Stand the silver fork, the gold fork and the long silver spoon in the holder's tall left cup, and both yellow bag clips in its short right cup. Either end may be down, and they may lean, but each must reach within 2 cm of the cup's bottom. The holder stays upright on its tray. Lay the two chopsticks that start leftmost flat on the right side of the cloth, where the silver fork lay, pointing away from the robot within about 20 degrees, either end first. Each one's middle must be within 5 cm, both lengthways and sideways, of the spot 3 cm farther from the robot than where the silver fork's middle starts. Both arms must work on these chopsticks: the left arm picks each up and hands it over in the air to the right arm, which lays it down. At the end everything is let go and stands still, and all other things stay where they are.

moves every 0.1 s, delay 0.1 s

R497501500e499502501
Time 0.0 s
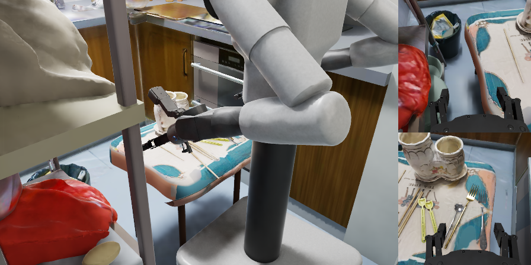C529 R539629562432557547556498583072e644561487 L462633476448559562577502563073e546561380

R490503498497501502500e497508505
R479507496494502504500e494515511
R469510493491501505500e490523518
R459512489489500505500e485528523
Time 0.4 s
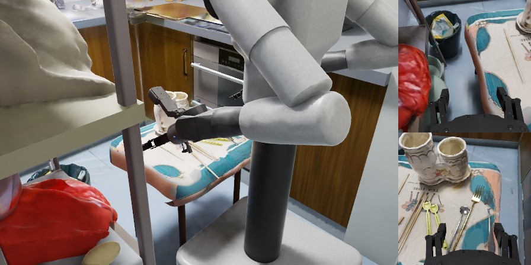C529 R533631560431557544557506582072e642565491 L462633476448559562577502563073e546561380

R452514484487499504500e481531529
R446515478486497503500e477533535
R444516473487494501500e473532541
R446517468487491498500e469529545
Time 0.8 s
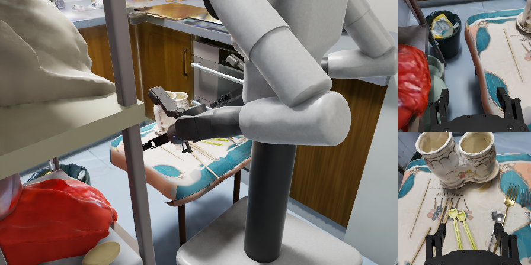C529 R514638553428562531555525580072e634577503 L462633476448559562577502563073e546561380

R451519466489488494500e465525548
R459519468492486491500e463520551
R469520472495485488500e462513553
R481522480498485485500e462506553
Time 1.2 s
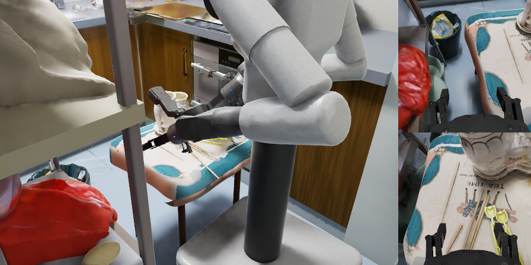C529 R496646539432573508545533583072e620586523 L462633476448559562577502563073e546561380

R491523491502485484500e463500552
R500522503505485483500e465494550
R508520514506487482500e468489546
R512516524508489483500e472486541
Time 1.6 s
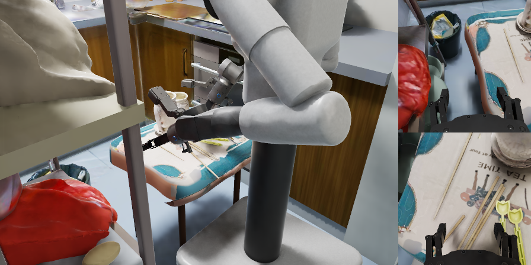C529 R494656535452588496533522592072e605586543 L462633476448559562577502563073e546561380

R515513530509491485500e476484535
R515509531508493486500e480484530
R514506529507495488500e484486524
R509503525506496492500e489489517
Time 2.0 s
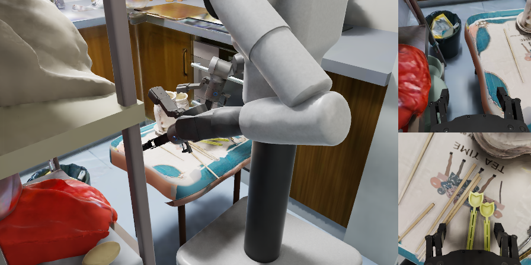C529 R501661546472596501525506597072e596580556 L462633476448559562577502563073e546561380

R507502516504498495500e494493510
R503500507e498497504
hold
hold
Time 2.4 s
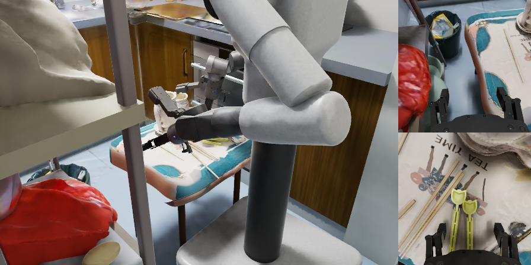C529 R503661551478597505523500597072e593577560 L462633476448559562577502563073e546561380

hold
hold
R502504500500500500460
R505507499500499500460
R504511499500499500460
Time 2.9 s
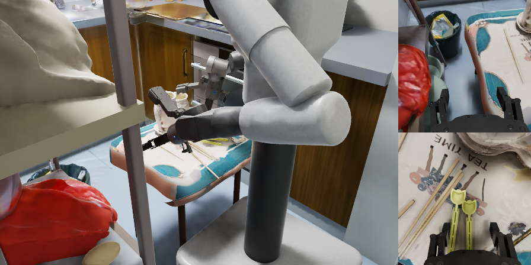C529 R503662551478597505523500597051e593577561 L462633476448559562577502563073e546561380

R502513499500500500475e496494508
R501509499500500500487e495493509
R501507502
R500508500
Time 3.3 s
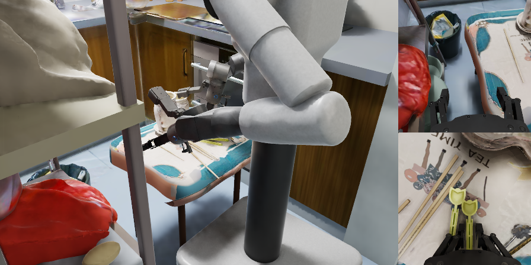C529 R504666551478597505522500597017e593576563 L462633476448559562577502563073e546561380

R500508499
R499506498
R500506499e495496504
R499506499e495496505
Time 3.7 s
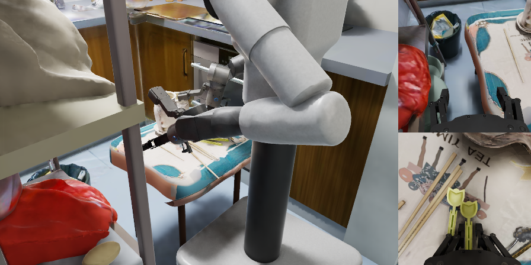C529 R504669551478597505522500597016e592576563 L462633476448559562577502563073e546561380

R500506501
R500505500
R499502498
hold
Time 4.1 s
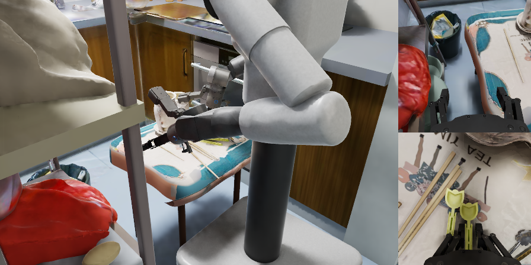C529 R504671551478597506522499597016e590575564 L462633476448559562577502563073e546561380

hold
hold
R500500499499500500484
R500500499499500500484
R500500500500500500490
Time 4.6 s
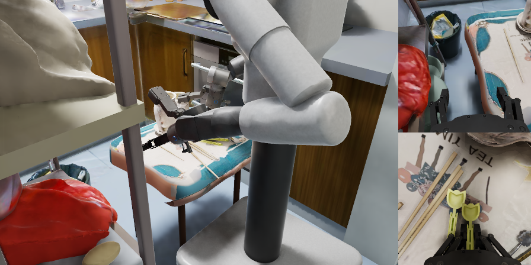C529 R504671551478597505522500597010e590575564 L462633476448559562577502563073e546561380

R500500500500500500490
R500500500500500500490
hold
R500501501
R499487502501501504490
R499474503503501508490
R496464508504501513490
R493459512504501517490
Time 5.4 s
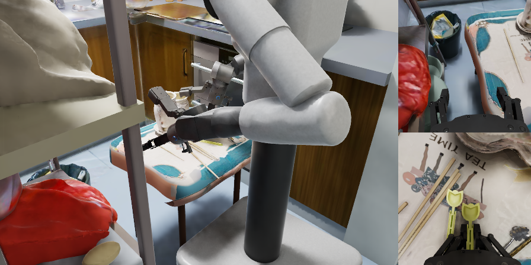C529 R503664552470595508523499597010e596573565 L462633476448559562577502563073e546561380

R493460517505502518490
R492463518505501517490
R492464518505501517490
R492464520505502518490
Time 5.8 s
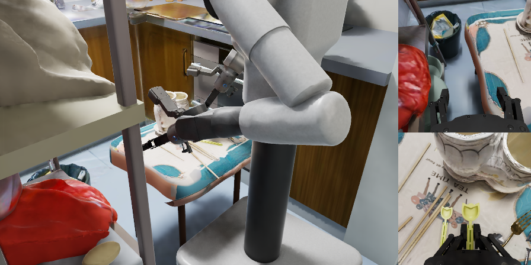C529 R499648560447583516526498597010e608566569 L462633476448559562577502563073e546561380

R493465519504501517490
R493465519505501517490
R492464520505502517490
R493466519505502517490
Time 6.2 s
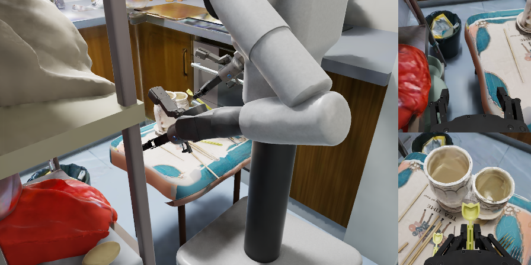C529 R495632569427564523529498596010e616560570 L462633476448559562577502563073e546561380

R492465521505502517490
R493466520505501517490
R492465521505501517490
R493467522505502516490
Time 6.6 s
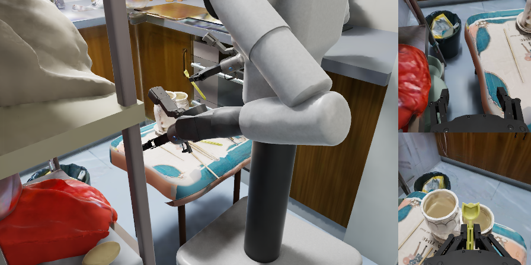C529 R491618576415544529531498595010e621557570 L462633476448559562577502563073e546561380

R497481513503502509490
R501497504
hold
hold
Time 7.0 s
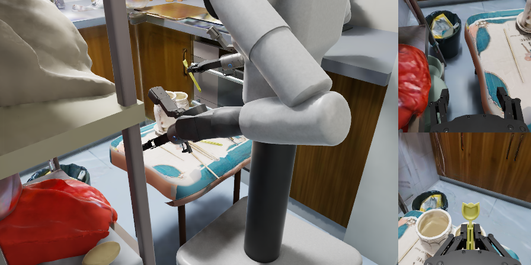C529 R489610581410530532533499594010e621557570 L462633476448559562577502563073e546561380

hold
R490500505501500504490
R479499509503501508490
R470499511503501510490
R467499513503501511490
R474500511503501509490
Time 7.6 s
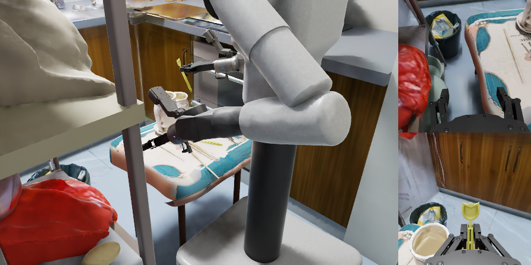C529 R480610585408518533534500594010e615564568 L462633476448559562577502563073e546561380

R478511510503501508490
R477520510503501509490
R485518506502501505490
R497523502
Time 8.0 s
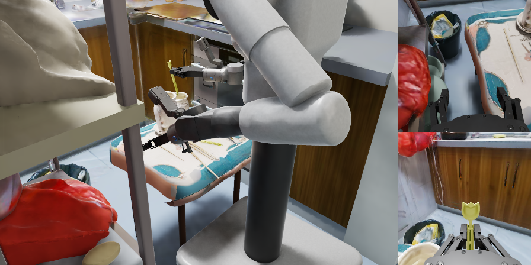C529 R471614588407505535535501594010e604573564 L462633476448559562577502563073e546561380

R503528500
R505533497
R503522497
R502517498
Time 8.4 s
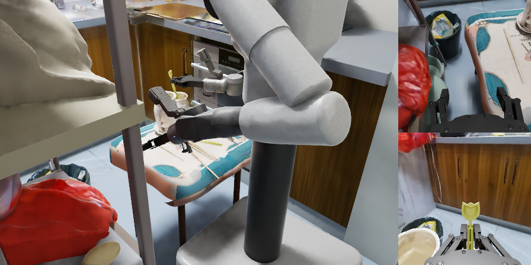C529 R472624589407504536536500593010e600577561 L462633476448559562577502563073e546561380

R502516498
R502518497
R502514497
R501511497
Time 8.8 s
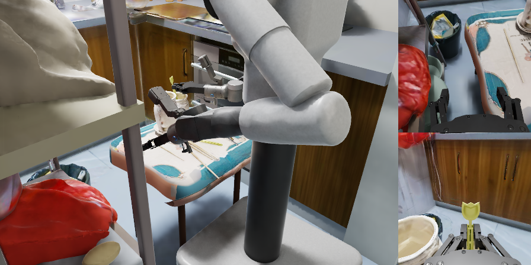C529 R473630589407504536536500593010e597579558 L462633476448559562577502563073e546561380

R501509498
R500508497
R501507498
R501507498
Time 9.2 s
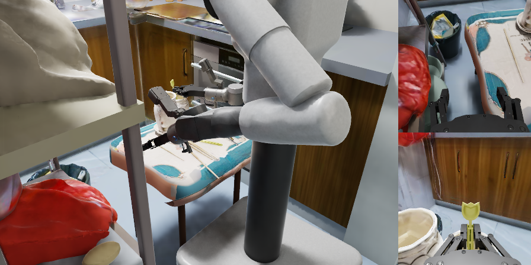C529 R473634588407504536536500593010e596580557 L462633476448559562577502563073e546561380

R501507498
R500506497
R500503498
R499501498
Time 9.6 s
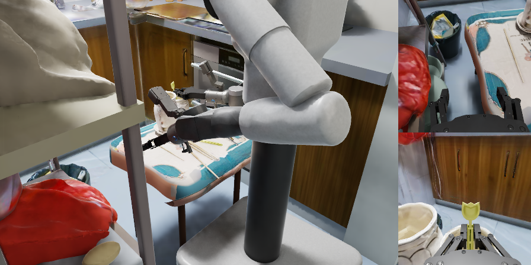C529 R474636588407504536536500593010e595580556 L462633476448559562577502563073e546561380

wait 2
R500500498499499500521
R501500498499499500521
R511497495499500498516
R522494492499500495500
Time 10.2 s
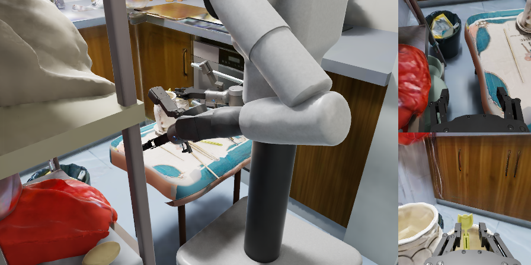C529 R474636588407505535535501594028e597580557 L462633476448559562577502563073e546561380

R528493485497500492500
R529493480496499491500
R523494481496499493500
R516502479495500490500
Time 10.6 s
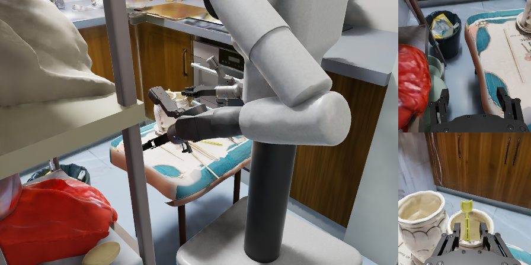C529 R485634583408517535536500593029e609574561 L462633476448559562577502563073e546561380

R512509472494500485500
R511511468493499484500
R510511469493499484500
R509512471493500484500
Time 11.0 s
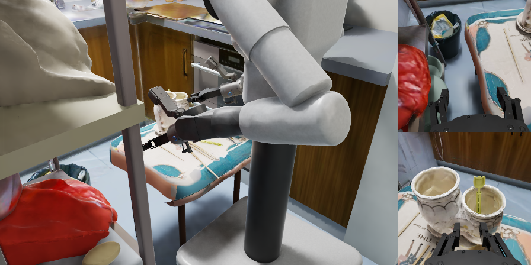C529 R491639572415540533536500593029e615569563 L462633476448559562577502563073e546561380

R508510471494500485500
R507510471494499485500
R506510471493499484500
R506510472494500484500
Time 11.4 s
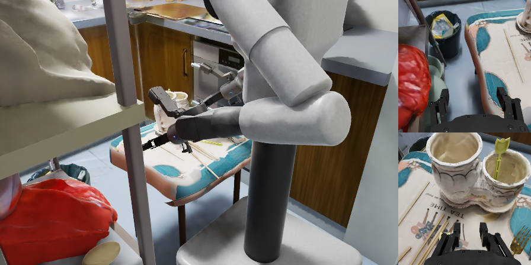C529 R496645560428564528536500593029e614569563 L462633476448559562577502563073e546561380

R506509472494500485500
R505510473493500485500
R504509478494500486500
R500504488497500492500
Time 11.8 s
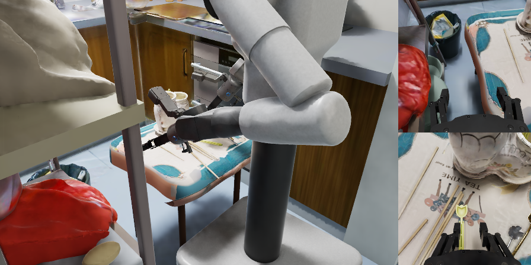C529 R500651548446582520536500593029e608573562 L462633476448559562577502563073e546561380

R497508494497500491500
R498513495496500488500
R495508497497501492500
R495507503498501494500
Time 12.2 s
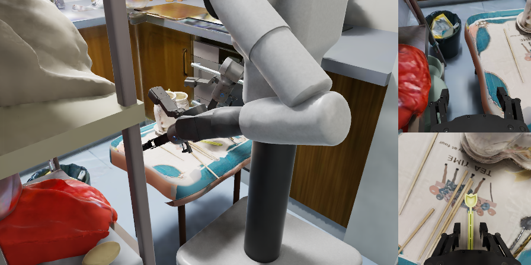C529 R501656544459590515536501593029e601576560 L462633476448559562577502563073e546561380

R495507504498500494500
R494505506499500495500
R494504505499500497500
R495504504499501497500
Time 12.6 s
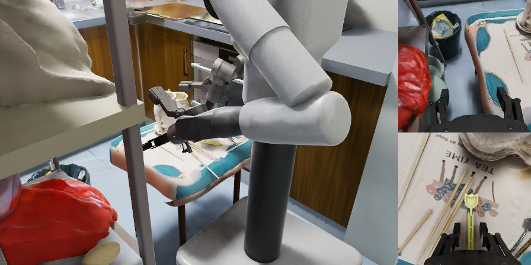C529 R499659545467594513536500593029e596578559 L462633476448559562577502563073e546561380

R496504503499501496500
R496504503499500497500
R496503504499500497500
R497501503
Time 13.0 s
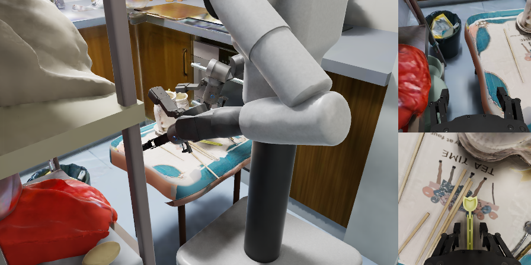C529 R499661546471595511537500593029e593579559 L462633476448559562577502563073e546561380

R497499502
hold
hold
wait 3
R499507501500500501487
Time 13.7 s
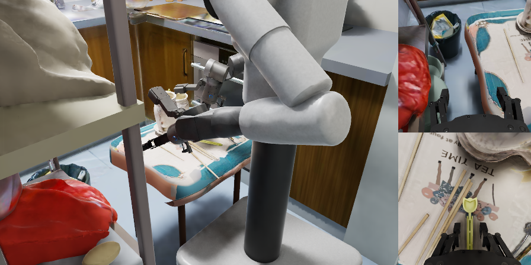C529 R498661546473596510537500593029e591579559 L462633476448559562577502563073e546561380

R499513501500500501487
R502515499500500499492
R501512498
R501510498
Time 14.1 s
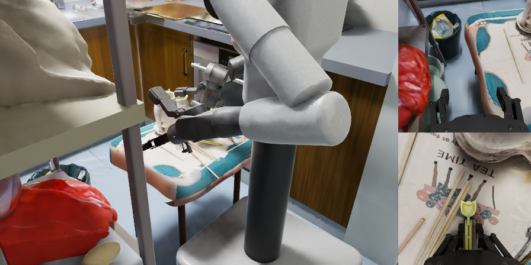C529 R498666547473596511537500593017e590579558 L462633476448559562577502563073e546561380

R501508498
R501507498
R500507498
R501508499
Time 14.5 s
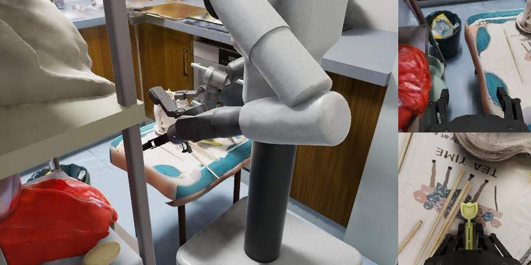C529 R498669547473596511537500593017e590580558 L462633476448559562577502563073e546561380

R501507498
R501504498
R500502498
hold
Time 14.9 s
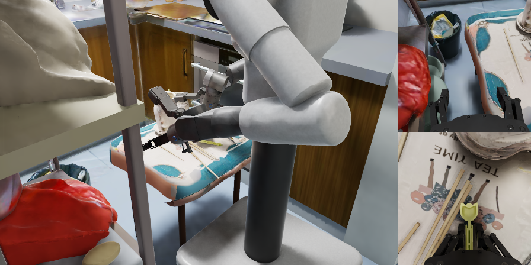C529 R498670547473596511537500593017e589580557 L462633476448559562577502563073e546561380

hold
hold
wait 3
R501500499500501500483
R501500499500501500483
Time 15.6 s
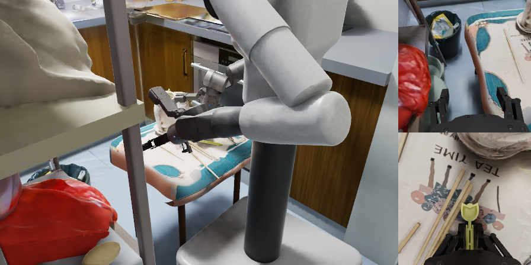C529 R498671546473596511537500593014e589580557 L462633476448559562577502563073e546561380

R501501499500500500491
R500501500500500500491
R500487501501500504491
R499474503502499509491
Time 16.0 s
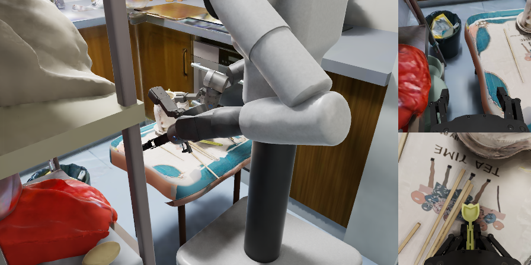C529 R497670546472595511537500593010e590579558 L462633476448559562577502563073e546561380

R498464512503498514491
R497459518504497517491
R498460524505497517491
R497463525505497517490
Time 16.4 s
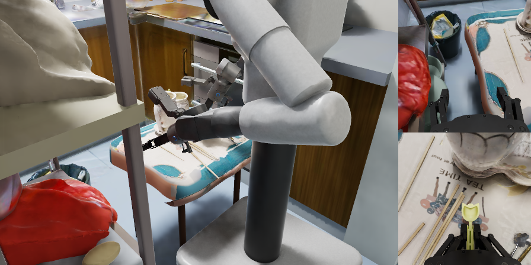C529 R496655552452586515534503594010e602574563 L462633476448559562577502563073e546561380

R497464527505498517491
R498465527504498517490
R498465528504497517490
R498465529505497517491
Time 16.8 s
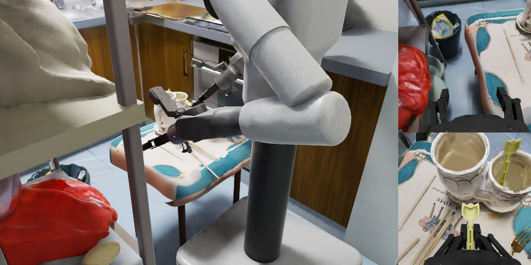C529 R494640563430570518529505596010e613565568 L462633476448559562577502563073e546561380

R498465529505498517490
R498466528505498517491
R498466529505498517491
R499466530505498517490
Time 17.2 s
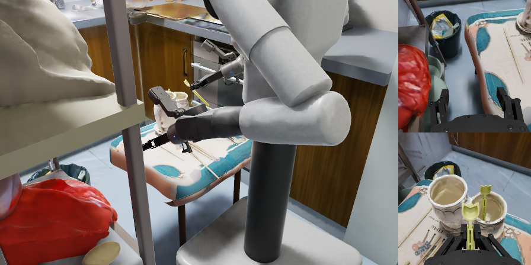C529 R492624574414547518523505597010e621557570 L462633476448559562577502563073e546561380

R498466531505498517491
R498467531505499516491
R500482519504500509490
R501497507
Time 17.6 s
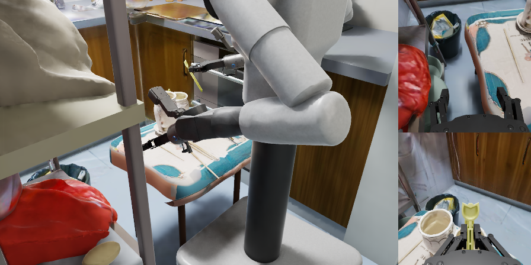C529 R490610585405524518520504598010e623555570 L462633476448559562577502563073e546561380

hold
hold
hold
R490499502501499503490
R479499503502499507490
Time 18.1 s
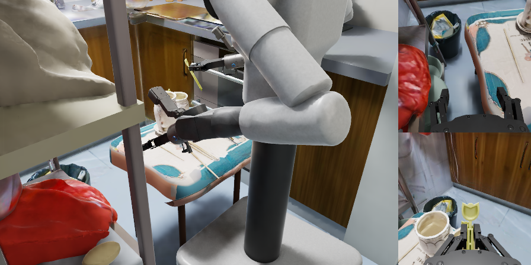C529 R490610586404522518519503598010e622556570 L462633476448559562577502563073e546561380

R469498506502499510490
R465499507503499511490
R473499508503499509490
R477509507502499508490
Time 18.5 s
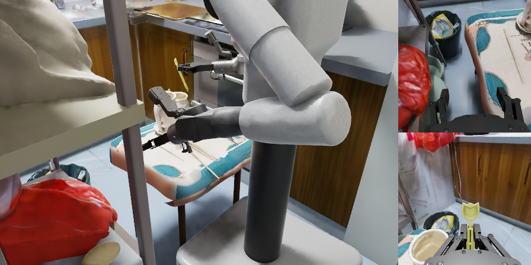C529 R478610587402508516516502599010e612565568 L462633476448559562577502563073e546561380

R475518508503500509490
R483516505502500506490
R497522504
R505529504
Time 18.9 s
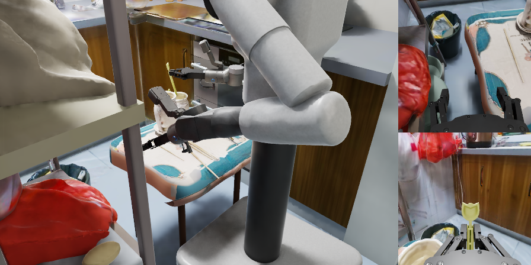C529 R470615588401497515515501599010e601574564 L462633476448559562577502563073e546561380

R505532501
R504522501
R503516502
R503516501
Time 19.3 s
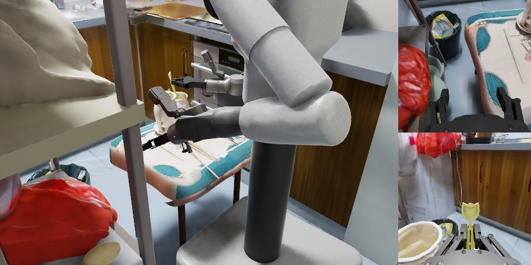C529 R472625589401497515515501599010e596577561 L462633476448559562577502563073e546561380

R503516501
R503514501
R502511501
R502509500
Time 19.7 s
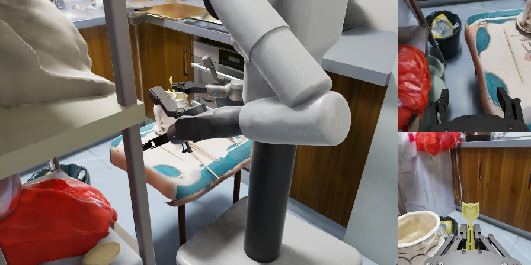C529 R473631589401497515515501599010e593579558 L462633476448559562577502563073e546561380

R502507501
R502507501
R501507501
R501506501
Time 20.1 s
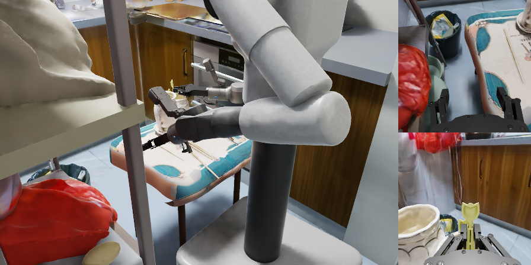C529 R473634589401497515515501599010e591580557 L462633476448559562577502563073e546561380

R501504501
hold
hold
hold
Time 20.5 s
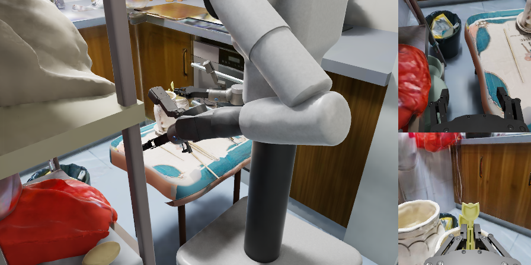C529 R474635588401498515515501599010e590581556 L462633476448559562577502563073e546561380

hold
R500499501500500500521
R500499501500500500521
R512497499499501497516
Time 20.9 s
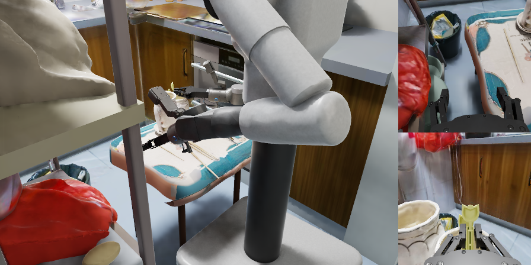C529 R473635589401497515515501599020e591580557 L462633476448559562577502563073e546561380

R524494497498502495500
R533495494496502491500
R534497491494502488500
R525496493496502492500
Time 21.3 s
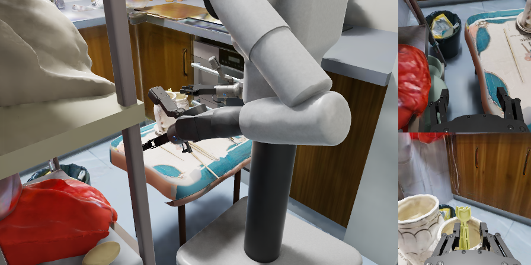C529 R484634589402509519519503598030e604575561 L462633476448559562577502563073e546561380

R520501494496502491500
R521508496494504486500
R522509498493504484500
R519509496493504484500
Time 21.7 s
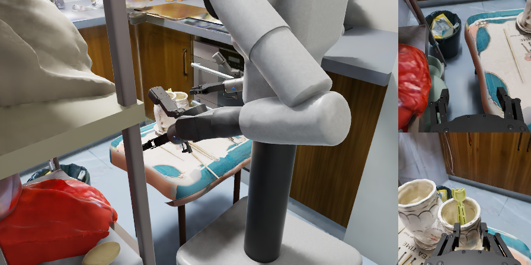C529 R493636588407528522525507597030e616567565 L462633476448559562577502563073e546561380

R519509498494504484500
R518509498493504485500
R518508500493504485500
R518508500494504484500
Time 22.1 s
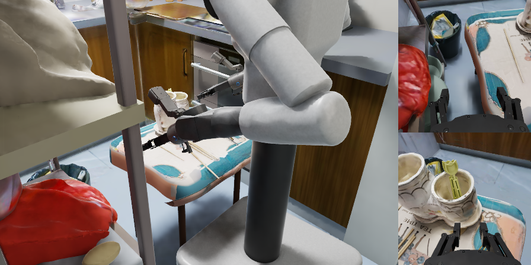C529 R502642586418552523533511594030e621560567 L462633476448559562577502563073e546561380

R517507501495505484500
R516507501494505485500
R517507501494504485500
R517507503495504485500
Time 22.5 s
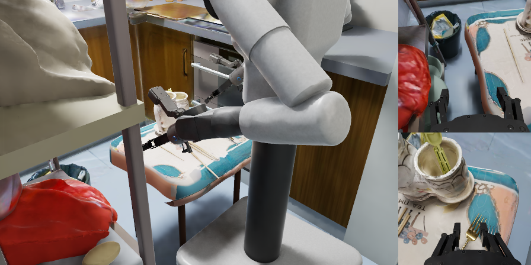C529 R510647586435573522542511590030e622557569 L462633476448559562577502563073e546561380

R516507503494504485500
R515508503494505485500
R512509504495505485500
R510511505494504484500
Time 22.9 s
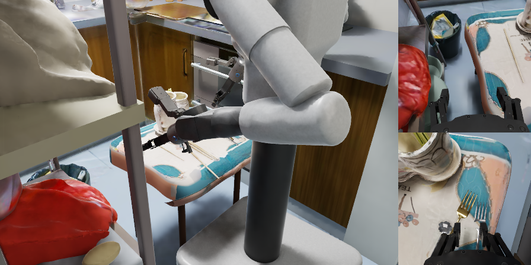C529 R518651586456588518550508586030e619557571 L462633476448559562577502563073e546561380

R505512507494504485500
R501511509496504487500
R499508507497503491500
R497506507498503493500
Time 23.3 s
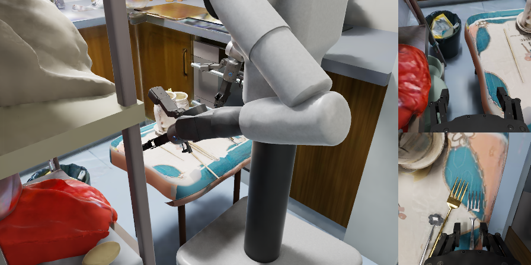C529 R521656587475596512556504583030e611561572 L462633476448559562577502563073e546561380

R497505507499502494500
R496504506499501496500
R498504506499501496500
R499505505499502495500
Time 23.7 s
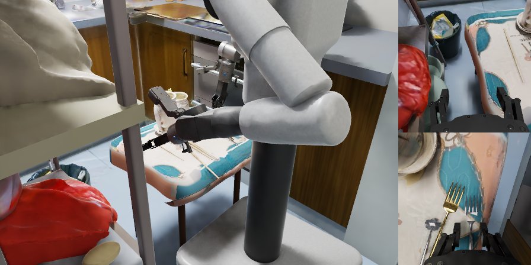C529 R519659589484598509559502581030e603564572 L462633476448559562577502563073e546561380

R498505504499502495500
R498505504499501496500
R499502503
R500500502e496494505
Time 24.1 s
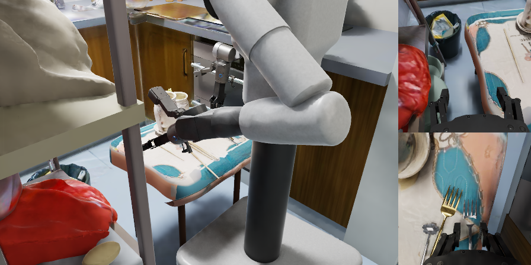C529 R518661590489599508560500580030e598565572 L462633476448559562577502563073e546561380

Re497494505
R502500503
R502500502
R501500502
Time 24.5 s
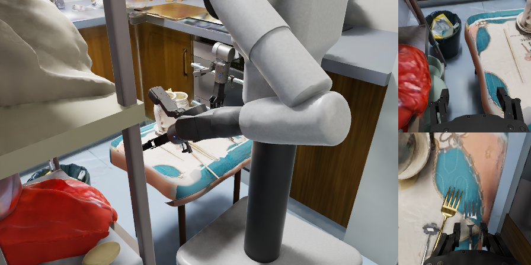C529 R518661590490599507560500580030e597564573 L462633476448559562577502563073e546561380

hold
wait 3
R501507501
R500514501
R500515499
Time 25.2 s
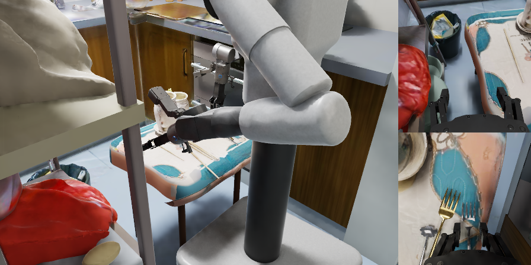C529 R518663591490599508560500580030e597564573 L462633476448559562577502563073e546561380

R501512498
R502510499
R502509499
R501508498499499499500e495497502
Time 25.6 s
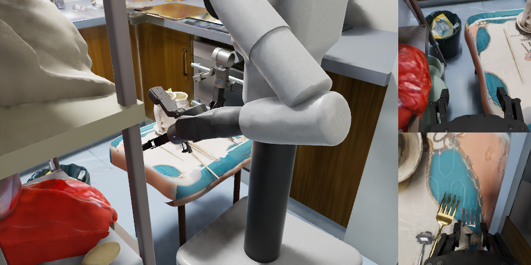C529 R518667591490599508560500580030e595565572 L462633476448559562577502563073e546561380

R501508498e495497503
R500506501
R500506500
R500504500
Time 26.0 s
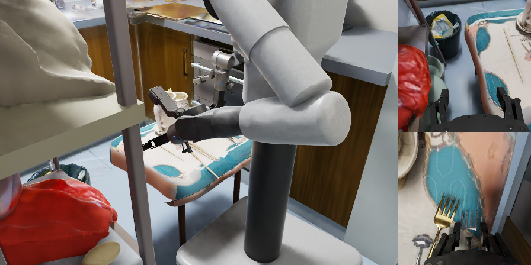C529 R518670591490599507560500580030e593565572 L462633476448559562577502563073e546561380

hold
hold
hold
hold
R500500499500500500470
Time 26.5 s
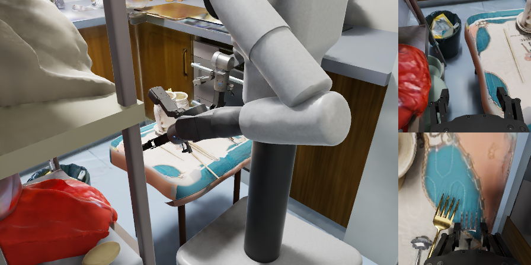C529 R519671591490599507560500580030e593565572 L462633476448559562577502563073e546561380

R500500499500500500470
R500500499500500500475
R500500500500500500476
R499488499502499504476
R498476499504499507490
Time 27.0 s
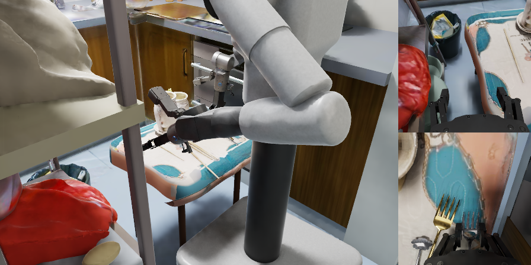C529 R518671591490599507560500580025e593565572 L462633476448559562577502563073e546561380

R493463494507499511490
R485455488508498514490
R479454481508497514490
R477455480508497514490
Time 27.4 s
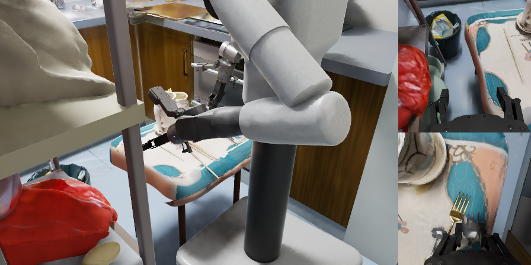C529 R513654589473595518558501582025e605560574 L462633476448559562577502563073e546561380

R476456478508497515490
R477456480508497515490
R477456479508497515490
R477456480508497514490
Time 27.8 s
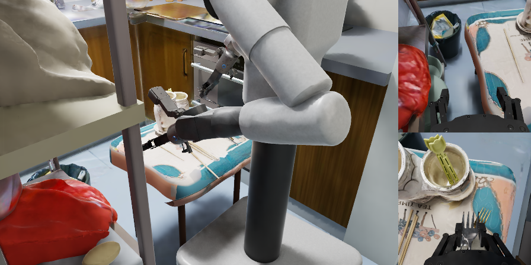C529 R503636581452583528554503584025e611558573 L462633476448559562577502563073e546561380

R477457479508497514490
R476456481509498515490
R477457480508498515490
R477457477507497514490
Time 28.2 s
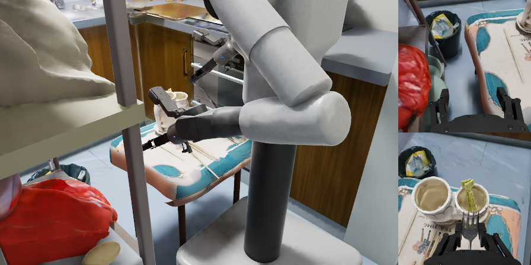C529 R493617574434566536551503586025e612559573 L462633476448559562577502563073e546561380

R477457478508497514490
R476457479508498515490
R477458479508498514490
R477457479508497514490
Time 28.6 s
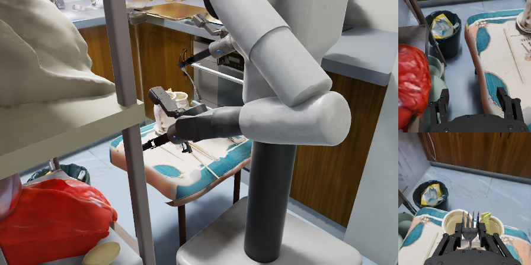C529 R483598566421545541547503588025e609562572 L462633476448559562577502563073e546561380

R486475487504498508490
R496493496
hold
hold
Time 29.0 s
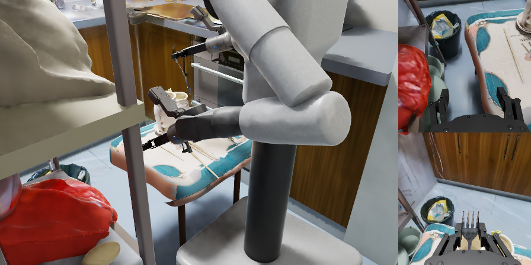C529 R478590561416535541545503589025e605564571 L462633476448559562577502563073e546561380

hold
R492499505502500503490
R484499508503499506490
R476501511505499508490
R472501514506499509490
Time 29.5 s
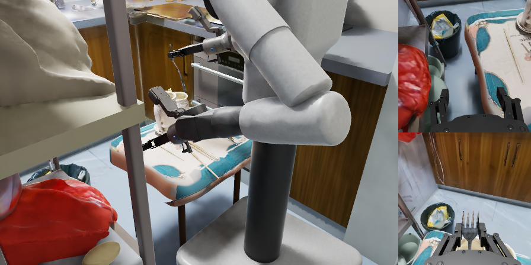C529 R473589563414528542544503590025e603565571 L462633476448559562577502563073e546561380

R470503514506499510490
R469502516506499510490
R479518510505499506490
R490531507503500504490
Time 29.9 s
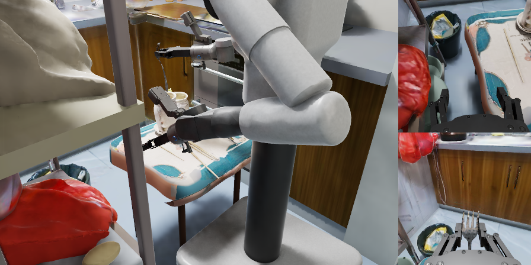C529 R462589568410513542542502591025e597569569 L462633476448559562577502563073e546561380

R497529502
R501530500
R503532498
R504537497
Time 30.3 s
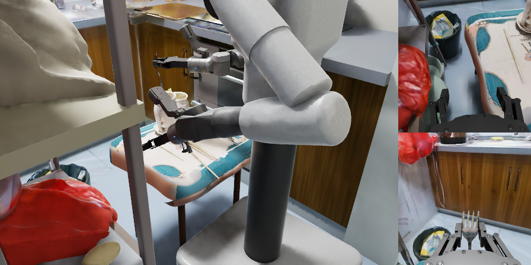C529 R459600570410508542542501591025e593573566 L462633476448559562577502563073e546561380

R504536497
R504536498
R505535498
R503522498
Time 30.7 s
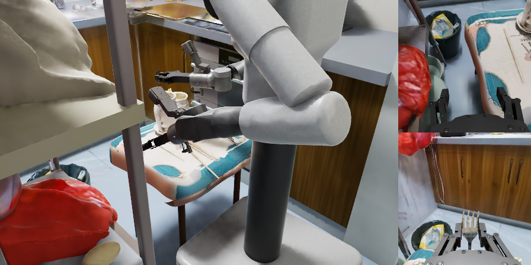C529 R461613569410508542542501591025e592576562 L462633476448559562577502563073e546561380

R502517498
R502516498
R503518498
R502515498
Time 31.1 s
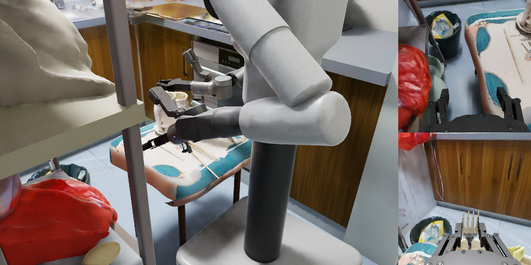C529 R461620569410509542542501591025e591578560 L462633476448559562577502563073e546561380

R502512498
R502510498
R501509498
R501508498
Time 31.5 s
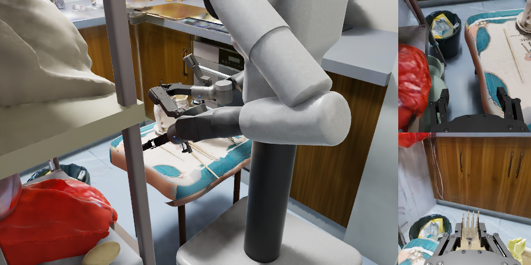C529 R462624569410509542542501591025e590579558 L462633476448559562577502563073e546561380

R502508498
R502508498
R501507498
R500504498
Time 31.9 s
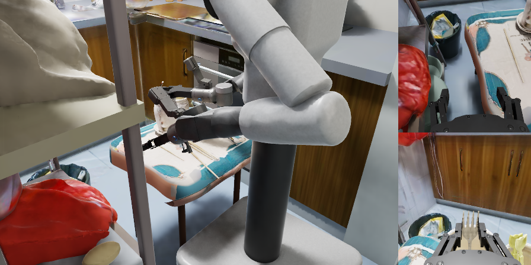C529 R462627569410509542542501591025e590580557 L462633476448559562577502563073e546561380

R501502498
R501501498
R501502498
R501502499
R501502499
R501501499
hold
R501501499
R501502499
R501502499
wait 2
R501501499501499500514
R501501499501499500514
R512496495498501498511
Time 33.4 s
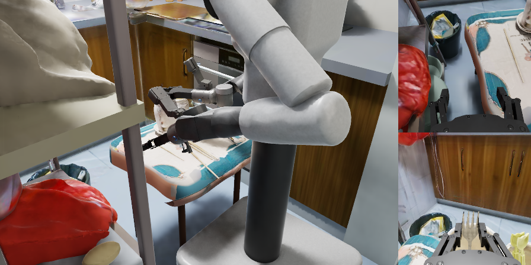C529 R462627568409508541542500591031e590580557 L462633476448559562577502563073e546561380

R523492490496502496500
R531492489493503493500
R534495490491504491500
R525495493494503494500
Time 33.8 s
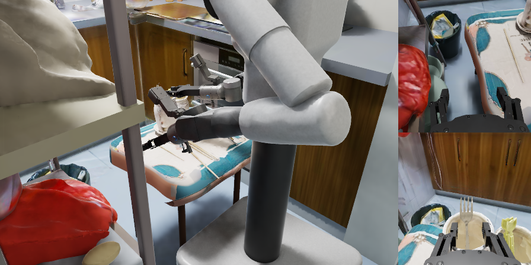C529 R472626565412519544545503589037e598577560 L462633476448559562577502563073e546561380

R521503501492504492500
R523513509489506488500
R523514512489507487500
R522514512489507487500
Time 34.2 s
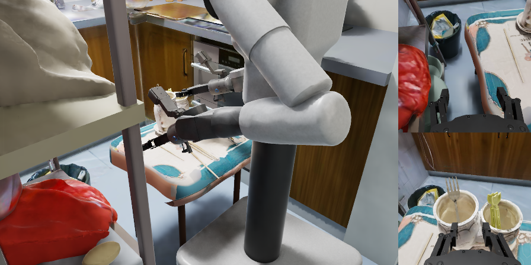C529 R481628566418535545551507586037e605574562 L462633476448559562577502563073e546561380

R522514513489507488500
R522514514489507488500
R521515515489506487500
R520513516489506487500
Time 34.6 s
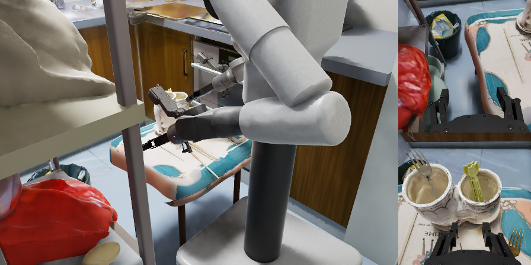C529 R493638570435562544562510578037e609570565 L462633476448559562577502563073e546561380

R521513516489507488500
R521513516489507488500
R521514516490507487500
R520514518490507487500
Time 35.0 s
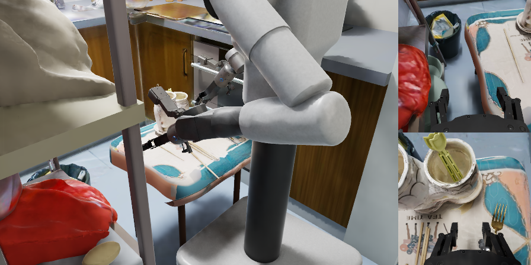C529 R502645575453580536571511570037e609568567 L462633476448559562577502563073e546561380

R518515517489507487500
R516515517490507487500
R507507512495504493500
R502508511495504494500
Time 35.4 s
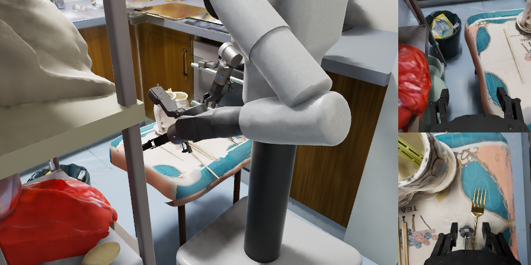C529 R510652580472592526578507562037e606567569 L462633476448559562577502563073e546561380

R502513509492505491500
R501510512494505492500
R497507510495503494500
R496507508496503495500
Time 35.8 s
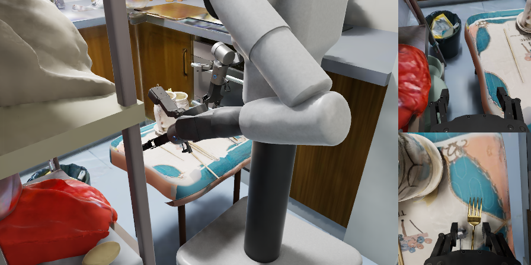C529 R511657583483597518582504557037e600568569 L462633476448559562577502563073e546561380

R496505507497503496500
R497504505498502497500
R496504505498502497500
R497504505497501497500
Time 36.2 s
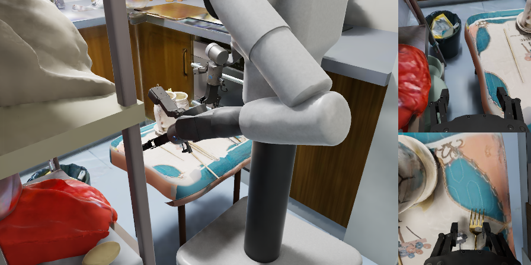C529 R510660585490599514584501554037e594569569 L462633476448559562577502563073e546561380

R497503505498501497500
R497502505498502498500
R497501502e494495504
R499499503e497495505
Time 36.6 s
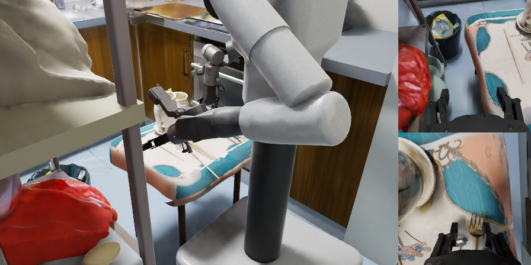C529 R509661586493599510585500553037e590570569 L462633476448559562577502563073e546561380

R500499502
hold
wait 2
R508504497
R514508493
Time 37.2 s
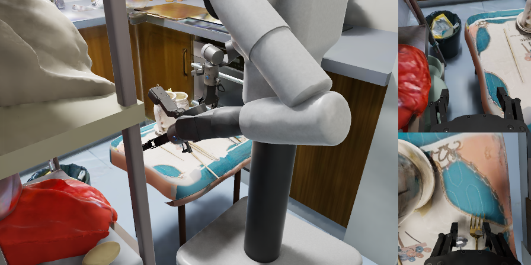C529 R510661586493599510585501552037e590569570 L462633476448559562577502563073e546561380

R517510491
R510506493
R505508497
R503510498
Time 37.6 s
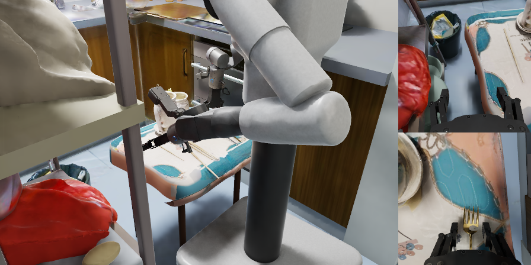C529 R514664584493599510585500552037e593569569 L462633476448559562577502563073e546561380

R503511498
R502509498
R502508498
R502507498
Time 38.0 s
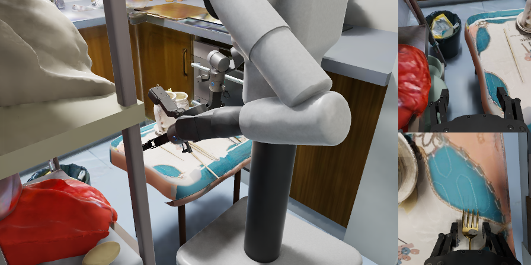C529 R515668584493599510585500552037e593570569 L462633476448559562577502563073e546561380

R502507498e497498502
R502507498e497498502
R501504500
hold
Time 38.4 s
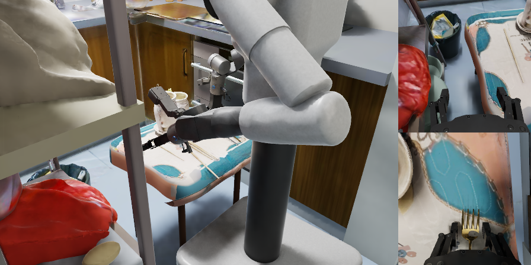C529 R516670583493599510585500552037e592570569 L462633476448559562577502563073e546561380

hold
hold
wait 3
R500500501500500500462
R500500500500500500462
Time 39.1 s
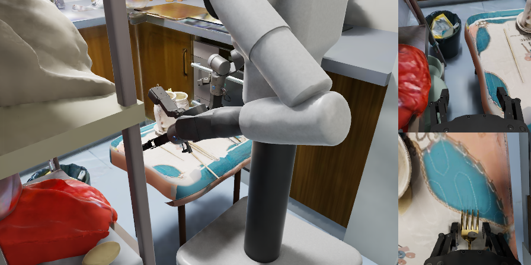C529 R516671583493599510585500552032e592570569 L462633476448559562577502563073e546561380

R500500500500500500474
R500500500500500500474
R499487500503499503474
R498474499506497506490
R493461495508495509490
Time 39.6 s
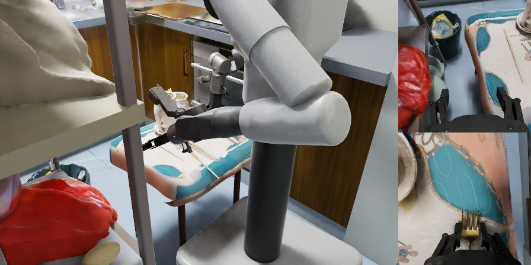C529 R515667584490599513585501553027e595568569 L462633476448559562577502563073e546561380

R487453491510494512490
R481450488511493513490
R479451486511493513490
R477451486510494513490
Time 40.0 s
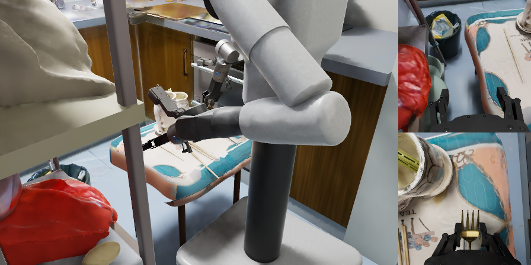C529 R508648581472592527579506561027e604564572 L462633476448559562577502563073e546561380

R479452486510494513490
R479451487511493513490
R480452487511493512490
R479451487511494512490
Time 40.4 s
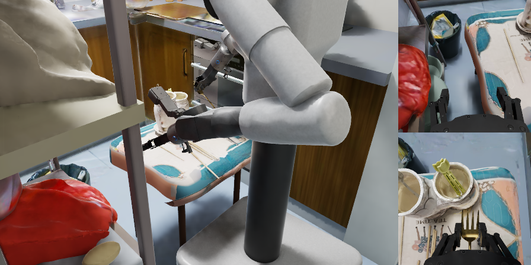C529 R499627576452579538571510569027e607561573 L462633476448559562577502563073e546561380

R478450487511494513490
R478451487511494513490
R479451488511494513490
R478450487510494513490
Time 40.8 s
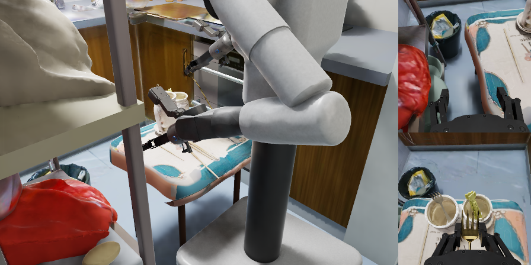C529 R489607572435561545563511577027e607561573 L462633476448559562577502563073e546561380

R478451487510494513490
R478450487511494513490
R478451487511493513490
R487471491506496507490
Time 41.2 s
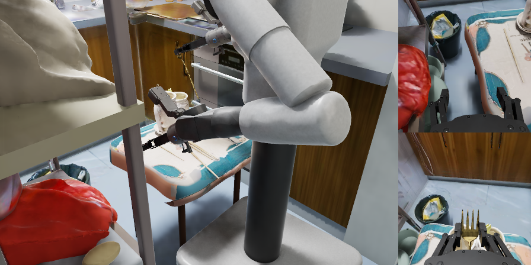C529 R480586567421540547554509584027e604561574 L462633476448559562577502563073e546561380

R497493497e499504498
hold
hold
hold
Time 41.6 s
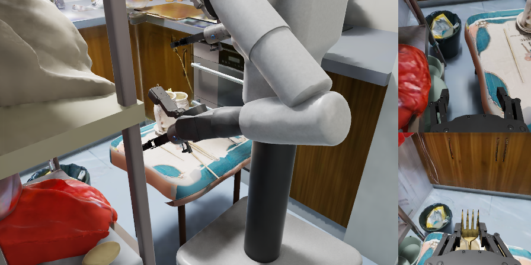C529 R478581566419535546552508585027e603561574 L462633476448559562577502563073e546561380

hold
R489499505503498503490
R478499510506497507490
R472501515507497508490
R469502515508496509490
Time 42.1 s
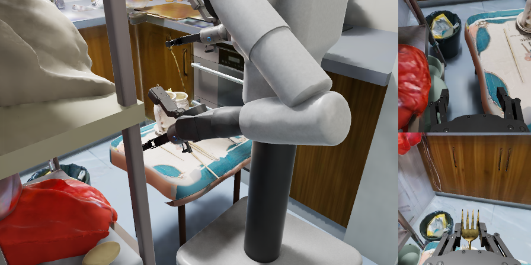C529 R471580568415527545548507587027e601562573 L462633476448559562577502563073e546561380

R475501514507497507490
R481515512506498505490
R481524511506497506490
R489525507504498503490
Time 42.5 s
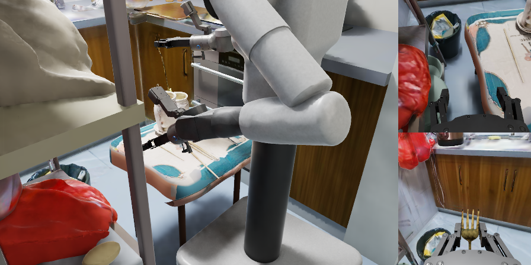C529 R461582573410511542543503590027e596565573 L462633476448559562577502563073e546561380

R500528503
R504533499
R506538498
R507538499
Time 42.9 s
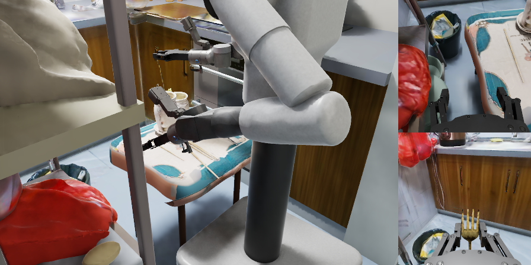C529 R460594574409508541542502591027e595568570 L462633476448559562577502563073e546561380

R507537499
R506535498
R504522499
R503519499
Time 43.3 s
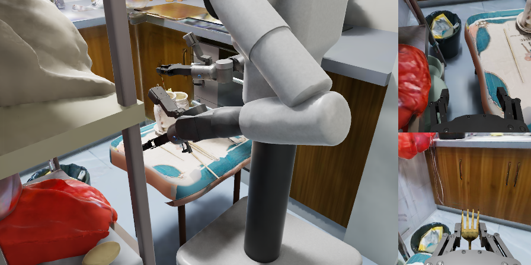C529 R462607573409509541542502591027e594572567 L462633476448559562577502563073e546561380

R503518499
R504519498
R503514500
R502511500
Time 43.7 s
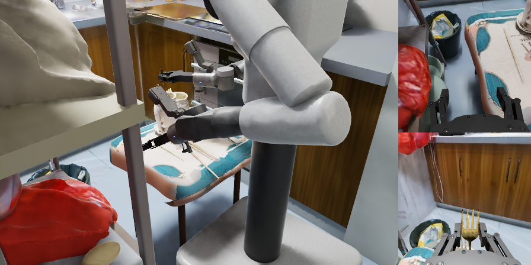C529 R463613573409509542542501591027e594574565 L462633476448559562577502563073e546561380

R502510499
R502509499
R501508499
R501507500
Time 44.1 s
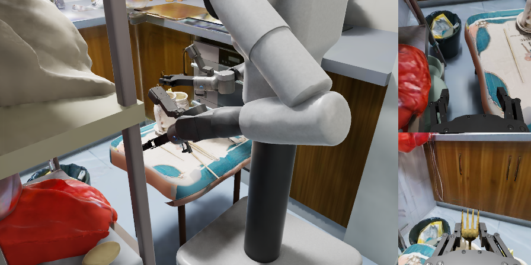C529 R464616573409509542542501591027e593575564 L462633476448559562577502563073e546561380

R502507499
R502506499
R501504499
hold
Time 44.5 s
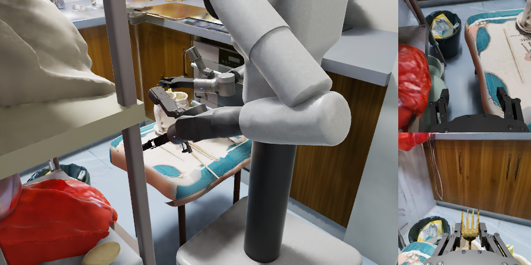C529 R464619573410509542542501591027e593575563 L462633476448559562577502563073e546561380

hold
hold
R501501499500500500516 L500500500500500500460
R501500499500500500516 L500500500500500500460
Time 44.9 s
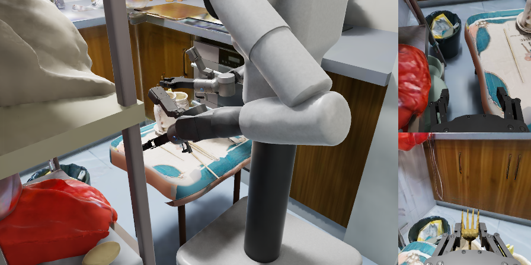C529 R464619573409509542542501591027e594575563 L462633476448559562577502563066e546561380

R511495495497501497513 L500500500500500500460
R521490491495502494500 L500500500500500500474
R528494491492504491500 L500500500500500500486
R532500492490506488500 L500500500500500500495
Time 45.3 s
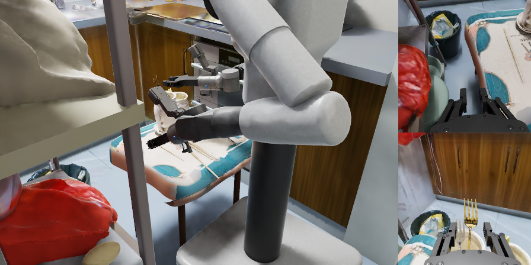C529 R470617570411517543544503590041e598573565 L462633476448559562577502563018e546561380

R528509496489506488500 L499504503499500496500
R523516499489505488500 L498508507498501492500
R522520503489506487500 L494509512498501489500
R522520504489506487500 L492511514498501486500
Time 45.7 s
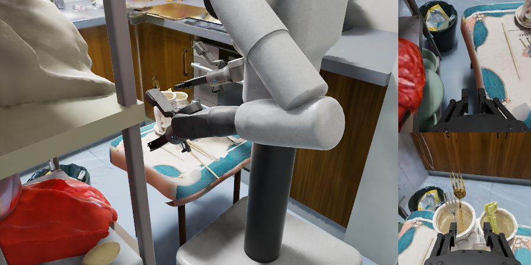C529 R481623569421541545552508585041e605569567 L463637477454565560578497563016e543564382

R521520504489506487500 L491512516498502485500
R521520504490506487500 L491514516497501486500
R521520504490506487500 L491514518496501486500
R521520505490506487500 L492514521496501485500
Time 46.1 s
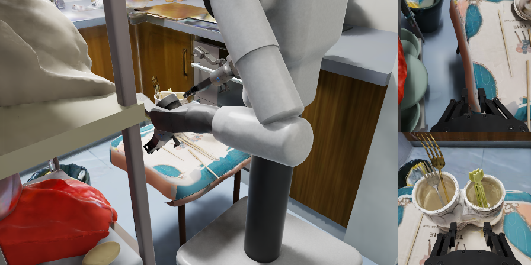C529 R491633569435563542561511578041e606568568 L461644483472577557576481562016e534576389

R520519506490506487500 L492515526495501486500
R520519506490506487500 L495516530495501486500
R518517507491505489500 L499514535494501490500
R515515506492505490500 L500512536493500494500
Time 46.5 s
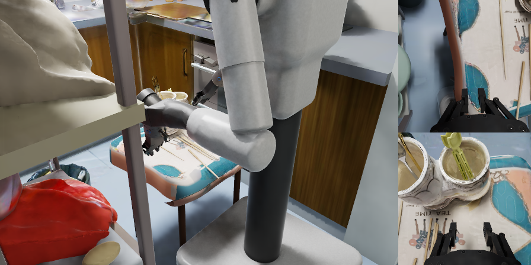C529 R500643569452581535569510571041e606567568 L460651492490586550572472563016e521587402

R513512506494504491500 L503509534494500495500
R512512505494504492500 L504507532493501500500
R514514505493505491500 L505507532491502505500
R513513505494504491500 L511504535493501504500
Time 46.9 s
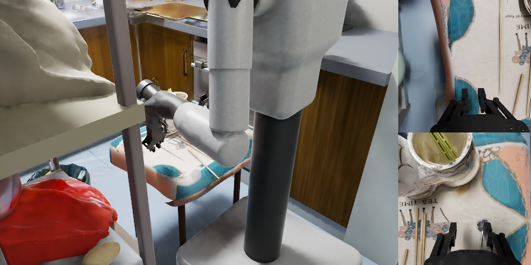C529 R506649570466590527575508566041e605567569 L461655505492591540570477567016e512592414

R511512505494504492500 L511503535493501505500
R510512504494504492500 L510502533494501506500e500504534
R509511505495503493500 L511501530495501505500
R505507504496503495500 L507501520496501504500
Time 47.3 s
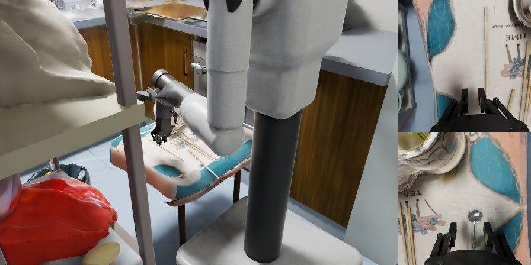C529 R511655571479596519579505562041e602568569 L464656517485594530572490569016e511594427

R503506504497503495500 L506505516496500501500
R501506503497502495500 L504508511495500500500e488499515
R501506503497502496500 L504508510496500500500e483499510
R500504503498502497500 L499507507496501501500
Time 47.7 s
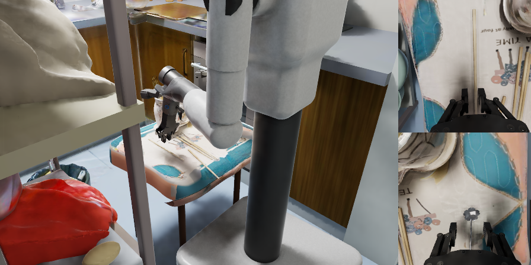C529 R513658571486598514581503559041e598569569 L467659523484596524572495569016e510594435

R500503503498501497500e492495505 L501506506497500500500
R500502502e492494506 L502504506498500500500
R501502503499501498500 L502504505498500500500e486498504
R502503502499501497500 L501504505498500500500e482498503
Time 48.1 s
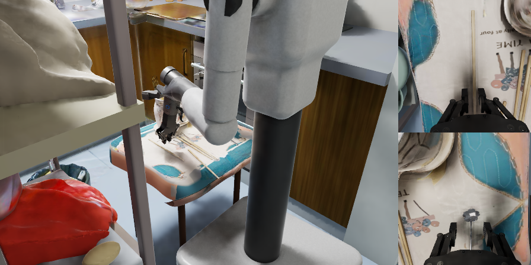C529 R513660571490599512582502558041e596568570 L468661526484596520572497570016e508594439

R500503502499501497500 L498504504497501502500
L500503503
R500500502e497495505 L501501502e491499500
R501499502e498494505 Le491499499
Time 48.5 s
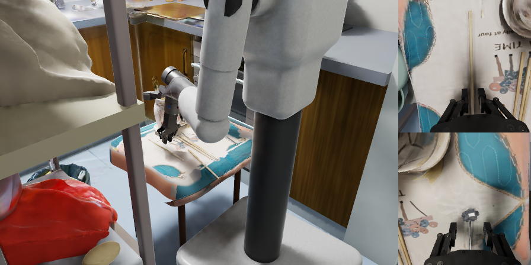C529 R513661571493599510582500557041e594569570 L468662527483597518572500569016e504593440

R501499503 L498500499
R500499502
hold
hold
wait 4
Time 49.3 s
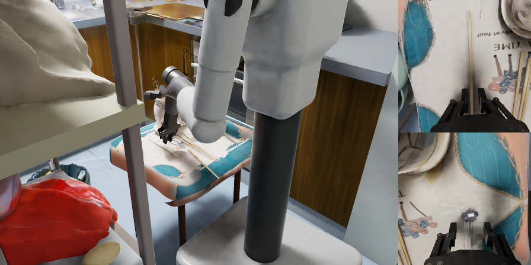C529 R513661571493599510582500557041e593568571 L468662527483597518572500569016e502593439

hold
R501508500
R500514501
R501515499
R501513498
R501511498
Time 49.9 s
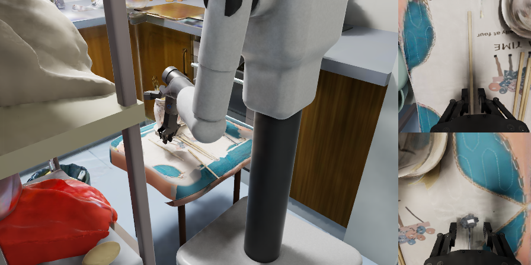C529 R513665572493599511583500556041e592568570 L468662527483597518572500569016e502593439

R500509498
R501507499
R501507499e496498502
R501508498e496498502
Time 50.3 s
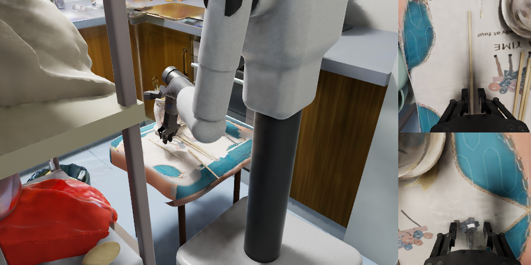C529 R513669572493599510583500556041e591569569 L468662527483597518572500569016e502593439

R499506500
R499503500
hold
hold
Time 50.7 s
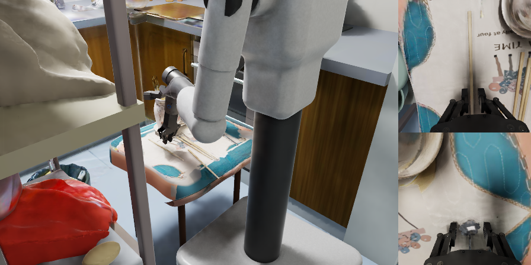C529 R513670572493599510583500556041e590569569 L468662527483597518572500569016e502593439

hold
R499500500500500500460
R499501500500500500460
R499500499500500500469
R500500499500500500469
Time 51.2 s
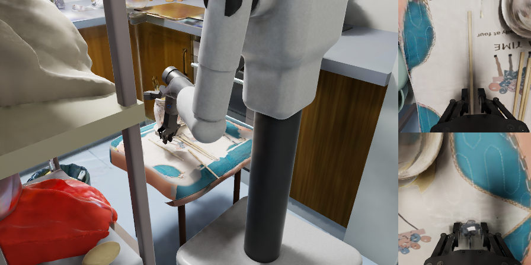C529 R513671572493599510583500556031e590569570 L468662527483597518572500569016e502593439

R499488499502498503469
R498475499505497507490
R493462498508496510490
R488455495510495512490
R482451493510494513490
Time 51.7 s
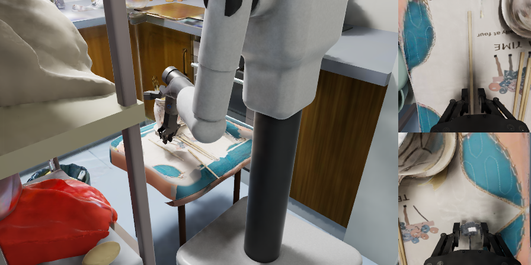C529 R510659572482596519580503560031e597565572 L468662527483597518572500569016e502593439

R481453492510494513490
R479453493510494514490
R480453494510494513490
R480453494511494513490
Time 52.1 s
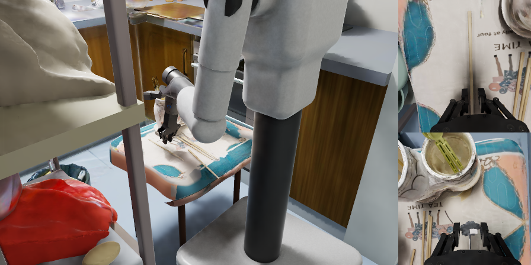C529 R502639570461587531573508568031e602562574 L468662527483597518572500569016e502593439

R479452494511494513490
R480453493510494513490
R480452494510494514490
R481453494510495513490
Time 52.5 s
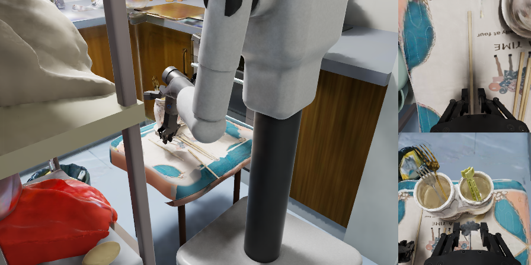C529 R493619569442571540565510575031e604559575 L468662527483597518572500569016e502593439

R480453494511495513490
R480453494511494513490
R480453493510494513490
R479452494510494514490
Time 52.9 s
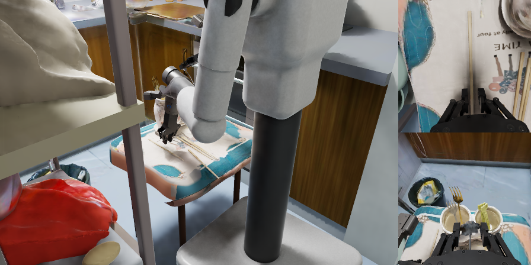C529 R485600567427551545557509582031e604558576 L468662527483597518572500569016e502593439

R479453494510494514490
R488473496506497508490
R497492498
hold
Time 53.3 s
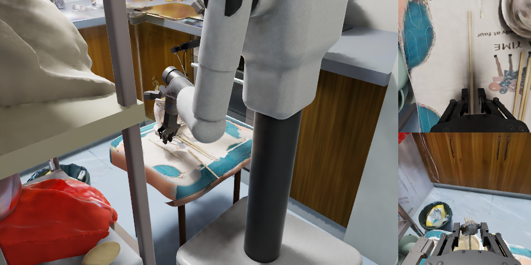C529 R478585565418535545551507586031e602557577 L468662527483597518572500569016e502593439

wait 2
R489499504503499503490
R478499509505497506490
R472501514507496508490
R469501516508496509490 Le483497496
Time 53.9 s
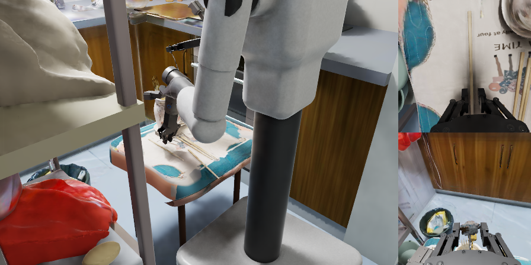C529 R472584567414527544547506588031e600558576 L468662527483597518572500569016e501593439

R475503513506497507490 Le479496496
R480514511506498506490 L495499499
R481525510506498507490
R489525507503499503490
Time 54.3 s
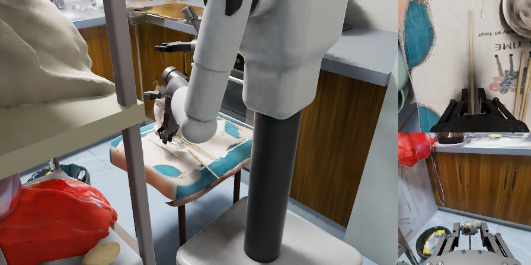C529 R462586572410511542543503590031e595561575 L468662527482597518572500569016e496592438

R500529503 Le487497499
R504532499 Le485496498
R506539497 L497499500
R506538497
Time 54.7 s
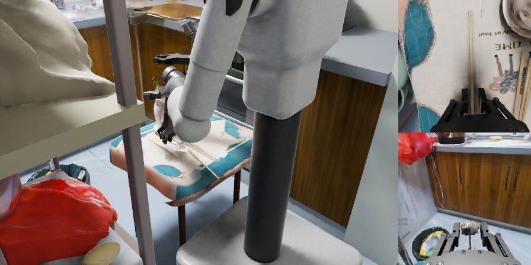C529 R461598574410509542542502591031e592565572 L468662527483597518572500569016e493591437

R506537497
R506536498 Le491497500
R504523499 Le490497500
R504519499 L498507500
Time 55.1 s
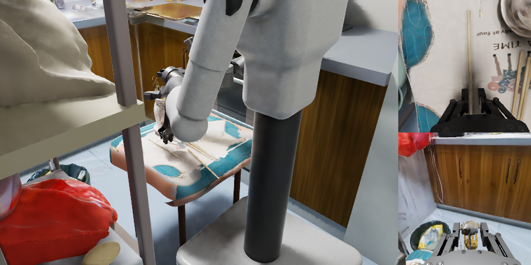C529 R463611573410509542542502591031e591570569 L468662527483597518572500569016e491591437

R503517498 L500514501
R503519498 L500515499
R502515498 L499512500
R502513498 L499509500
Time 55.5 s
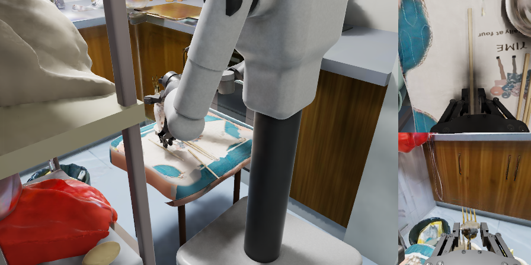C529 R464617573410509542542502591031e590572567 L468667527483597518572500569016e490590437

R502511498 L500507500
R502509499 L501506500
R502508499 L500506501
R502508498e502505494 L500505501
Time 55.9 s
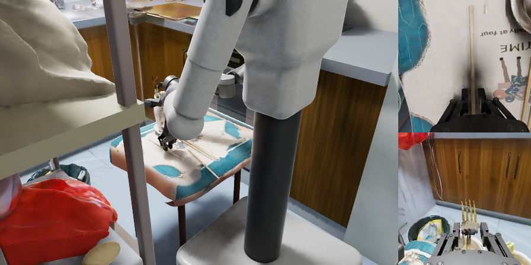C529 R464620573410509542542502591031e590573566 L468670527483597518572500569016e490590438

R501508498 L500505501
R501506500 L501504501
R501503500 L501502501
Le496498501
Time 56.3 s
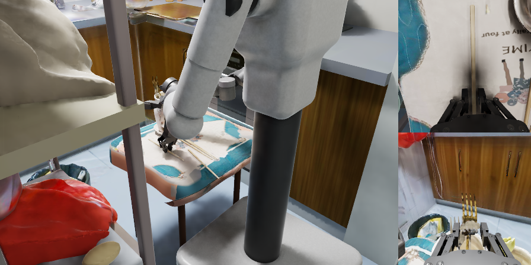C529 R465623572410509542542502591031e590574564 L467672527482597518572500569015e489590438

Le496498501
hold
hold
hold
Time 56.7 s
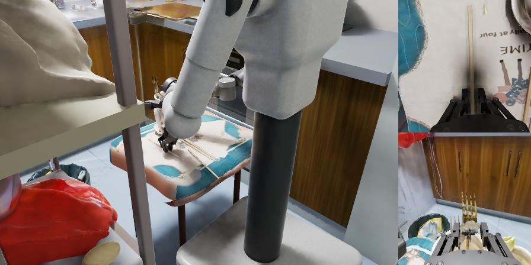C529 R465623572410509542542502591031e590574564 L468672528482597518572500569015e488589438

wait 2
R500500500500500500514 L500502499499500500485
R501500500500500500511 L500502499499500500485
R511495495497499498509 L501501500500500500494
R522489490495499496500
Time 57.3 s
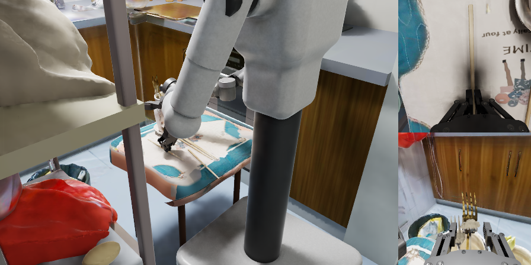C529 R465623572410509542542502591040e590574564 L467672527482597517572501569004e488589439

R527491485490499493500 L502491501501500499500
R527496480485498491500 L502481501
R520501481484498491500 L507470504505500496497
R514504484485498491500 L513465506509499493497
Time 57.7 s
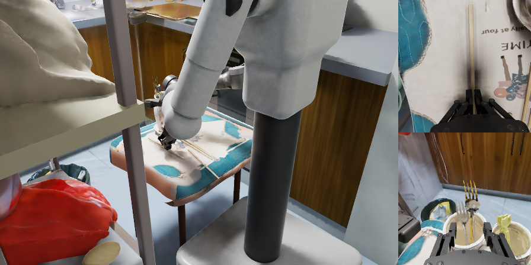C529 R476621566411527537541513590041e601568569 L469668526484597518572499569004e488590437

R507502490491498495500 L509476503507499495497
R506502492491499494500 L514483503508499493497
R509508488486499491500 L524483503511498489497
R509506486485498491500 L527483503513498488497
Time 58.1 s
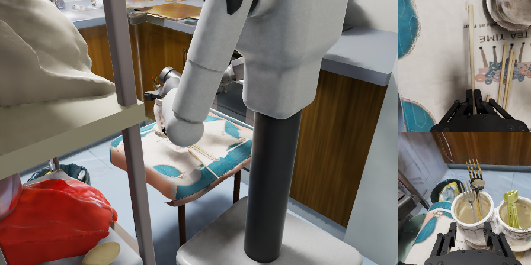C529 R480625560415544528542524588041e605565571 L475659528495596529570483569004e490590430

R509507487485498490500 L527484503513498489497
R509507487485498490500 L527485502513498489497
R509506488485498491500 L528485502513498488497
R509507488485498491500 L527485501512498488497
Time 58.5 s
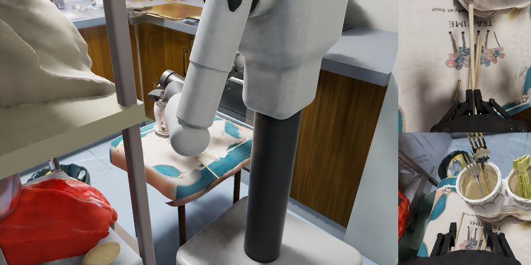C529 R485629553422562513544538581041e607561573 L487654529510588546563458566004e493590420

R509507488485498490500 L527484502512498489497
R509507488485498490500 L516490501507499494497
R509508489486499490500 L504496500
R508510489486499490500 L498496502
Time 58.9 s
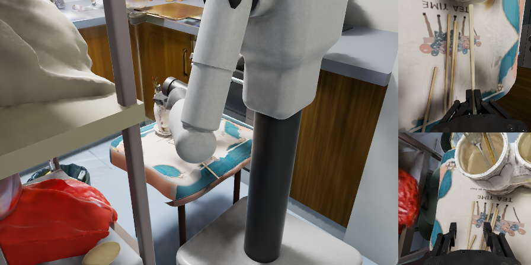C529 R489633546433574494548549572041e607560574 L496650529520580556556444561004e496589413

R507511488485498490500 L499496503
R501516488487498492500 L499496503
R496519490491499494500 L499496503
R496517490493499494500 L499496503
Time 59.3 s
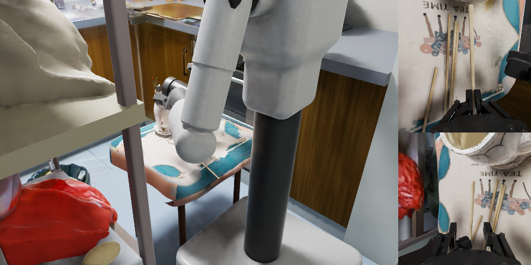C529 R491639541443579477554556563041e604561574 L496650529519580556556444561004e496589413

R495514494496500497500 L499496503
R494511498e493510494 L499496502
R495510497 L500497502
R496508497
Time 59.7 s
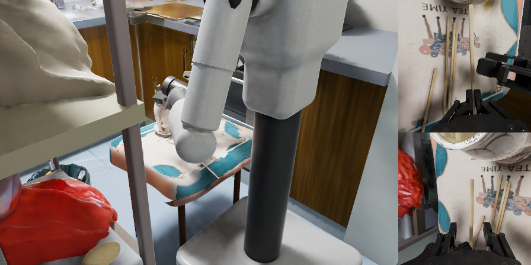C529 R489645538446580473555558560041e599564572 L495649529519580557556443561004e496589413

R497506498
R498506498
R498506497
R498506498
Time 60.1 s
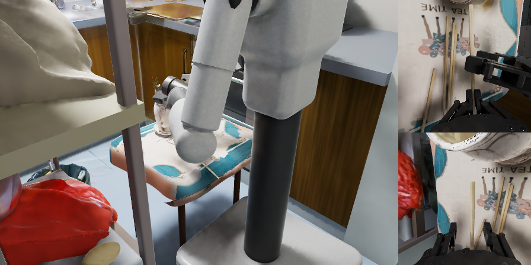C529 R487647537446580473555558560041e597566571 L496649529519580557556443561004e496589413

R498506498
R499504498
R500502498
hold
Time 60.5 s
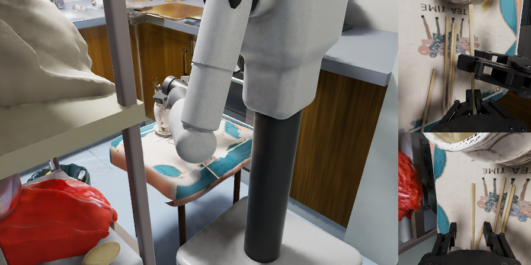C529 R486648537446580473555558560041e596567571 L496649529519580557556443561004e496589413

R501501500
R502501500
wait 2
R501503501500500499460
R502505501500500499460
R501503501500500500472
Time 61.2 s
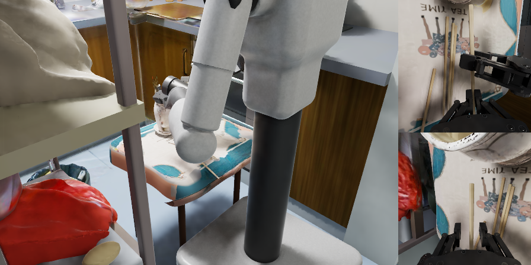C529 R487649537446580473556557560018e596567571 L496649529519580557556443561004e496589413

R500501500500499500492
R501501500500500500495
R501501500500500500495
R501501500500500500495
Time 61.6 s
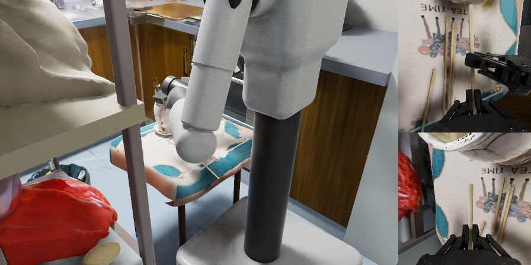C529 R487650537446580473556558560005e596567571 L496649529519580557556443561004e496589413

hold
L499500499500500500514
R501501501 L499500499500500500512
R505509508501500499495 L499495496500500500508
R508516516 L498491493
R514514525504500495495 L498491487499501501500
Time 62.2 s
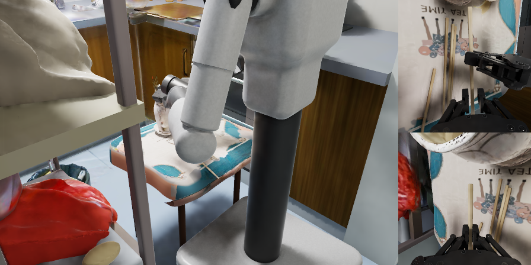C529 R487652539446580473555557560005e596567571 L495647529519580557556443560014e495589412

R519509530507500493495 L498492484497502503500
R517504533508500493495 L499492483496503504500
R511502520505500496495 L500494490498502502500
R510501520505500496495 L501501491497502504500
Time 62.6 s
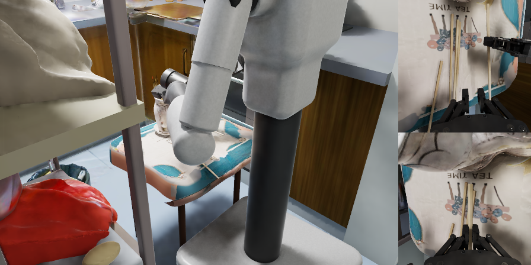C529 R495656550454586480560547565005e598564573 L494644524517582554559447561014e495588409

R516503527507500494495 L502505488495504506500
R518502533509500493495 L506505486494506507500
R512501521506500495495 L504504491496504505500
R511501520505500496495 L504504492496503504500
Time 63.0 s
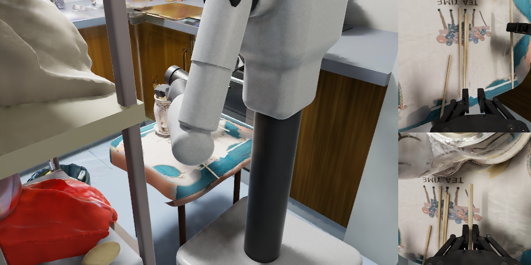C529 R501657559461591488563536568005e599562574 L494645519513586549566456561014e494588408

R516502527507500494495 L503507489494504507500
R520503534509500492495 L505507489494506507500
R512501522506500495495 L506504494497504504500
R511501521505500496495 L504506493496503505500
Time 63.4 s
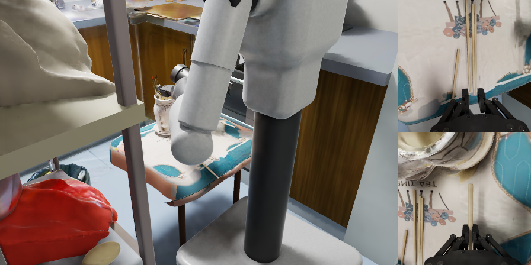C529 R507659569469595497566524571005e600560576 L495647515508591541573467560014e494588409

R516502528507500494495 L506509490494504506500
R520503535509501492495 L508510489494506507500
R512501522506500495495 L505507493496504505500e494499501
R511505520505500496495 L507511492496504504500e495499502
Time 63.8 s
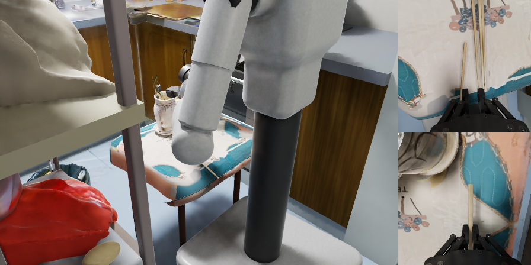C529 R514660579478597506568511573005e600558576 L496650512501594535578477558014e495588409

R513509522506500495495 L506516489494504506500
R513510522506500495495 L508517487494504506500
R508507515504500497495 L509513491496504504500
R504509508 L508513491496503504500
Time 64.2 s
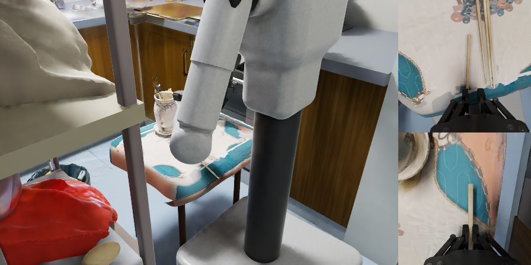C529 R519663587484598513568502573005e599558577 L498655509495596529583488555014e494588410

R500510503 L507512492496503504500
R499511499 L508511493496503503500
R500509499 L506510494497502502500
R500507499 L505508495497502502500
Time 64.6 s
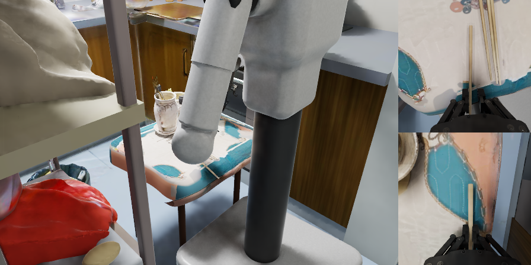C529 R520667589484598514568500573005e598559576 L500659506491596525585495553014e495589411

R500506500 L504507495497502502500
R500506500 L504507495498502502500
R500506500 L503507495
R499506499 L504507495498501501500
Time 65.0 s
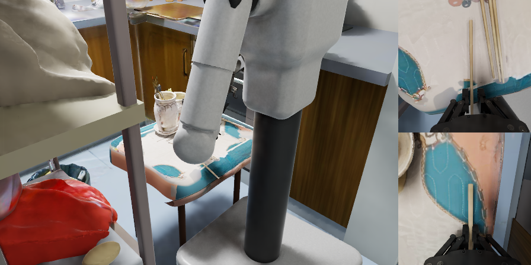C529 R520670589484598514568500573005e597560575 L500661505488597523586498551014e496589412

R499504499e499506496 L503505496e506502500
L503503498
L502502498
L501502498
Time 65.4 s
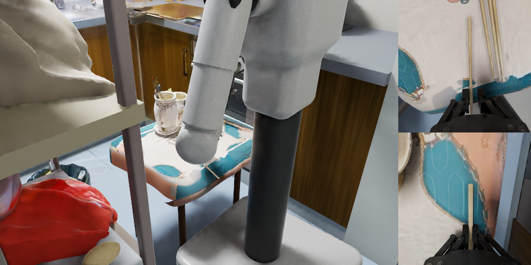C529 R520671589484598514568500573005e597562574 L501662505488597522586500550014e497590412

L501502498
L501502498
L501502498
L501502498
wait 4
R500499500500500500514 L500506500
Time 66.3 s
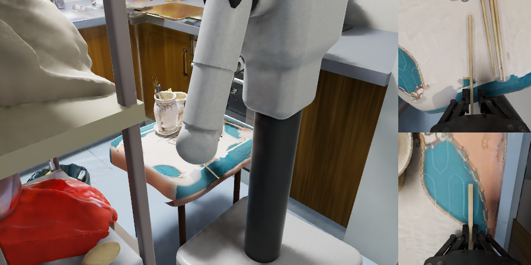C529 R520671589484598514568500573005e597562574 L501662504488597521586500550014e497590412

R500499500500500500508 L500511500
R500492500500500500505 L500513499
R500486500 L500512500
R499484501 L499510500
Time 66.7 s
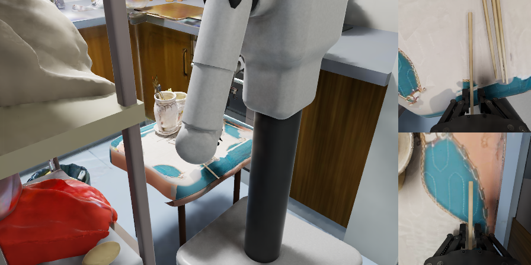C529 R520670588485598514568500573013e598561575 L502667504488597521586500550014e497590412

R498487501 L499507500
R498490501 L499506501
R499491501 L500505501e505501501
R499492501 L500504501e506501500
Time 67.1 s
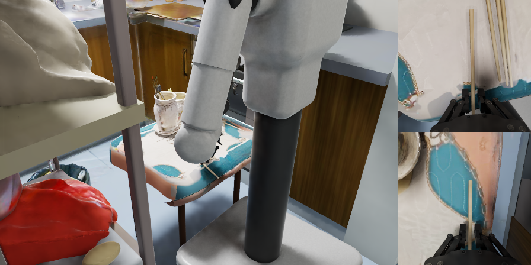C529 R520665588485598514568500573013e599560576 L501670504488597521587500550014e497590413

R499492501 L501504500
R499492501 L499505500
R499493502 L499504500
R499495501
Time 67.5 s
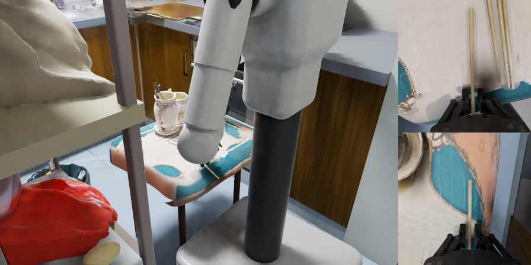C529 R520663588485598514568500573013e600559576 L502672504488597521586500550014e498590413

R499497501
R499498501
R499499501
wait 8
R500500500500500500513 L500502500500501500486
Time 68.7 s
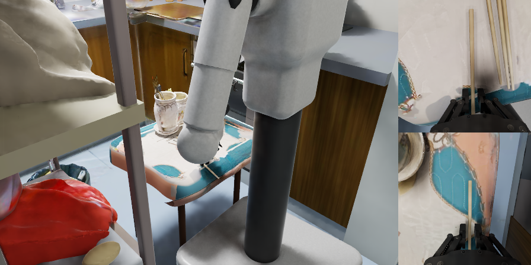C529 R520662589484598514568500573013e600558576 L501672504488597521586500550014e498590413

R500500500500500500513 L500503500500501500486
R500500500500500500508 L500502499500500501494
hold
R494493489497500503500 L500490499500500499500
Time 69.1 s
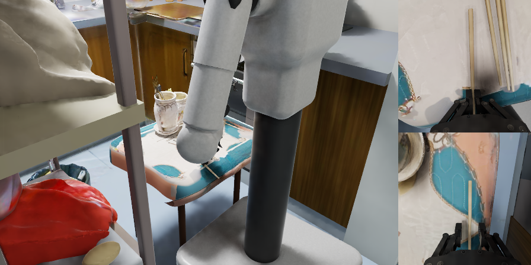C529 R520662589484598514568500573025e601558576 L501672505487597522587500550004e498590413

R488487477493500506500 L500479499500499498500
R485484471492500507500 L497473507504497496497
R486484469492500507500 L497474512506496494497
R486484469492499507500 L495475513506495493497
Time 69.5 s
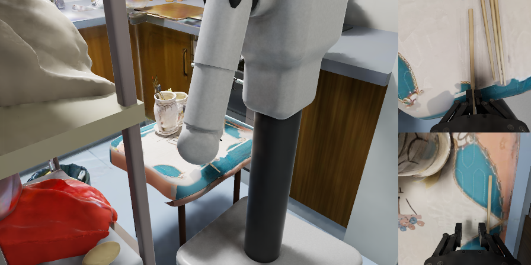C529 R515656580477597506568512572025e603557576 L502665505492597524586495552004e498590412

R492491481495499505500 L496484509504497496497
R492491481495500505500 L494489510505497496497
R489487475493500506500 L495490515507495493497
R485483469492500507500 L492488518507494492497
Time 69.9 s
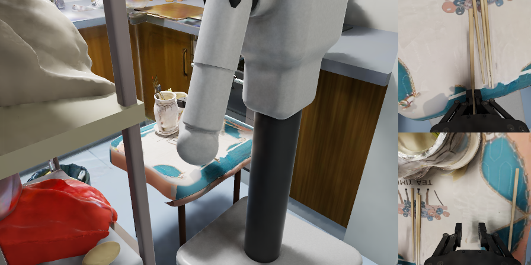C529 R510651571468595497566524571025e605557576 L501660510499595530582484555004e497589411

R492490481495500504500 L494492511504497496497
R492491480495499504500 L493493511504496496497
R489487475493500506500 L494491515506495493497
R486484469492500508500 L491490518508494492497
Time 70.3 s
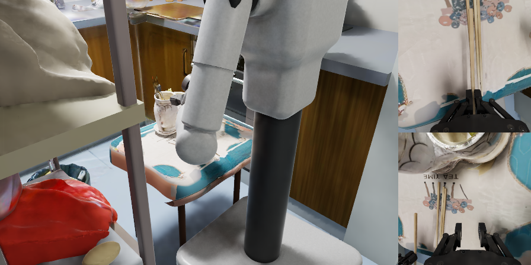C529 R505646561461591489564535568025e606557576 L500657515506593537576472558004e496589411

R492491481495500505500 L493493512505496495497
R492492480495499504500 L493494510504496496497
R487488474493500506500 L494491516506495493497
R483486468492500507500 L492490519507494492497
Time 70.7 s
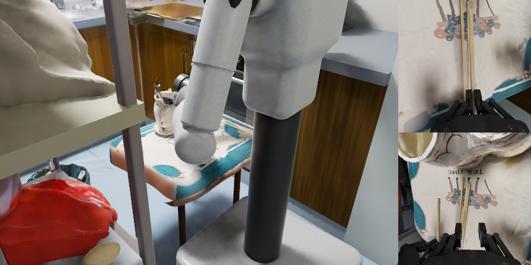C529 R500641552454587481560546565025e607558575 L498654521512588545569460560004e496589412

R480498471493499506500 L491489520508494491497
R479507476495499504500 L492489520508494491497
R483511482497500502500 L491490517506494493497
R492507489 L495493510504497496497
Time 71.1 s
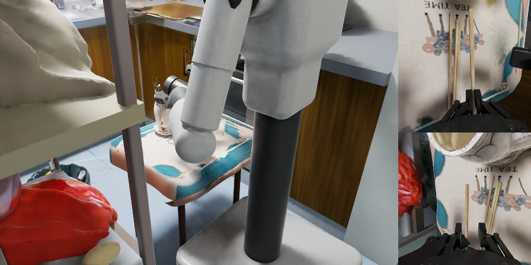C529 R492640542447581474556556561025e603562573 L495650528519581555558446561004e495589413

R495510493 L497496504
R494513495 L498498501
R494513493 L498499500
R495511495 L498499500
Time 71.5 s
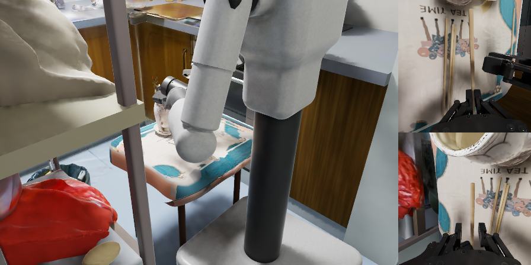C529 R489644540446580473556557560025e599565572 L495649530520579557556443560004e496590414

R496509496 L498499501
R497507496 L499499501
R498507496
R498507496
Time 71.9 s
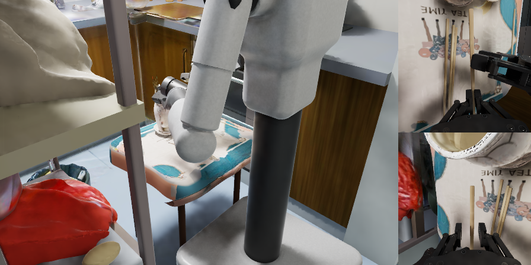C529 R487646539446580473556557560025e597567571 L495650530520579557556443560004e495589414

R498507497
R498506497
R499504497e500505495
R500502497e502505496
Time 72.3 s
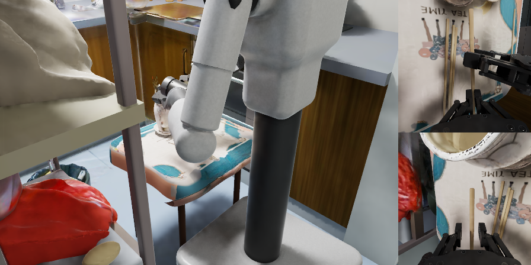C529 R486648538447580473556557560025e596568570 L495650530520580557556443560004e495589414

R501501498
hold
hold
hold
R501502500500500500474
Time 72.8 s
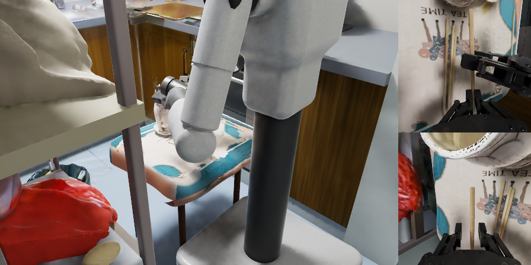C529 R486649538446580473556557560025e596569569 L495649530520579558556443560004e495589414

R501504500500500500474
R501503500499500500486
R500501500499500500495
R501501500500500500495
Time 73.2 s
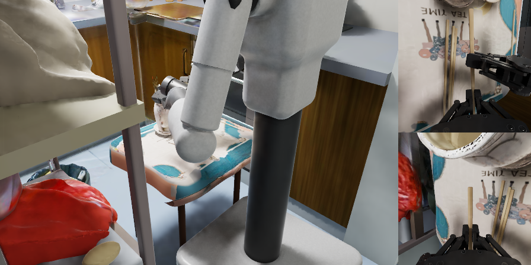C529 R486649538446580473555558560005e596569569 L494649530519579558556443560004e495590414

R501501500500500500495
hold
L500499499500500500514
R501502500 L500499499500500500513
R504509507501500499495 L498494496500500500509
R507515513 L497491491
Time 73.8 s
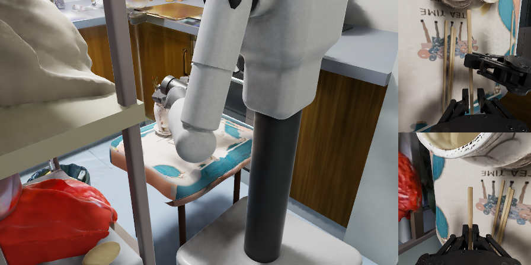C529 R486650538446580473555557560005e596569569 L494648530519579558556442560015e495589413

R514514521504500495495 L496490490
R521511527507500492495 L498492491
R520506529508500493495 L498492492
R520504528509500493495 L498492492
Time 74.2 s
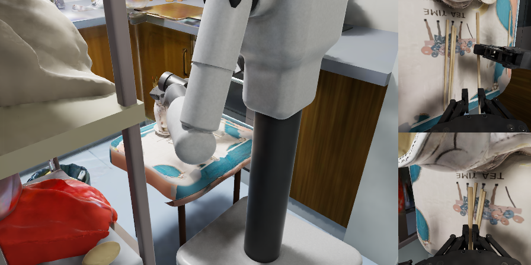C529 R492655547453586479560549564005e597567570 L493644527519579558556442560015e495588410

R521504528509500492495 L497492492
R522503528509500492495 L497493492
R522503529509500492495 L497493492
R522503528509500492495 L498492492
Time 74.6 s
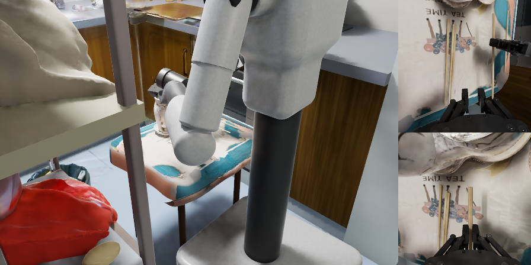C529 R502657559463593491565533569005e600564573 L492641525519579558556442560015e495588408

R521503528509500492495 L498492492
R521503528509499492495 L498496494
R522504529509499492495 L499500497
R523504530509500492495 L500501498
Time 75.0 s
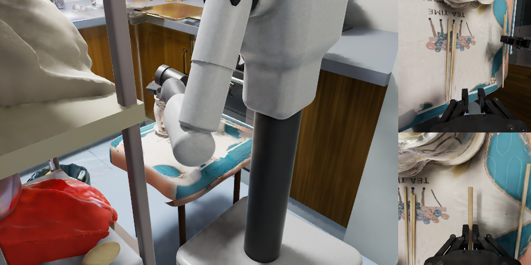C529 R511659570475597503567515573005e601561574 L492638523519579558556442560015e494587406

R514509528508500494495 L500501498
R505513524506500496495 L501501498
R501513518503500496495 L500501498
R500509514502500497495
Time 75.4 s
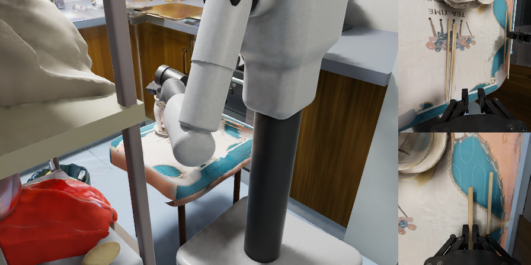C529 R517663581483598512568502574005e599561575 L492638523519579558556442560015e494587406

R497508509
R497510504
R497509502
R498507502
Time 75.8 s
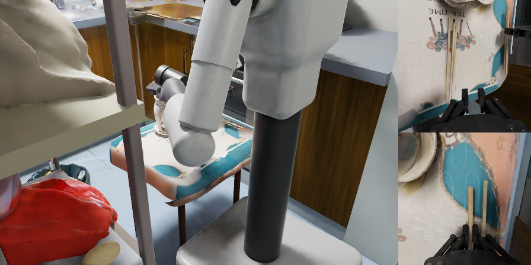C529 R516667584485598514568500574005e596562574 L492638523519579558556443560015e494587406

R498506501
R498506501
R498507501
R498507501
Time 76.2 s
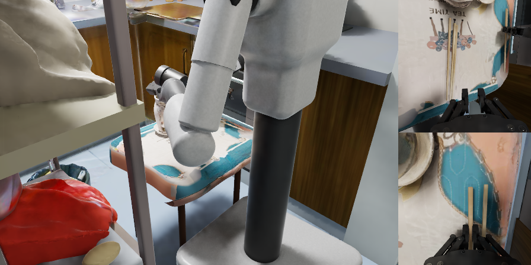C529 R515670585485598514568500573005e595563574 L492638522519579558556443560015e494587406

R498505500
R499502499
hold
hold
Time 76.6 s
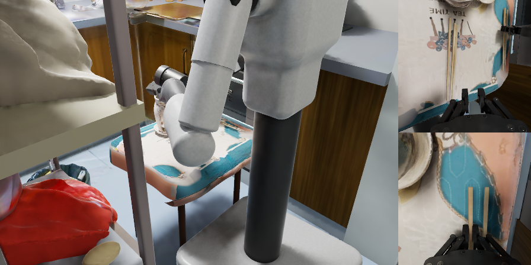C529 R515671586485598514568500573005e594564573 L492638522519579558556443560015e494587406

hold
R500500499500500500514
R500499499500500500508
R500491499500500500505
R500484500
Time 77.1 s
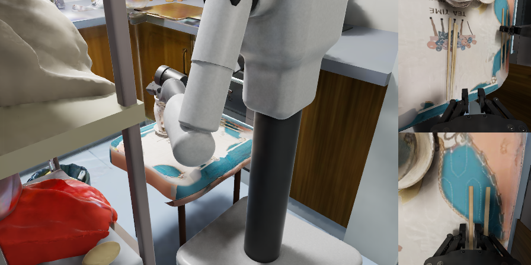C529 R515670585485598514568500574014e594564574 L492638522519579558556443560015e494587406

R500471501
R501461500
R503457497
R505456493
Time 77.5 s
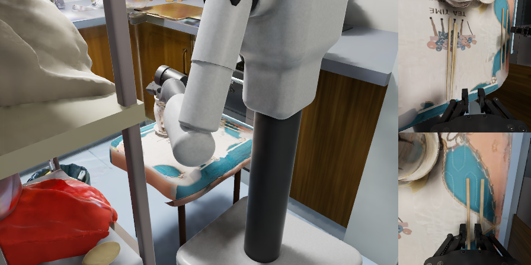C529 R517659584486598514568500573013e599560576 L492638522519579558556443560015e494587406

R503473496
R499490500
R499498501
hold
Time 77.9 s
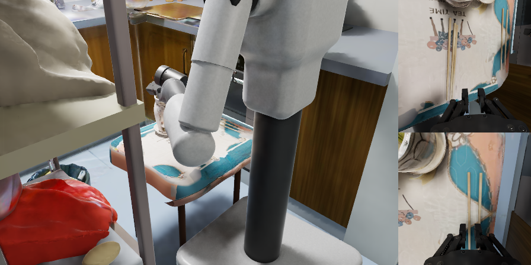C529 R518650582485598514568500573013e603556577 L492638522519579558556443560015e494587406

hold
hold
hold
hold
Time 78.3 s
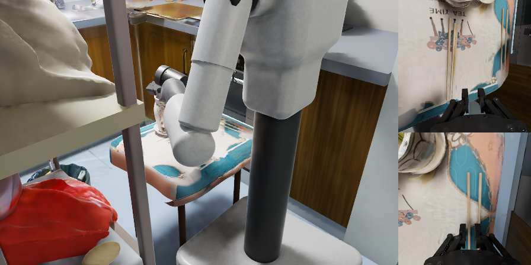C529 R518650583485598514568500573013e603556577 L492638522519579558556443560015e494587406

hold
hold
hold
hold
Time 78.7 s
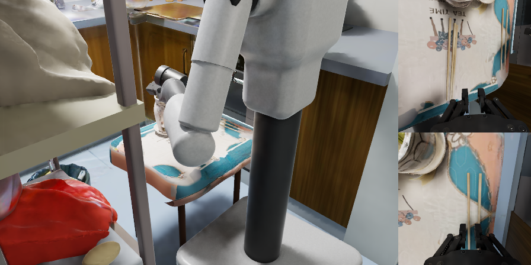C529 R518650583485598514568500573013e603556577 L492638522519579558556443560015e494587406

hold
hold
hold
hold
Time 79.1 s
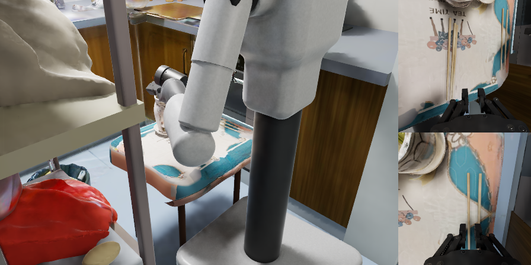C529 R518650583485598514568500573013e603556577 L492638522519579558556443560015e494587406

done
